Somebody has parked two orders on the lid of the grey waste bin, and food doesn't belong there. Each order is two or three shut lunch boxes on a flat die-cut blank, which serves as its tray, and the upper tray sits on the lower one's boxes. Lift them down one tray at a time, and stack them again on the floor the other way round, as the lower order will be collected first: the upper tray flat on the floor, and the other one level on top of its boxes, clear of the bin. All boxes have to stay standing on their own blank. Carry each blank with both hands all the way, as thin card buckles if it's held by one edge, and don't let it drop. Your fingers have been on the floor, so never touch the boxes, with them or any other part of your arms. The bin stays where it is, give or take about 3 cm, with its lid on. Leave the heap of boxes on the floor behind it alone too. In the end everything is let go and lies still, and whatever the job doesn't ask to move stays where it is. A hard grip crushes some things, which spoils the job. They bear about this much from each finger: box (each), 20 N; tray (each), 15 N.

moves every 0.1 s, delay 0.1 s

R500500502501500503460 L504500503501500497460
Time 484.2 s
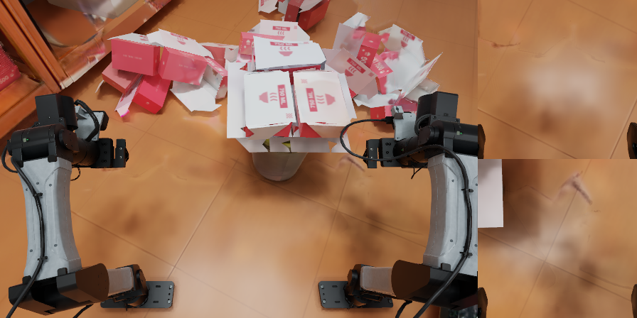C556 R594653352501589545600499501098 L415652353500588548600499502098

R501500503501501505460 L509500506502499495460
R501499508503501512479 L520500515504499488480
R501499512504502518500 L531500522505498482500
R499498521506502526500 L545499532508497474500
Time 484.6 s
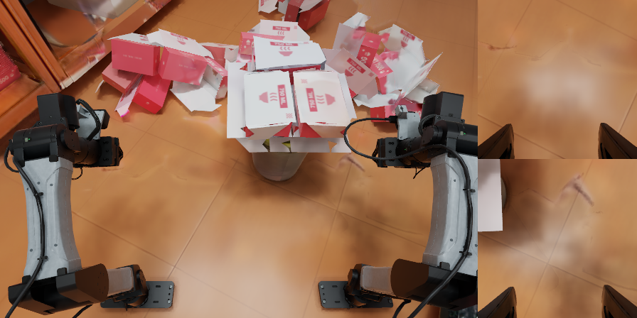C556 R596653353497588547600504498058 L417652355503587550600495503059

R496496527508501531500 L554498539510496468500
R493493534510501536500 L560496545511495463500
R491488538512501539500 L562492549513494460500
R489483543514501541500 L564488553514493458500
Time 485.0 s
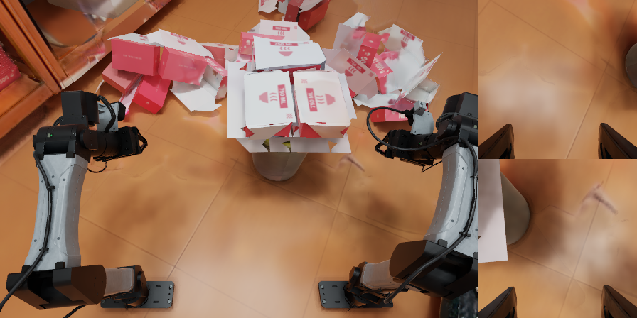C556 R598655360477582553595531493058 L433653364524579556595468505059

R488479546514501542500 L565486555515493457500
R488475549514501542500 L565480558516494457500
R488472551513501543500 L563476561516494457500
R489470549512501542500 L559470564516495459500
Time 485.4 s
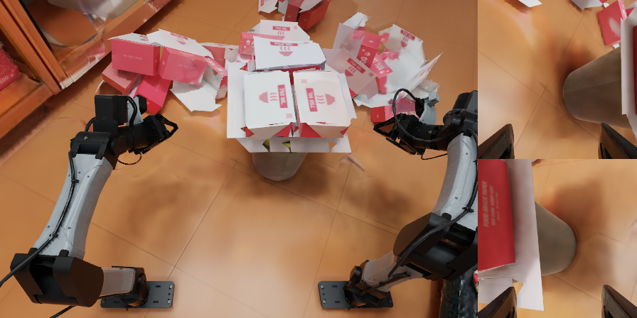C556 R597652374452561564576565495058 L453655378547560565576435506059

R490469547511501541500 L556465566516496460500
R492472537509500535500 L547460561515497464500
R493474530508499529500 L539459554513498468500
R494477521507498521500 L528459540511499475500
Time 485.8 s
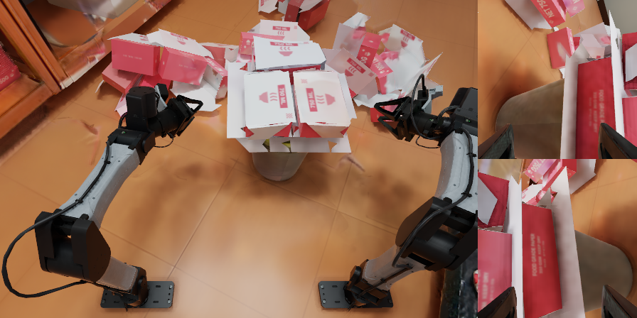C556 R597648388439535571549587499058 L470653396559537572549413504059

R494481515506497515500 L520456531511500481500
R494487509504497510500 L513460517510501487500
R494492505503496506500 L508469509508502492500
R494497503501497504500 L507480503506502495500
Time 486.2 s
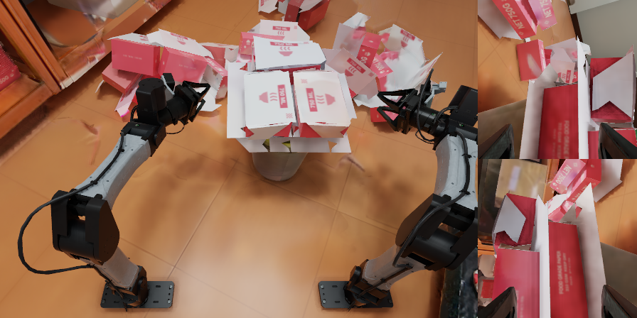C556 R597643392436522574536593504058 L475647406562522575534406500059

R494499501501497503500 L506486502504502497500
R494501501500497502500 L506488502504502497500
R494502500500497502500 L506490502503502498500
R495500500500497501500 L505491501503502498500
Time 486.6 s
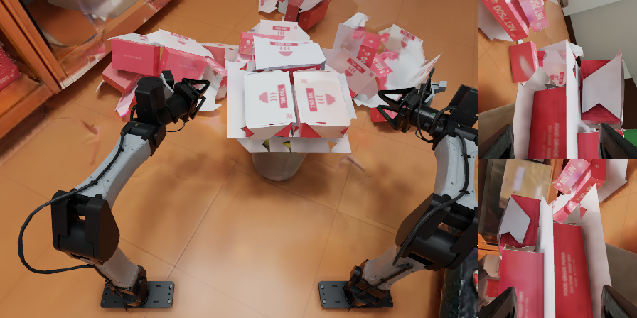C556 R596642392435520573534594505058 L476644406563519575531405498059

R498501501 L503493501
L501496500
L501498500
hold
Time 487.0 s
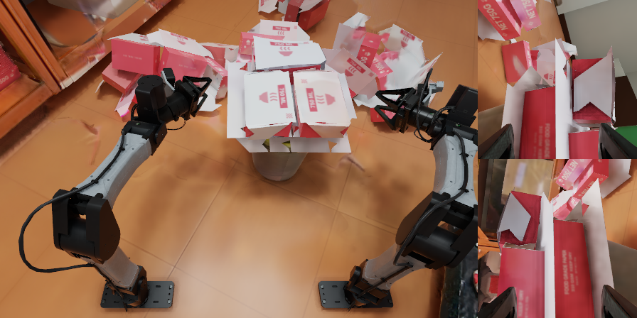C556 R595643393433520572533594505058 L477642406565516575529405496059

R500497499
R500497499
R500497499
R500496499
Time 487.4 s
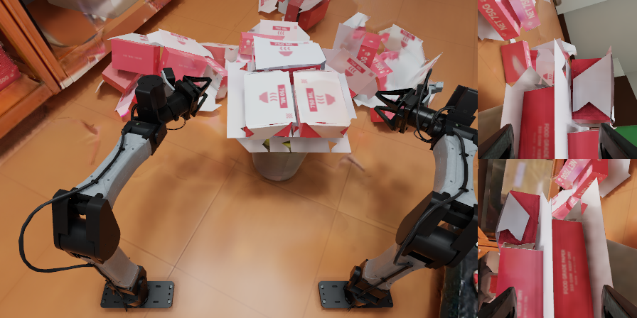C556 R595643393433520572533594504058 L477642406565516575529405495059

R500496500
R500497500
hold
hold
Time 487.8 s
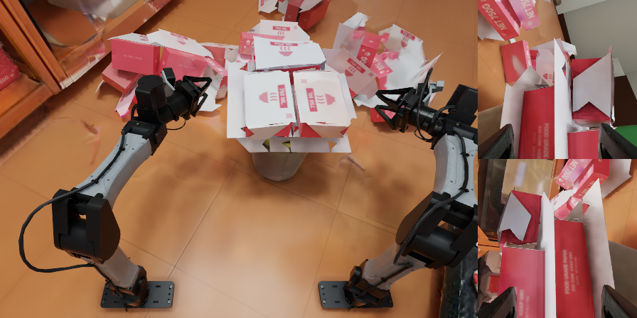C556 R595643393433520572533594505058 L477642406565516575529405495059

hold
R496502501 L502504500
R492505502 L505507499500498501500
R482509505 L513512500
R475515508 L519517502501496501500
R474512508 L520519506500496501500
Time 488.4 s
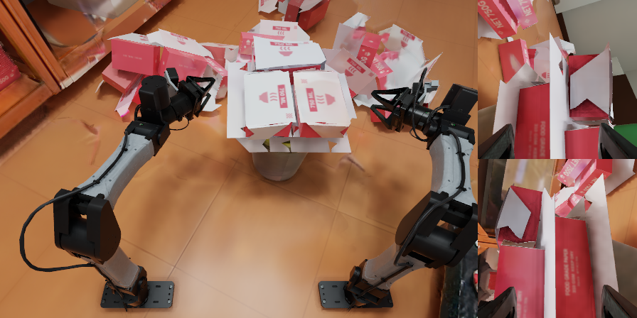C556 R591645394431520570533594506058 L481642405565515574529405494059

R478503507502504500500 L518519510499496501500
R485495506503505499500 L512514511499496500500
R488493505503505499500 L509506510500496500500
R488494505503504499500 L509496509501496499500
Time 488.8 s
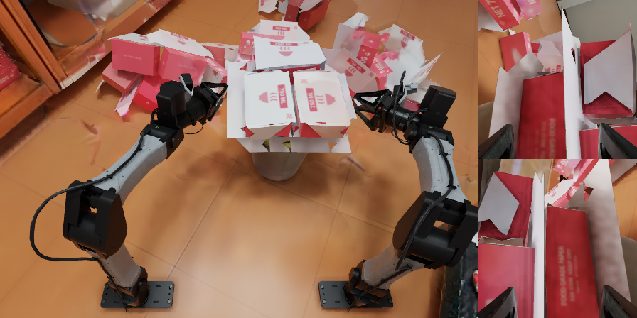C556 R583648397430520569533594505058 L489649407565518574531405496059

R488497504502504500500 L510491508502497499500
R488498503501504500500 L510493507502497499500
R489498502501504500500 L510498507501497500500
R494496501501504500500 L505501506
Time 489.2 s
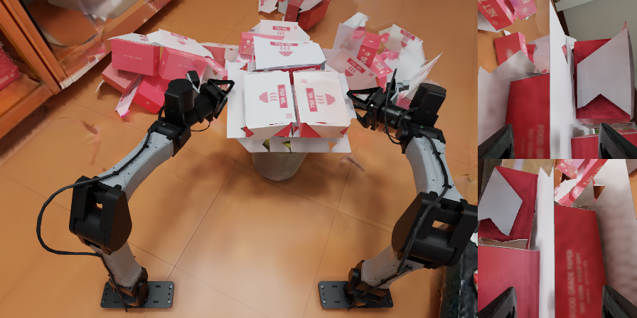C556 R578648398431520569533594506058 L493647408565516575530405494059

R498497499501504500500 L501501504
R502498499500504500500 L496500503
R502498498500504500500 L496500503
R502498498501504500500 L496500502
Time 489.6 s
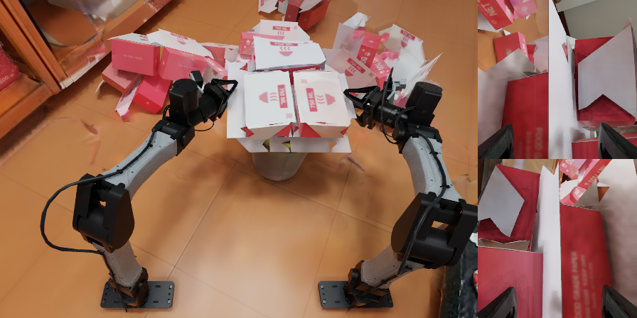C556 R576647399431520570533594506058 L495647409564516575530405495059

R502498497501503500500 L496500502
R501498498 L497500502
R501498500 L497499501
L498500501
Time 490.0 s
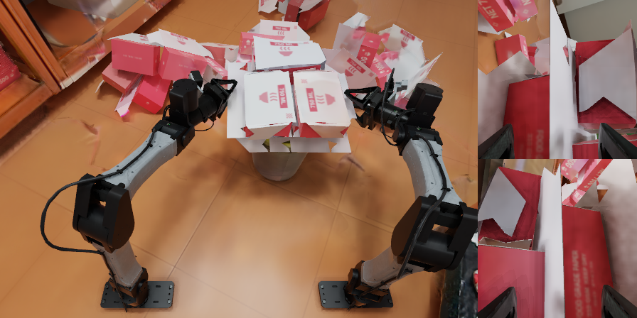C556 R577647398433519572534594506058 L494647409563516576531405495059

hold
hold
hold
hold
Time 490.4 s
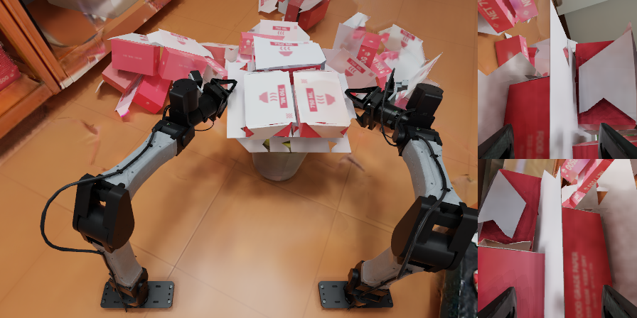C556 R577647399433519572534594506058 L494647409563516576531405495059

hold
R500500499499500500460 L500500499500500500460
R500500500499500500460 L500500499500500500460
R500500500499500500469 L500500500500500500469
R500500500499500500488 L500500500500500500488
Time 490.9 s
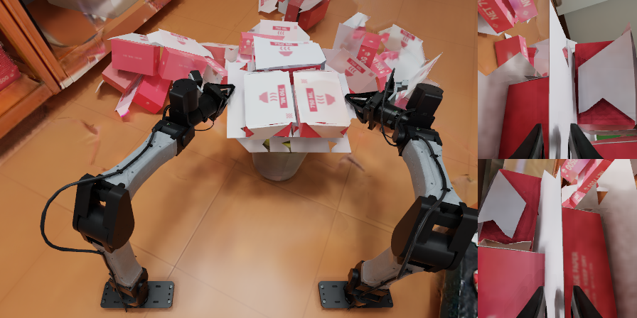C556 R577647399433519572534594506016 L494647409563516576530405495016

R500500500499500500495 L500500500500500500495
hold
hold
R500498500
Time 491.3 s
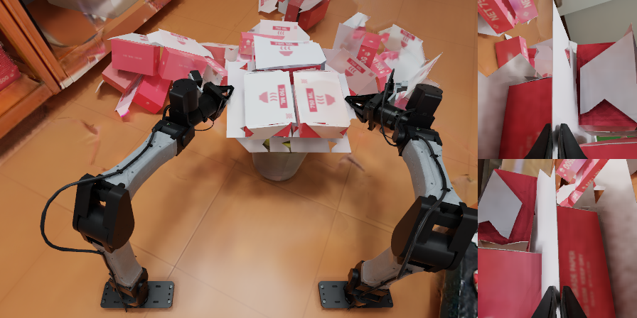C556 R577647398433520572533594505006 L494647410562516577530405495007

R500497500
R499497500
R500497500
R500497500
R499497500
R500497500
R500497500
R500497500
R500498500
hold
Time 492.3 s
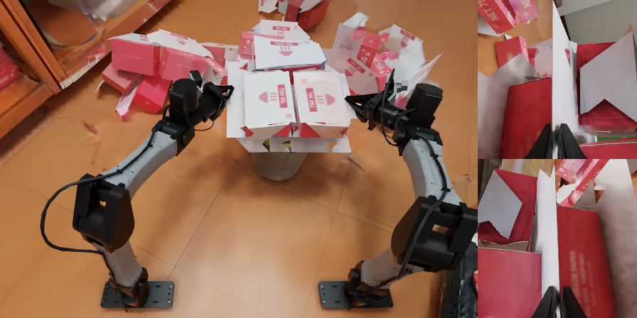C556 R577647398433520572533594505006 L494647410562516577530405495007

R500497500
R500496500 L500499500
R500491500 L500493499
R499487500 L500488499
R500482500 L500481500
R500480500 L500477499
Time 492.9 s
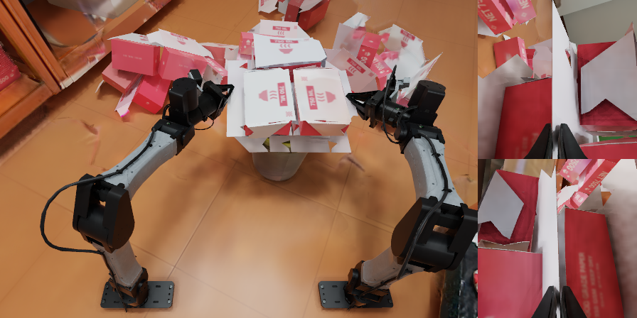C556 R577644399434519572534594506006 L494645410562515577530405494007

R499483500 L500480499
R499490500 L499486499
R499499500497499502500 L499494499497500502500
R499504501496499502500 L499499499497500502500
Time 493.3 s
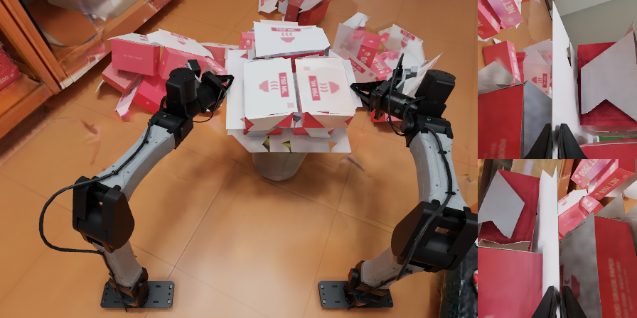C556 R577635398434518573535593509006 L494637410562513577529405493007

R500507501496499502500 L500502499497500502500
R500506502497499502500 L500502499
R500506502497499501500
R500506502
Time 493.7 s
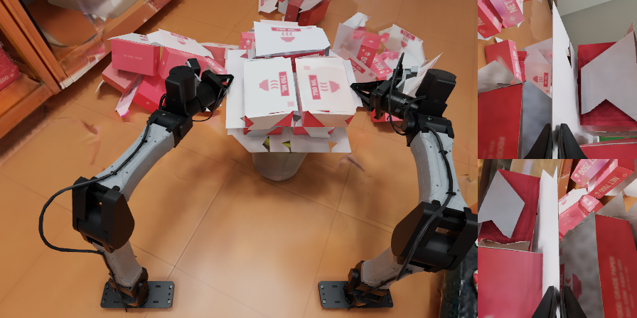C556 R577635398434518573535594508006 L494637410562515577530405494007

R500505502
R500506503
R500506503
R500506502
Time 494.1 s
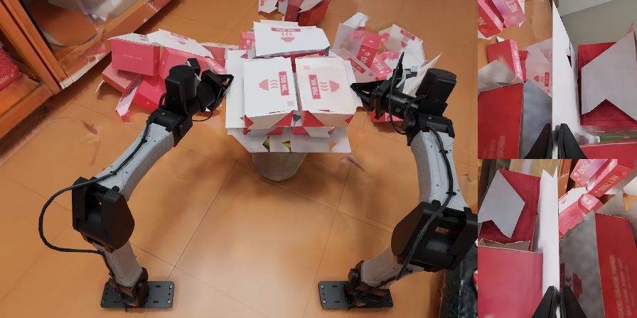C556 R577635398433519572534594507006 L494637410562516577530405495007

R500504502
R500502501
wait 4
R497499500 L497498500
R494497499 L494497499
R486494498 L486493497
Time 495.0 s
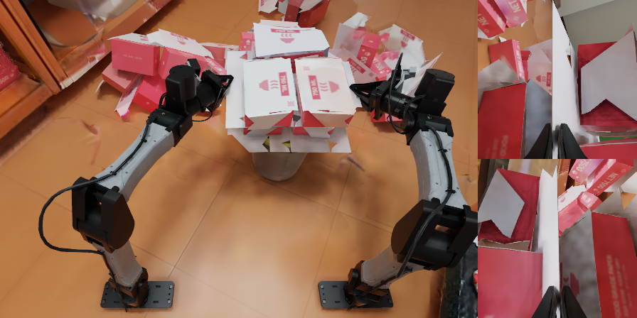C556 R577636398433519572534594506006 L494637410562517577531405496007

R478490497 L479489496
R467484494499501501500 L469484492499501500500
R461478490 L462477487
R453470484 L455469481
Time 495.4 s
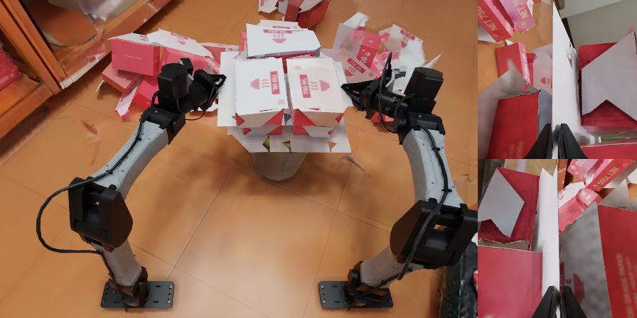C556 R570637400433522571534594503006 L487638411561519577532405498007

R450464479502501501500 L451463476501502499500
R448462476 L450463473502502499500
R448466476501502501500 L450467471501503499500
R450473475500503502500 L451474470500504499500
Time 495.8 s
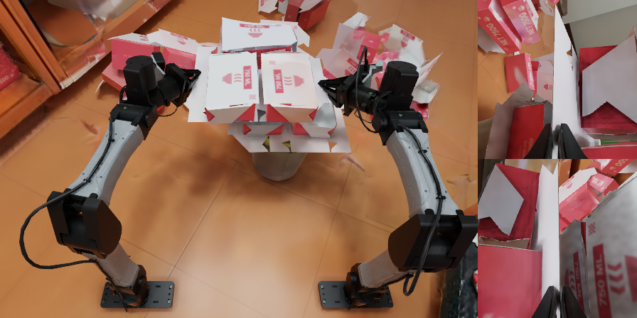C556 R552631397432522570534594504006 L469631409560520578532405500007

R451479475499504502500 L452480469499504499500
R453483472499504502500 L454484467499505499500
R454485472499504502500 L456486464500505499500
R456488470499505502500 L458489462500505499500
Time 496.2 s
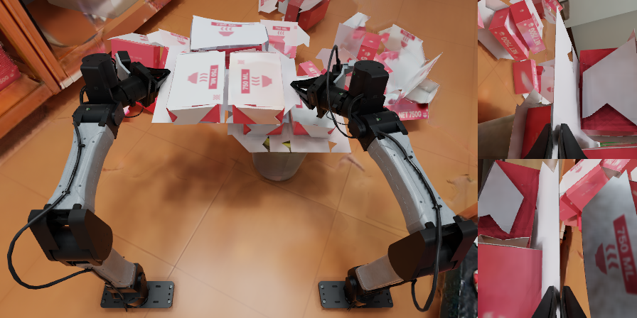C556 R532627390431523568534594503006 L450627404559521578532405501007

R457492470500505502500 L459494460500505499500
R460497469500506501500 L461501459499506499500
R462503469499506501500 L463508459499507499500
R464510469499506501500 L466514459498507499500
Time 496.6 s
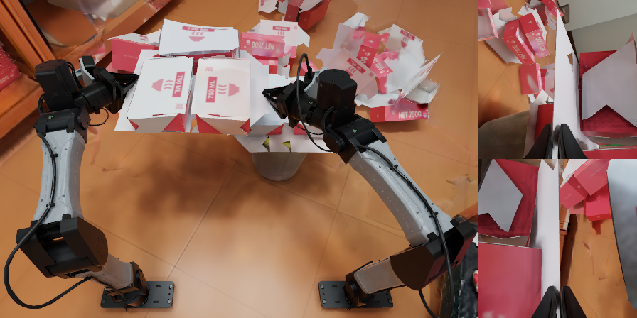C556 R514626381430523568534594503006 L431626396559521578532405501007

R466515470499506502500 L468518459498507498500
R469518470500507502500 L471521458499506498500
R471520470500507502500 L472523457499506498500
R474522471501507502500 L475526457500506499500
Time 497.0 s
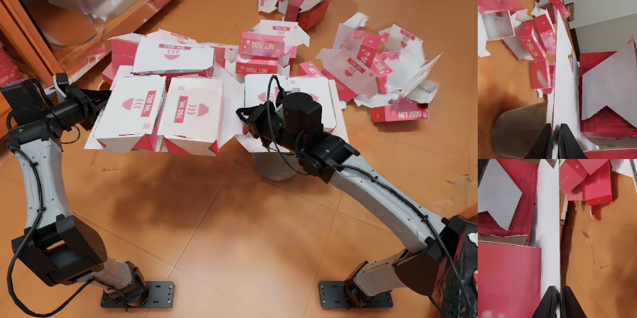C556 R498633370431525568535594500006 L416632386560523577532405503007

R476524473501507503500 L478527459500507499500
R481526477501507502500 L483531463500507498500
R484527480500507502500 L487534467499507497500
R487527485500507502500 L490535472499507496500
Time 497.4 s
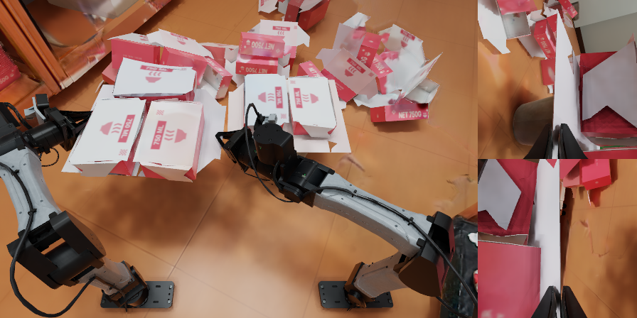C556 R486642359431526567534594500006 L404640376560524576534406503007

R488529488500507502500 L491535474499506496500
R488533491500508503500 L491535476500505496500
R488535492500508503500 L491534477500504497500
R488541494500508503500 L491538479501504497500
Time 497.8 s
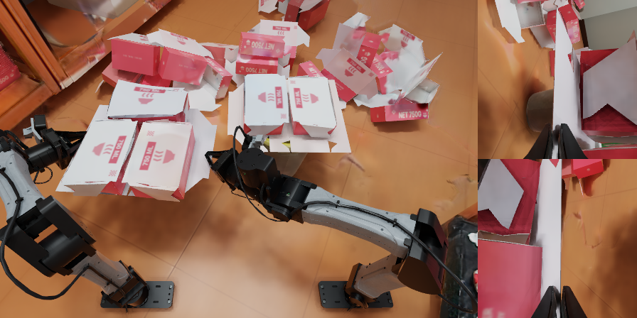C556 R479652352431527567535594498006 L398653370563526574534406504007

R489545496500508503500 L491543481501503497500
R491551502500508504500 L494549487500503497500
R494554506499508504500 L496553492499503497500
R497553514499508504500 L500554500497502497500
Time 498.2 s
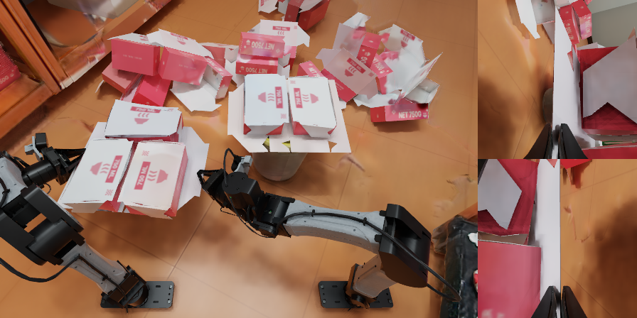C556 R473671349432529568535593496006 L391670366564526572535406503007

R499553518498507504500 L501556506496501497500
R502552522498506504500 L504556511495501497500
R504551525497505505500 L506557516494501496500
R507550528497504505500 L510557521493501495500
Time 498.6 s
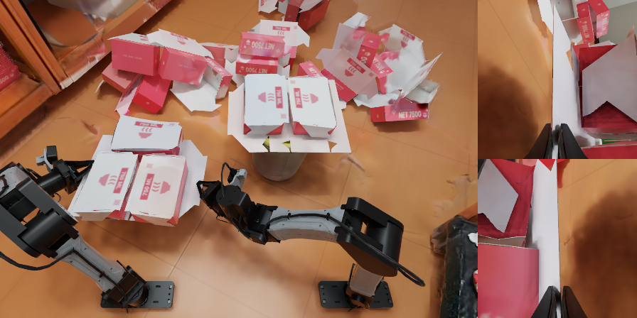C556 R471690352434531569536593492007 L389687370564529571537407503007

R509549530497504505500 L512557523492500495500
R509547529496503505500 L513556523492500494500
R509546527496503505500 L513554522491499494500
R509540523496502505500 L512550518491499494500
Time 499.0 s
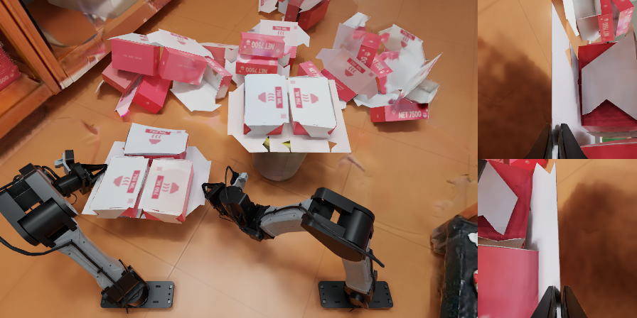C556 R472705360436533569535593488007 L390703377564532570539408507007

R509536519496502505500 L512545514491499494500
R507528514497502505500 L511537509492499494500
R506523511497502505500 L509531505493499494500
R505517508498501504500 L508526500493498494500
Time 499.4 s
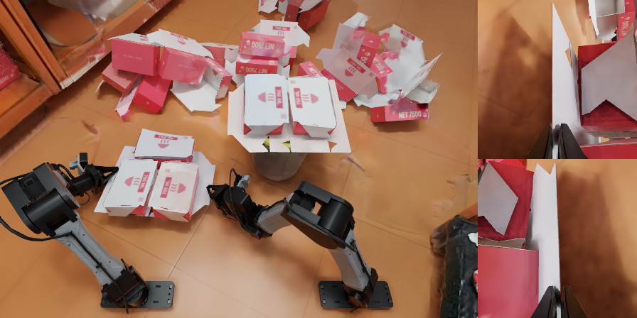C556 R474718364436535568534593483007 L392716382565535567539408511007

R504513507498502504500 L507523498494498494500
R504510506498502503500 L507519496494498495500
R504509506498502503500 L507517496494499495500
R505505506498502503500 L508513495494499495500
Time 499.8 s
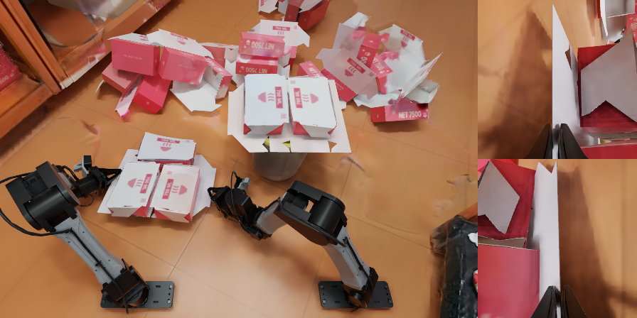C556 R474723365435536567532593482007 L392721383564537567538409513007

R505503506499503502500 L508510495495499495500
R505501506499503502500 L508508495495499495500
R505502506499503502500 L508507494495499494500
R505502505499503502500 L509507494495499494500
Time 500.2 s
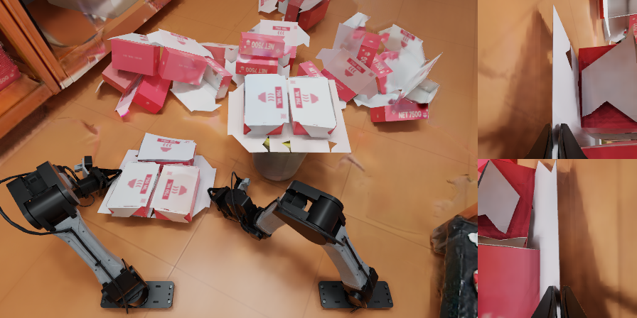C556 R474724365434535567532593482007 L392722384564537567539409513007

R505502505499503502500 L509507493495499494500
R505502505 L508507494495500494500
R504501504 L507505495495500495500
R503501502 L507504496496500496500
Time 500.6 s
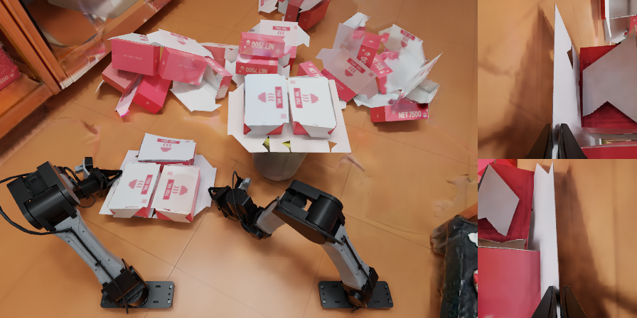C556 R475724366435535567530593481006 L392723383564537568537408515007

R502500501 L506502496497500497500
R502501499 L505501497498501497500
R501502498 L505500498
R500502497 L504500498
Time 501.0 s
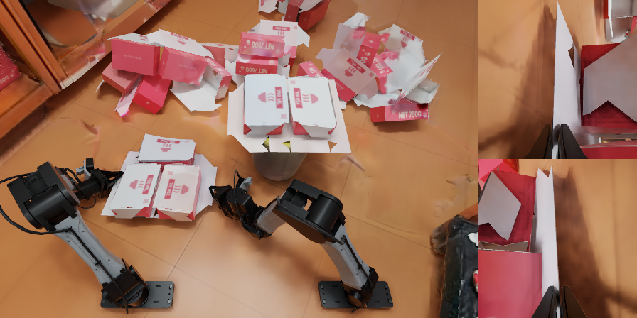C556 R475724367436534569529594480006 L393724382564537567535408518007

R500502497 L503499499
R500503498 L502499500
R501502498
R500502498
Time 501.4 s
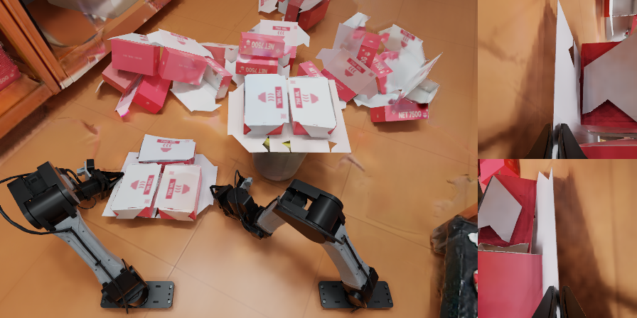C556 R476723368437534569528594480006 L394724382565538566535408519007

R500502498
R500502498 L500499502
R500502498 L500498502
R500502499 L500499501
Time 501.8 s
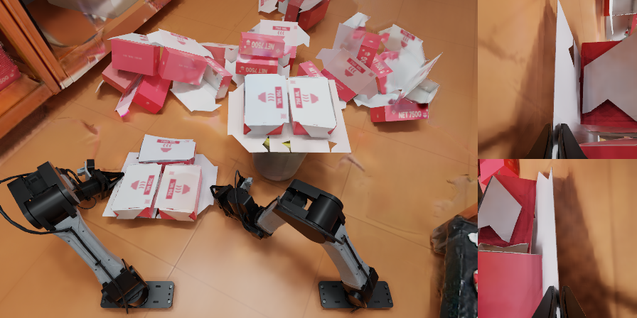C556 R476724367437534569528594480006 L394724382565537566534408518007

R500502499
R499502499
R499502499
R499502499
R505506501499501497500 L494498502502499503500
R510511504499503495500 L489498504502498505500
R509511504499503494518 L489499504502498506518
R508512502498502492518 L489499504502498507518
R507511502499502489511 L489500504502498511510
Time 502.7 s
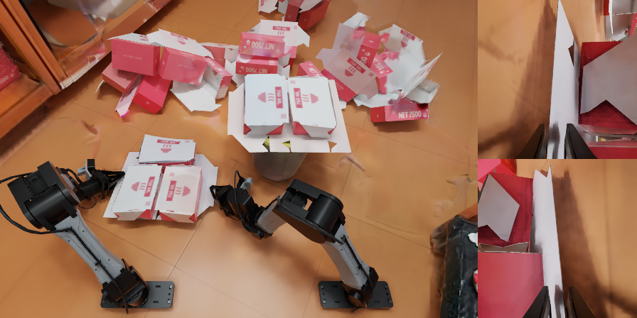C556 R476725367436535569530593480018 L394724382565537566535408518019

R507510503499503485500 L487501504502497514500
R508512504499503480500 L487503503502497518500
R509513505499504477500 L488504503501497521500
R512511505499504478500 L486503502501497520500
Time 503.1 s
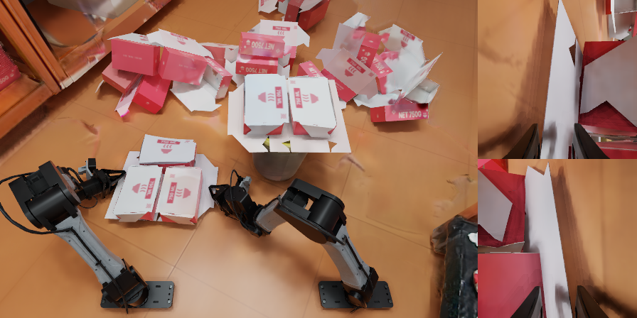C556 R476726367439541567538590479024 L395725382564540566539409517024

R514511504499505481500 L483502503501497519500
R520511501499504485500 L478502502501496516500
R524510501499505488500 L474502501500496514500
R531510499499505489500 L467502499499495513500
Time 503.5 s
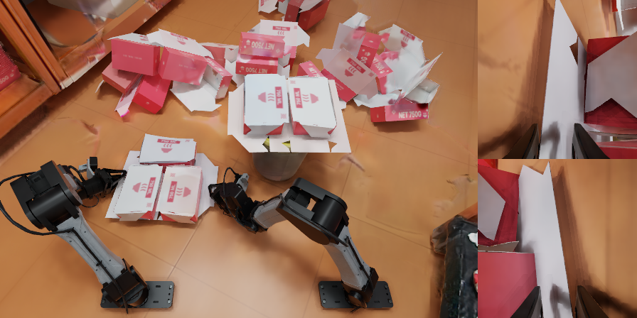C556 R476726368442547567546586480024 L395725383562543566545412514024

R535511498499505490500 L461501498499495512500
R537508494499505492500 L458499493499496510500
R538505492499504493500 L458498488499496507500
R535499488499503494500 L465496483499497505500
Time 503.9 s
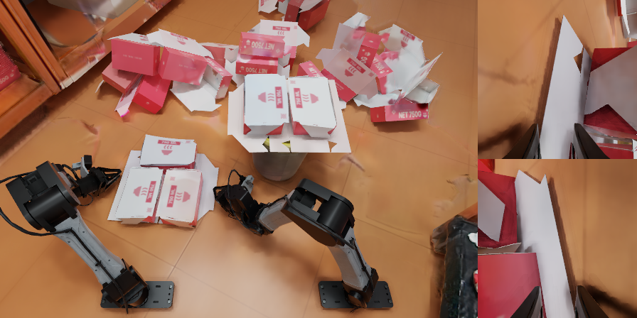C556 R481726365444548567549585480024 L388724383559546567550415514024

R530492486500502495500 L472493479498498503500
R521486486500502497500 L480490479498499502500
R513480487501501499500 L485488480498500501500
R507480495 L488492485
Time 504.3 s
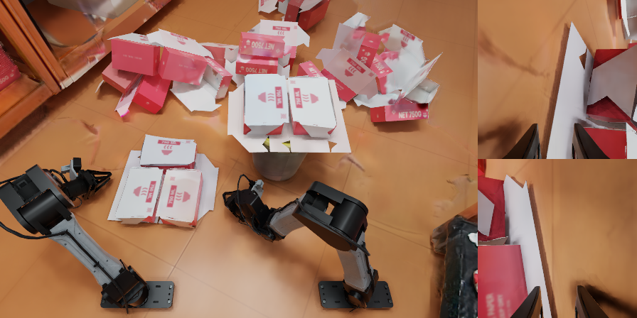C556 R490726360445552566552582478024 L382722379559547566550415516024

R503481498503502501500 L489494490
R501486500503502501500 L489496494501498503500
R502489501502502500500 L487496496501498504500
R502489501502503500500 L486496497501497504500
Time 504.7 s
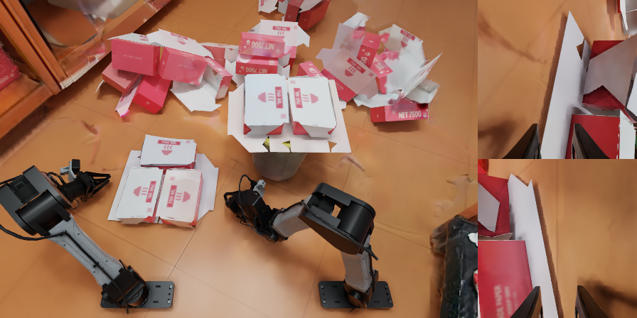C556 R490724359445552565552583478024 L383721376560547564549414517024

R502488502502503501500 L488496498501498504500
R502488502503503501500 L491497500501498504500
R502491503502503501500 L494497501501499503500
R503497503 L496497502501500503500
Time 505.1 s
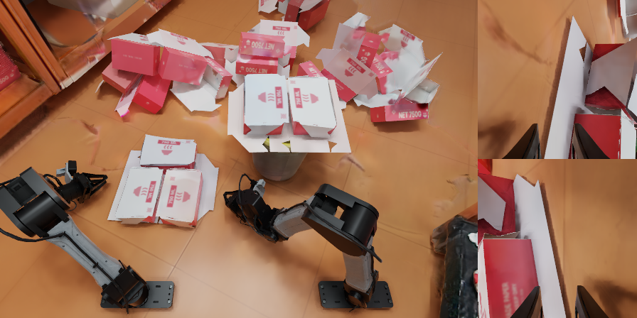C556 R490721359445551566552583479024 L380721376559547566549415517024

R502500502 L497497501
R502501501 L497497501
L498498500
L498498500
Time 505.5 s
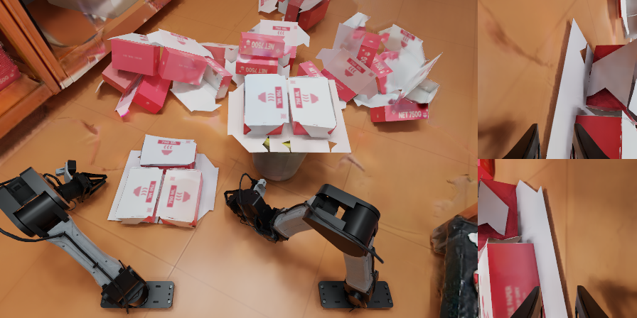C556 R491721359446550568552583479024 L380721376558548566550415517024

L499497500
L499497500
L499497501
hold
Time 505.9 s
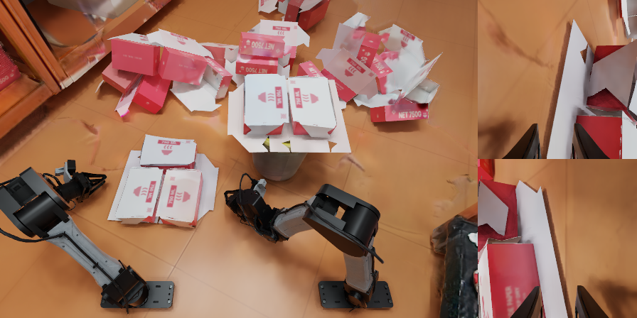C556 R491721359446550568551583479024 L380721376558548566551416517024

hold
hold
hold
R504498496 L503495501
R508495493 L504490503
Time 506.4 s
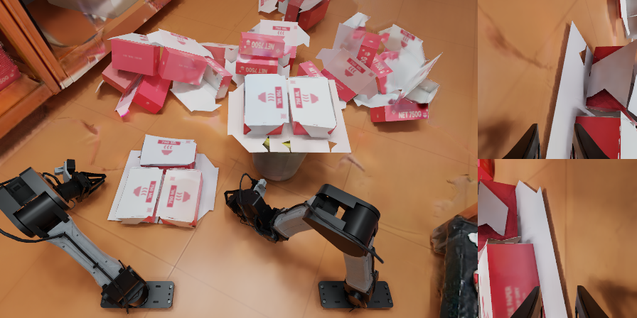C556 R491721359447551568551583479024 L379720376558548566552416516024

R520489486 L510477508500500499539
R528483481 L516466513499500499539
R544478479 L527453519499499497520
R555476480 L537446523499500496500
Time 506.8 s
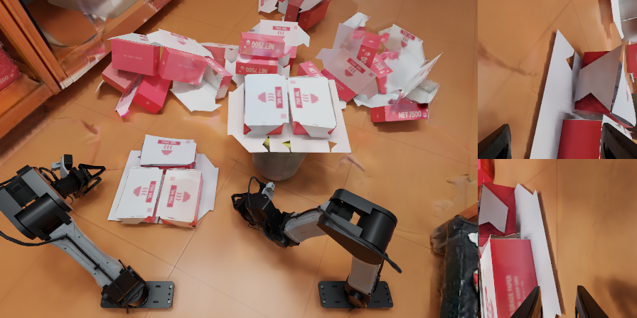C556 R499718354447551568552583478024 L380713378556548567554417515063

R564478487501500501539 L548448525499499494500
R570482494501500501539 L555456524498498492500
R571487501502498501520 L563468523497497490500
R569491503501496500500 L564474525498497490500
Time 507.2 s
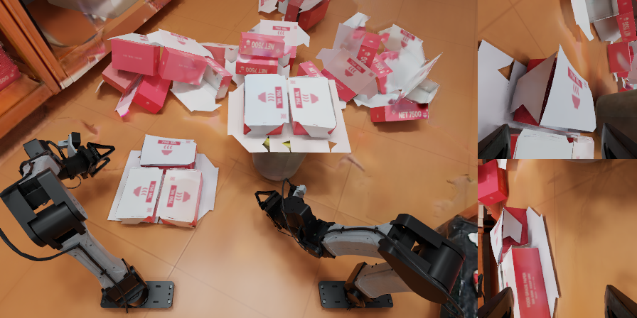C556 R521708350448546572546586478062 L396693385558545567553416511063

R565492507502494500500 L564477526499496491500
R561493508502491501500 L563476529500495492500
R558494510502489501500 L562474530501495493500
R554494511501487503500 L561472532502494493500
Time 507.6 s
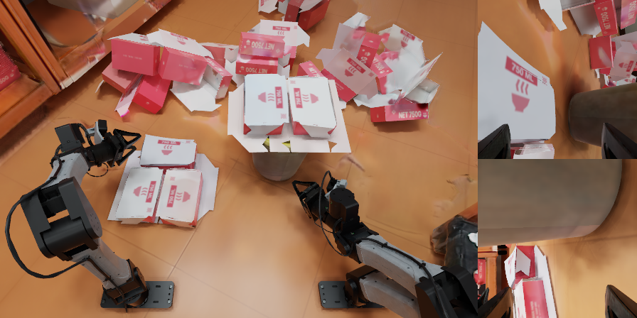C556 R549702356453540579541589479063 L419685391562542566548413510063

R548488514503484504500 L560472532503494493500
R544477521506483506500 L560473531503493492500
R542466529511483507500 L560472530504493491500
R542461532513484508500 L560469530506492490500
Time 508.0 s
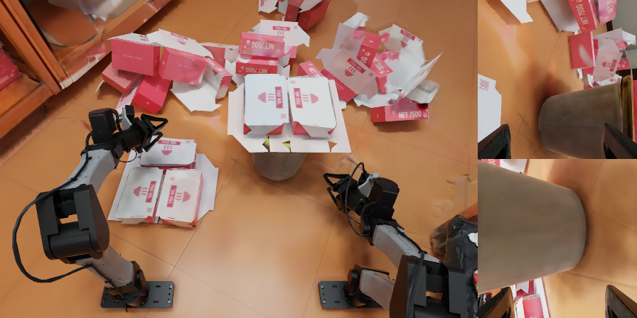C556 R573701362452539578537590477063 L442676398565537567543410508063

R540457534513485509500 L559464531509492489500
R539453535513486509500 L559460533511491487500
R530443535513486509500 L553461532512491487500
R523437533512487510500 L547468531511492486500
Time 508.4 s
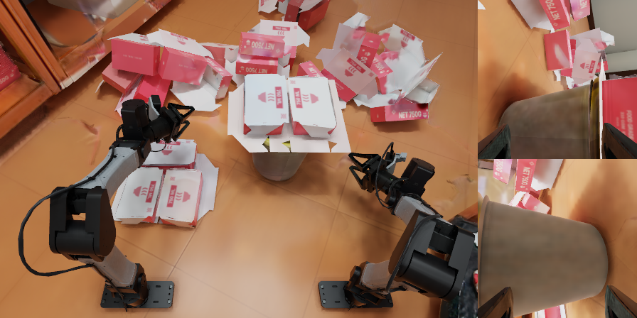C556 R590688375445527579531595489063 L464666403566527570536407503063

R508437525509487509500 L533481527508492487500
R499441518506488509500 L524487523507493489500
R493456509503490508500 L513492517505494492500
R491469505500492507500 L507493513504495494500
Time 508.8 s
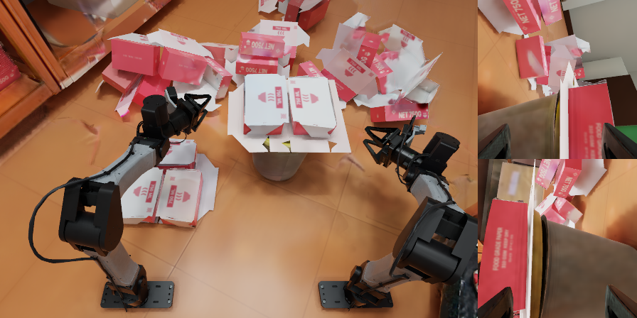C556 R595668384437514577527596504063 L476660408566516574527404498063

R492485502499494506500 L503496511503496496500
R493490502499495504500 L503499510503498497500
R495492502501495502500 L504500508502499497500
R497493502502496501500 L505501508502499497500
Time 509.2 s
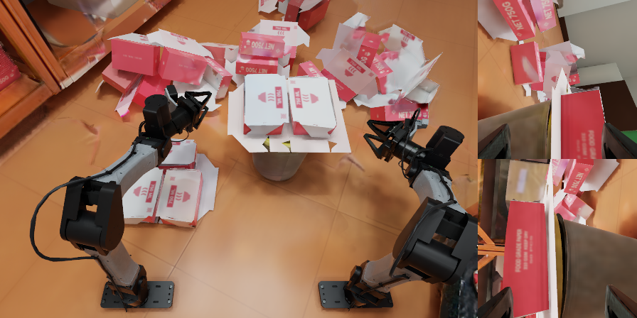C556 R594664385435512575521598503063 L476658409564513576525403496063

R497493502502496501500 L504503506
R497493502502496500500 L504502504
R498494502503496500500 L502499502
R499497502502497500500
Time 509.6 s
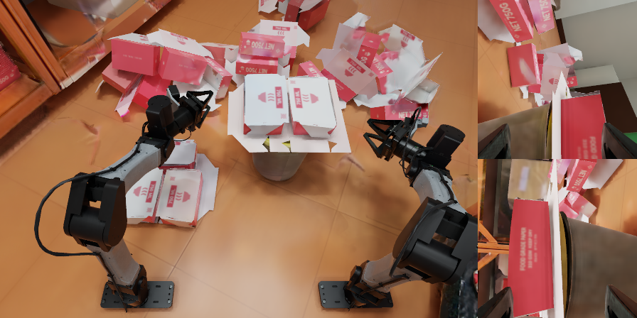C556 R593662385433511574521598504063 L477659411564511576523403496063

R499502501
R500503501
hold
hold
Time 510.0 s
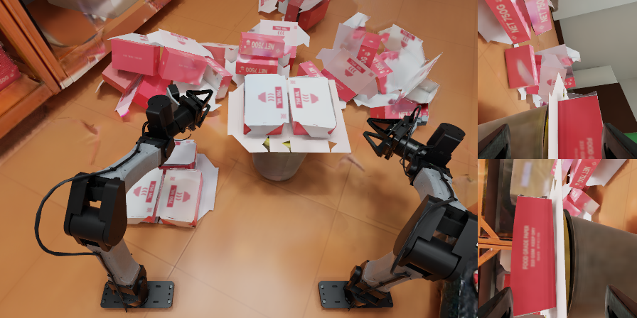C556 R593662385432510572520598506063 L477658411563510577522403495063

hold
R497503503 L503504502
R493506505 L506507504
R484511509499501499500 L515512509
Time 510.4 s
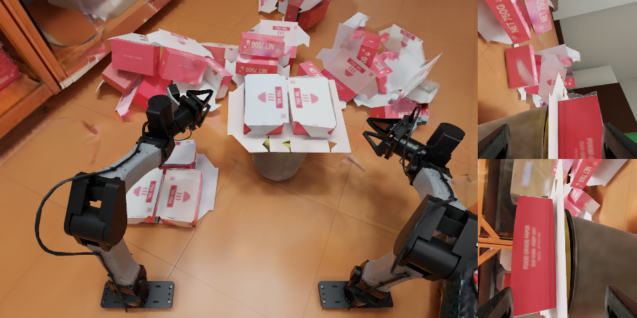C556 R592662385431510572520598506063 L477659411563510577522403495063

R477515513 L521515512500499500500
R476516512498503499500 L523511512
R480516511498504500500 L521506510
R487513509498505500500 L516499509
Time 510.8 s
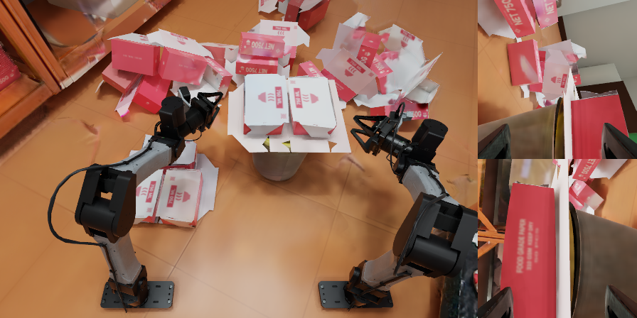C556 R584663389429510569521597508063 L485664414564512576523403496063

R490510508498505500500 L513495508
R490509506498505500500 L512496507
R489509505498504500500 L512499506
R489510504497504500500 L512502506
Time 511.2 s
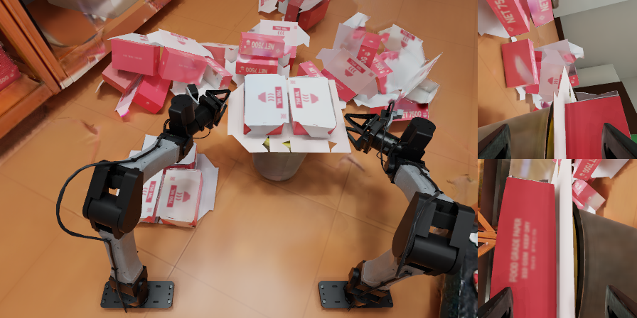C556 R578664391429510570522597508063 L491663416564510576522403494063

R490509504497504500500 L512503505
R495509503498504500500 L507504504
R500508502498504500500 L502504502
R503508501498504500500 L498505502
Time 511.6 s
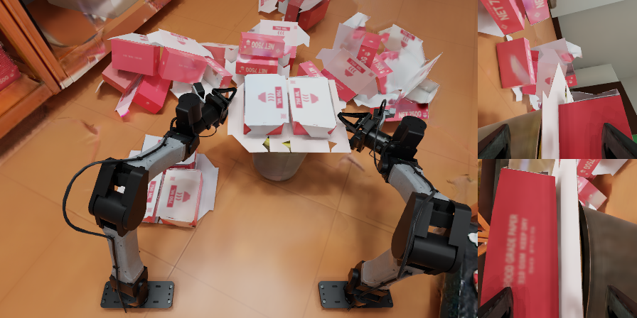C556 R574664392429510570522597508063 L495662417564509577522403493063

R504509500498504501500 L498505501
R503509500498504501500 L498505501
R503509499498503500500 L498505501
R503507500498503500500 L498505501
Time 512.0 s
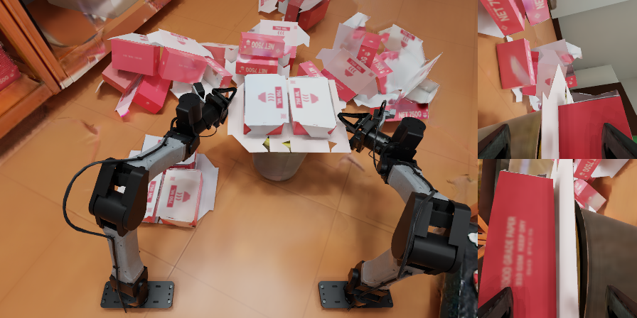C556 R575665392430510571522597507063 L495662417563509577522403494063

R502503500 L499505501
R501502499 L499504501
L499502500
hold
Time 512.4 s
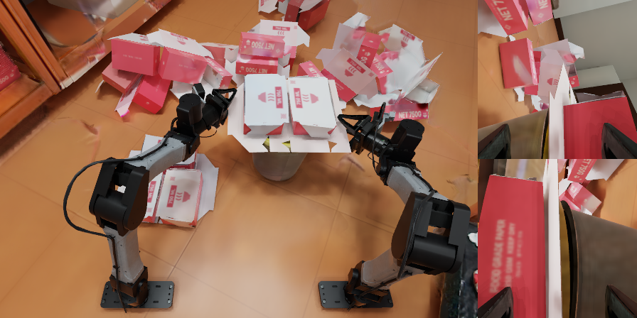C556 R575667393432512572522597505063 L495663418563511577522403495063

R500497499
R500497499
R500497499
R500498499
R500498499
R500498499
R500498499
R500498499
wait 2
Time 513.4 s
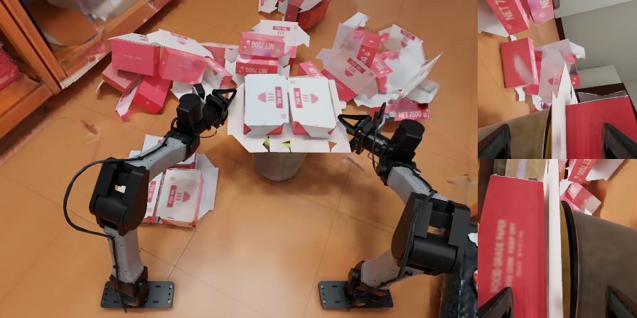C556 R575666393432511573522597505063 L495664418563511577523403495063

hold
hold
R500499500500499500460 L500500500500500500460
R500499500500499500460 L500499500500500500460
R500499500500499500462 L500499500500500500463
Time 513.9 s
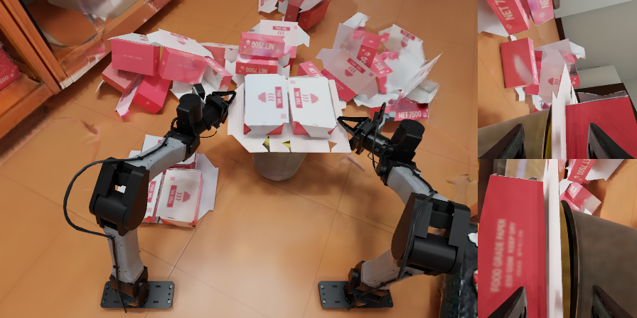C556 R575666392432512572522597505034 L495664418563511577523403495034

R499499500501500500482 L500499500500500500483
R500498501501500500493 L500499500500500500492
R500498501
R501498501
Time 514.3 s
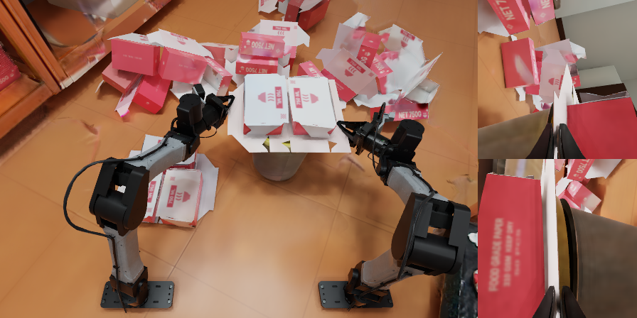C556 R575667392432512572521598504005 L494664418563511577523403496005

R500498501
hold
hold
R501498501
R501498501
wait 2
R500497501 L500498500501500498500
R500496501 L501497499501501495500
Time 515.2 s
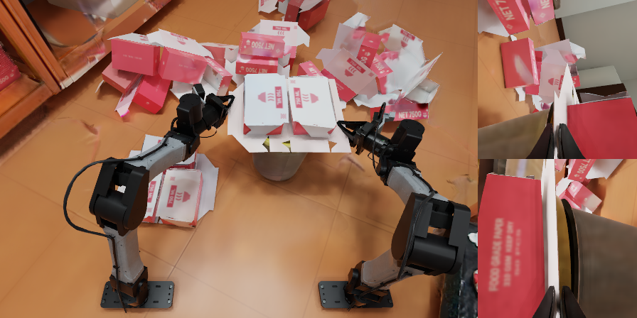C556 R575666392432511572521598505005 L494664418563511577522403496005

R500491501 L501492500501500495500
R501486501 L500487500501500496500
R500480500 L500481499501500497500
R500475499 L500475499
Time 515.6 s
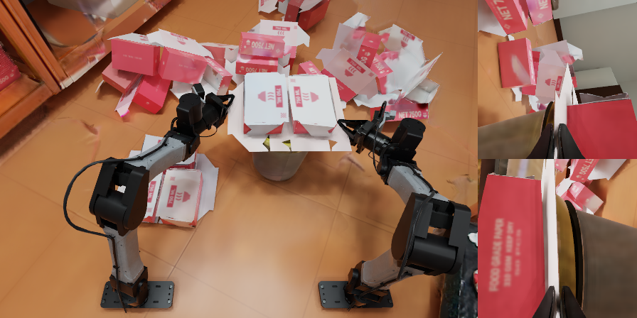C556 R575665393432511572522597506005 L495662418563510577520402496005

R500476498 L500474498
R500479498 L499476497
R499487498 L499481496
R499493498497500502500 L499486496
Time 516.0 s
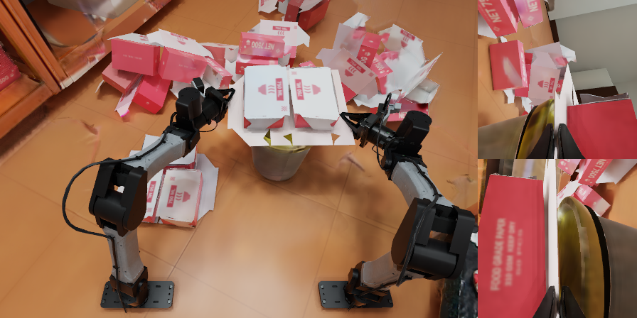C556 R575658393432510573522597507005 L495657419563508577518402496005

R499496498497500502500 L499489496
R500497498 L499490496
R500497498 L499490496
R499497498 L499489496
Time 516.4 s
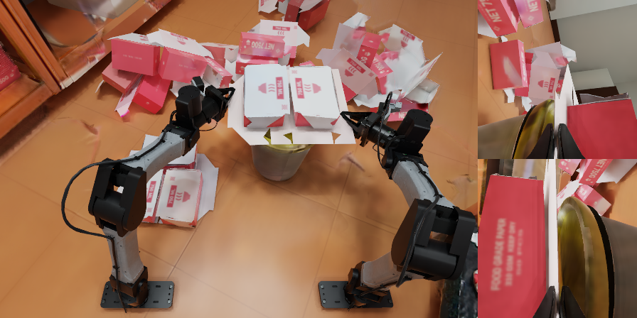C556 R575657393432510573521597506005 L495657419563509577518402497005

R499496498 L499489496
R499496498 L499489496
R500497499 L499490497
L499493498
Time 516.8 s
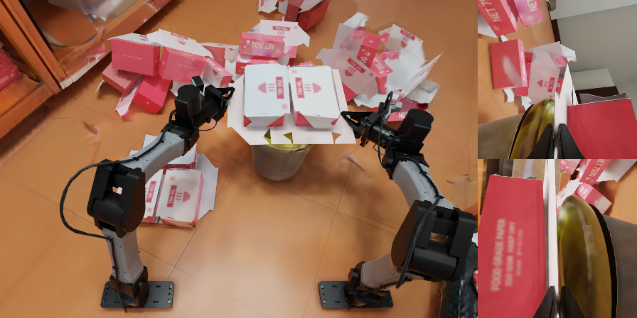C556 R575656393432510572521598505005 L495655418563509577518402497005

L500497499
R500502501
R500502501
hold
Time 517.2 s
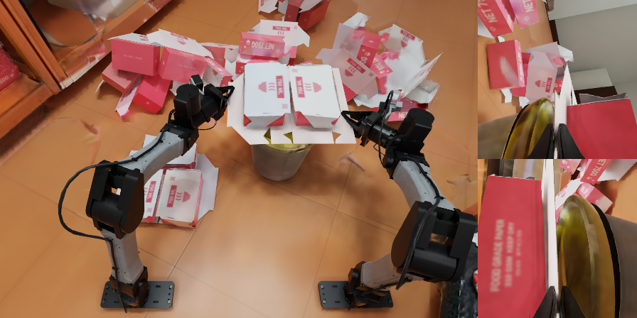C556 R575656392432510572520598505005 L494654418563508577518402496005

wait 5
R497502499 L496500499
R493502498 L493501498
R484502496 L485502495500501499500
R475503492499500499500 L476505492499501498500
R464503486 L466507488498501498500
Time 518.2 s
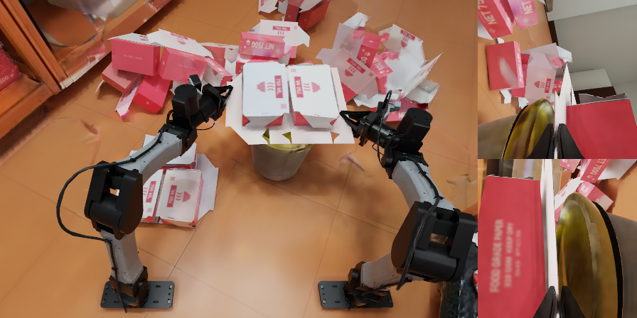C556 R573656392431511572521598505005 L492654417563508578518402495005

R459504482498501499500 L461508485497502498500
R453504478497501500500 L455507481496502499500
R450504476496501500500 L451507478496502499500
R449504474496502500500 L450506474496502499500
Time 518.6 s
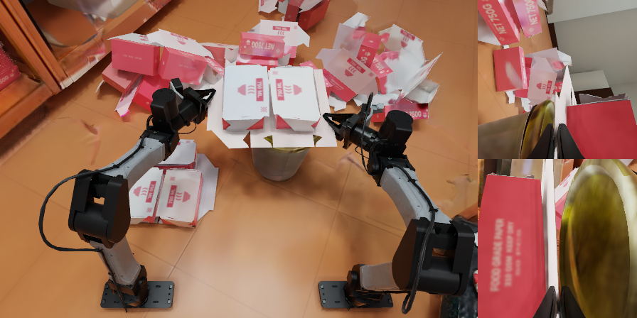C556 R556654387431511571522597506005 L476653413562507578516401496005

R450504473495503500500 L451506472496502499500
R452504472495503500500 L453506471495503499500
R454504472495504500500 L455507470495504499500
R456506471495504500500 L456509468494504500500
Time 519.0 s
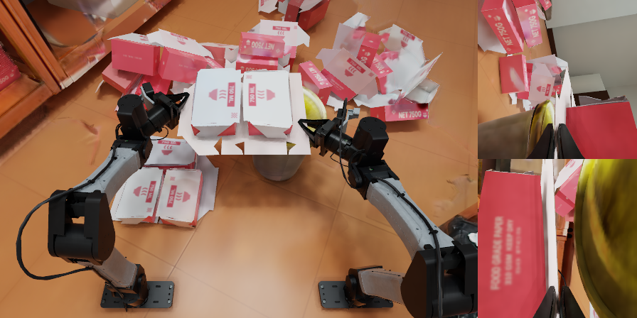C556 R540650379429512570522597506005 L459650406561506579515401495005

R457507471495505499500 L457511467493504500500
R458509472495506499500 L457513466493504500500
R458510473495506499500 L458515466493505500500
R458512475495506499500 L457519467493505500500
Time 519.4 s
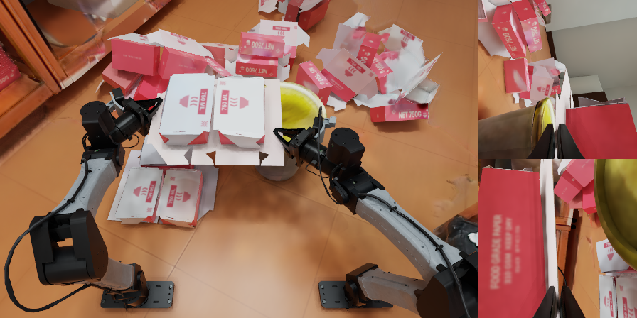C556 R522648368429512569521598505005 L442646396561506579515401496004

R458514477496506499500 L457521468494505499500
R457520482497506499500 L456528471494505499500
R455525487498506499500 L454532475495504499500
R457534495499507499500 L456540482495504499500
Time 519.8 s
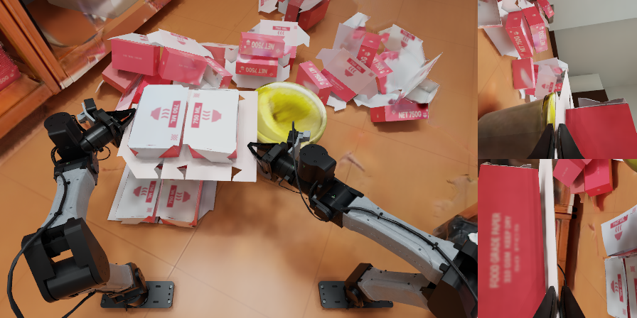C556 R505650358428513568521598503005 L425648387561507579515401497004

R459539500499507499500 L459547488496505498500
R464548506499507498500 L464558495496506498500
R468553509500507499500 L468563498496506497500
R473556511501507499500 L473563501498506498500
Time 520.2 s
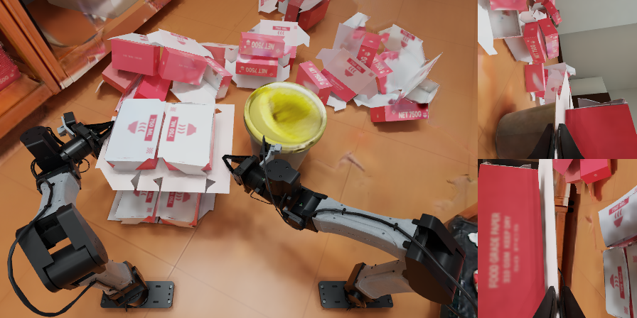C556 R489661356428515568522598502005 L409659385560509580516401499004

R476557512502506500500 L476561502499506498500
R480559512502506500500 L481563503500506498500
R483560512502505500500 L484564503500506498500
R488560511502505500500 L488564502500506498500
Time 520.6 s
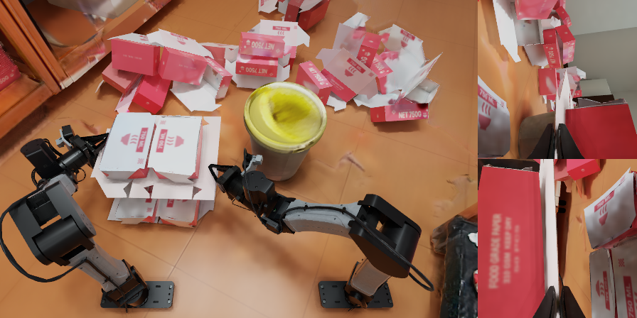C556 R479678360429515569522598502005 L399676388560509580516401500004

R491559510502504500500 L491563502500506498500
R495553508502504500500 L496556500501506498500
R498548506502504500500 L498550499501506498500
R500538505502504500500 L501541498502506498500
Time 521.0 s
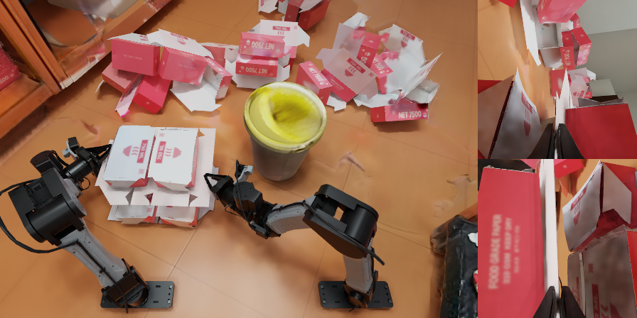C556 R474697363430515569522598502005 L394695390560510579516401500004

R502532504502504500500 L503535496502505498500
R503526503502503500500 L504529496501505498500
R504522502502503500500 L504525495500504498500
R504516502502503499500 L504521494498504497500
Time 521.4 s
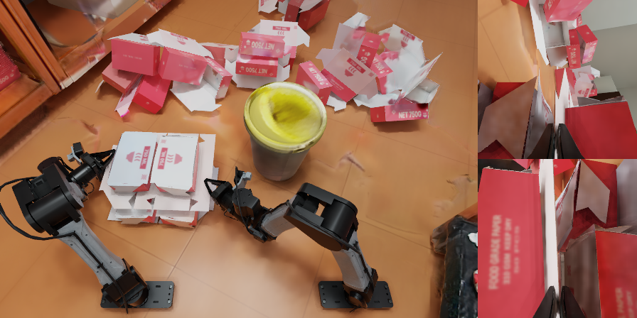C556 R473704363430513570521598502005 L393701391561508579517402497004

R504512501501503498500 L505519494498504496500
R504509501501503498500 L505517494497504496500
R505509501501503498500 L505517494497504495500
R504509501501503498500 L505518494497504495500
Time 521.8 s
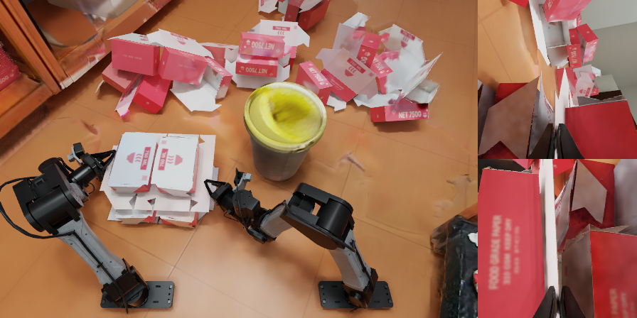C556 R473705364430512570520598503005 L393701391561508579519402495004

R504510501501503498500 L505517494497504495500
R504509501501502498500 L505515494497503495500
R503506500 L504508496498502497500
R502503499 L504503497
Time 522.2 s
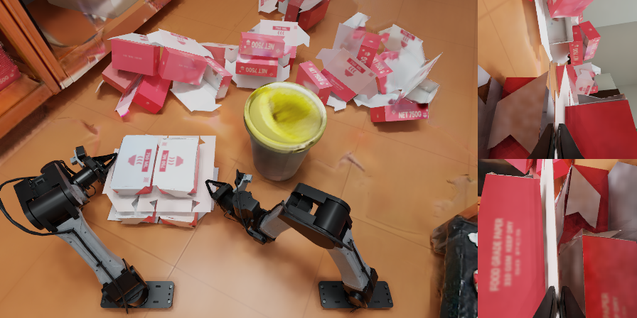C556 R474707364432513572521598503005 L393705390563508577516401497004

R501502498 L503502498
R500503497 L503502498
R500503497 L502502498
R500503497 L502502499
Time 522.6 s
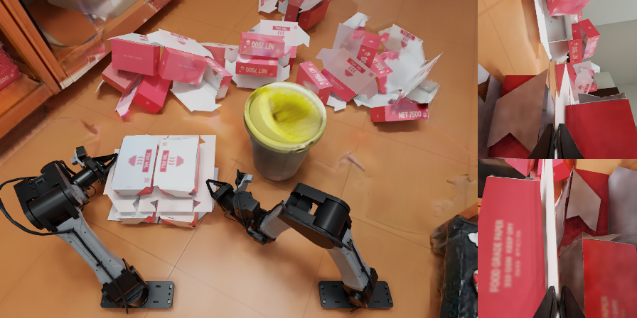C556 R474706365433512573522598504005 L394705390564507577515401496004

R499503497 L501502499
R499502498
R499502498
R499502499
R499501499
R499501499
R499501499
R499501499
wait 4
R500503500499500499500 L498501500
R501504500 L497501501499499501500
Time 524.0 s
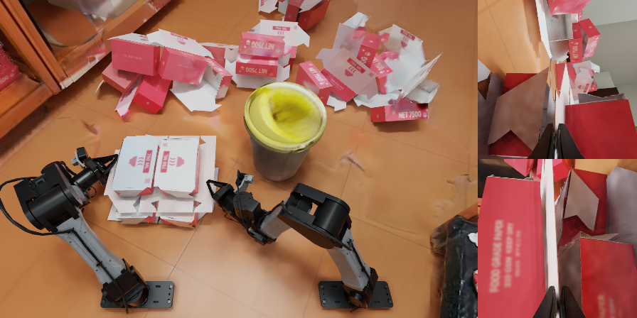C556 R475707364433512573522598504005 L394706389564507577515401497004

R502506500498501499500 L495502501498498501500
R503508501497502500500 L494502502499497503500
R503511500497502500500 L494503503499497504500
R503513500497502500500 L494504503500497505500
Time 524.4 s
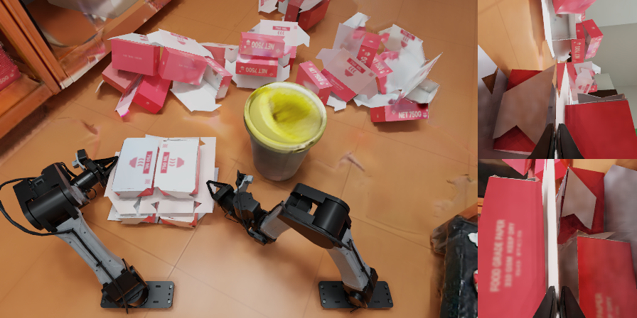C556 R475708364432514572522598502005 L394708388563509577513401501004

R503514500497502500500 L494505504500498505500
R503513500 L494505504501498505500
R503510500499502500540 L494504505501498504540
R503507500499502500540 L494502505501498504540
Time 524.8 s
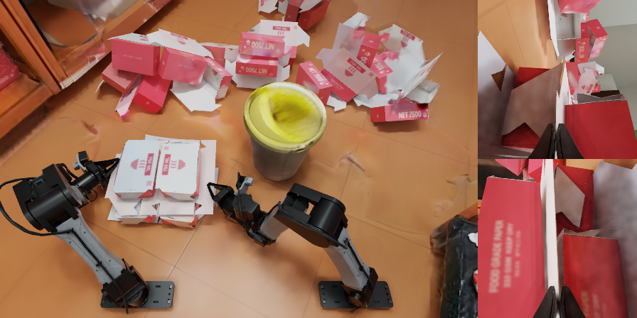C556 R475712364432515572522598500014 L394710388563511577514401502014

R503503502500502500524 L493501505501498504525
R504499503 L493499505502498504505
R507499507500504501500 L489498504502497504500
R509498510500505501500 L486498504502496504500
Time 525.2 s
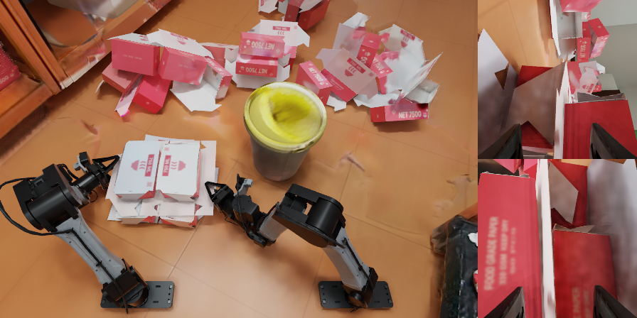C556 R474713363432516571522597499047 L394710388563511576514401503048

R512499514500505501500 L482498502502494504500
R514499517500506501500 L478499499501493503500
R516498519500507501500 L476499498501493503500
R518498520500507501500 L476499498501493503500
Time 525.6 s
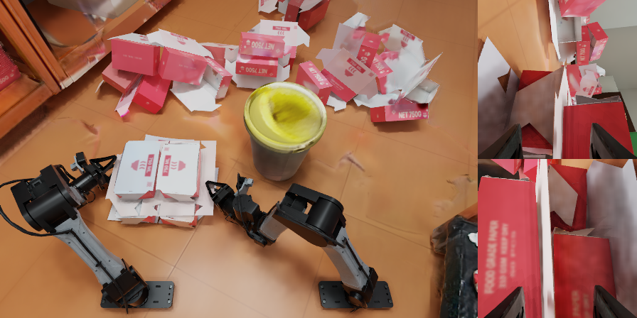C556 R475713364433516572522597499047 L391710387561511578515401502048

R520496519501508501500 L474498498501493503500
R521495518501508501500 L472496498501493503500
R520488511501507501500 L469491499500494502500
R520480505501507502500 L468487500500495502500
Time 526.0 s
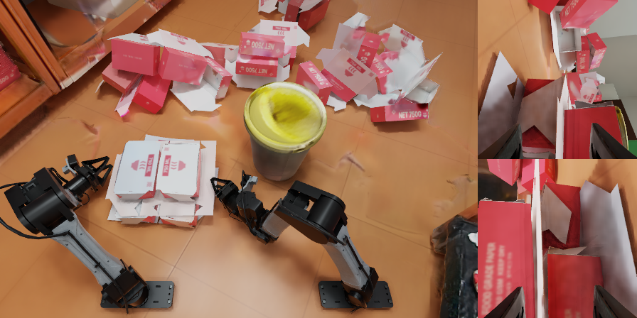C556 R479714368436517575523597498047 L385709386557511581515401502048

R517470496502506503500 L470482502500497501500
R514459492503505504500 L473479503
R511460493503505505500 L480481503
R507468491502503504500 L485484502500500500500
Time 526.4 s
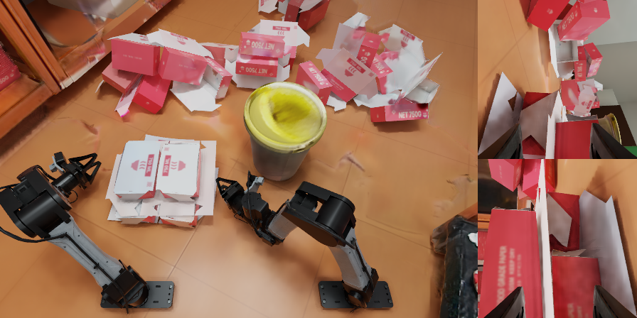C556 R484710365437517576523597498047 L376705387555510583515401502048

R506481496500503502500 L491489500
R507489500500504501500 L494491500
R507490503500505501500 L495494499
R506489504500504502500 L494493500501499503500
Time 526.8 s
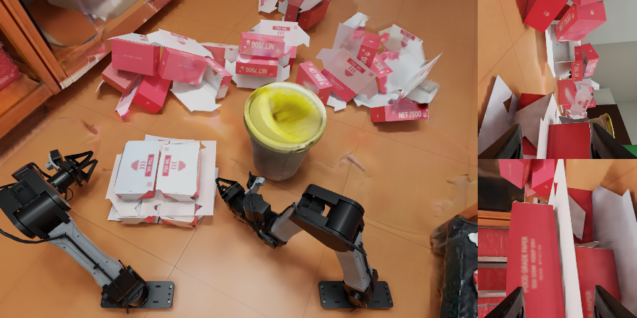C556 R484706363437516576522597498047 L375703387556510582513401503048

R505489503500504502500 L494493500501499503500
R505488503500504502500 L493493501501499503500
R505488503501503502500 L494493501501499503500
R503492502 L496494500501499503500
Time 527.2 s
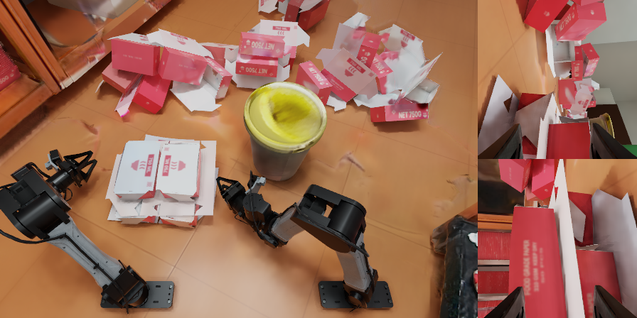C556 R485705363438515577522598498047 L374703387556510582514401503048

R502498501 L498495500
L499496501
L499495501
L499495501
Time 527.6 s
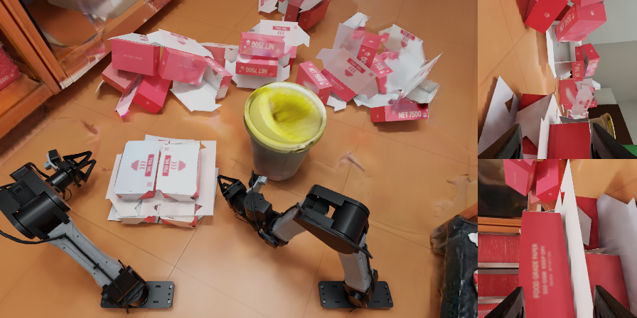C556 R485703363439514578521598498047 L374703387556511582514401503048

L499496501
L499498501
hold
hold
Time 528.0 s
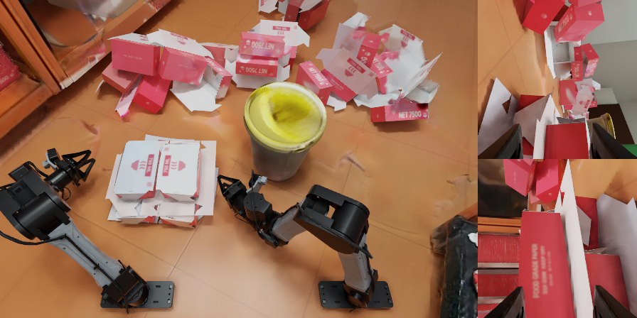C556 R485703363439514578521598498047 L373701387556511582515401502048

hold
hold
hold
hold
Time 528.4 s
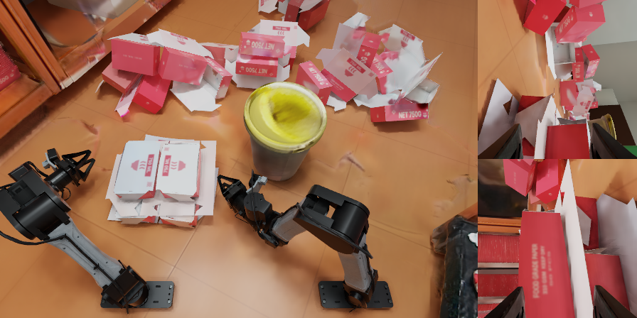C556 R485703363439515578521598498047 L373701387556511582516401503048

hold
hold
hold
hold
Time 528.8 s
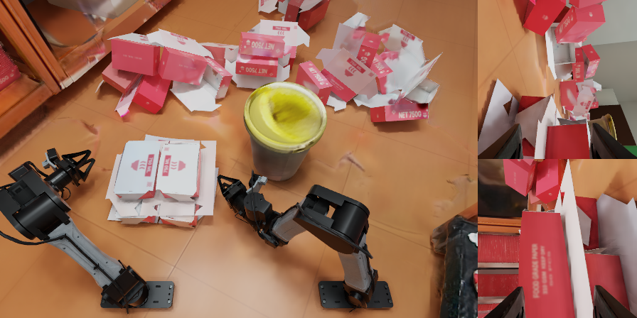C556 R485703363439514578521598498047 L373701387555511582516401502048

hold
hold
hold
hold
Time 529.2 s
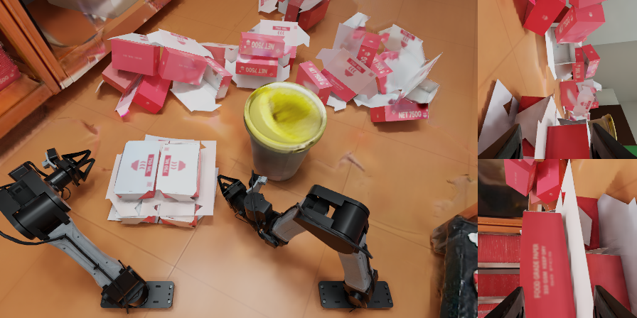C556 R485703363439514578521598498047 L373701387555511582516401502048

done
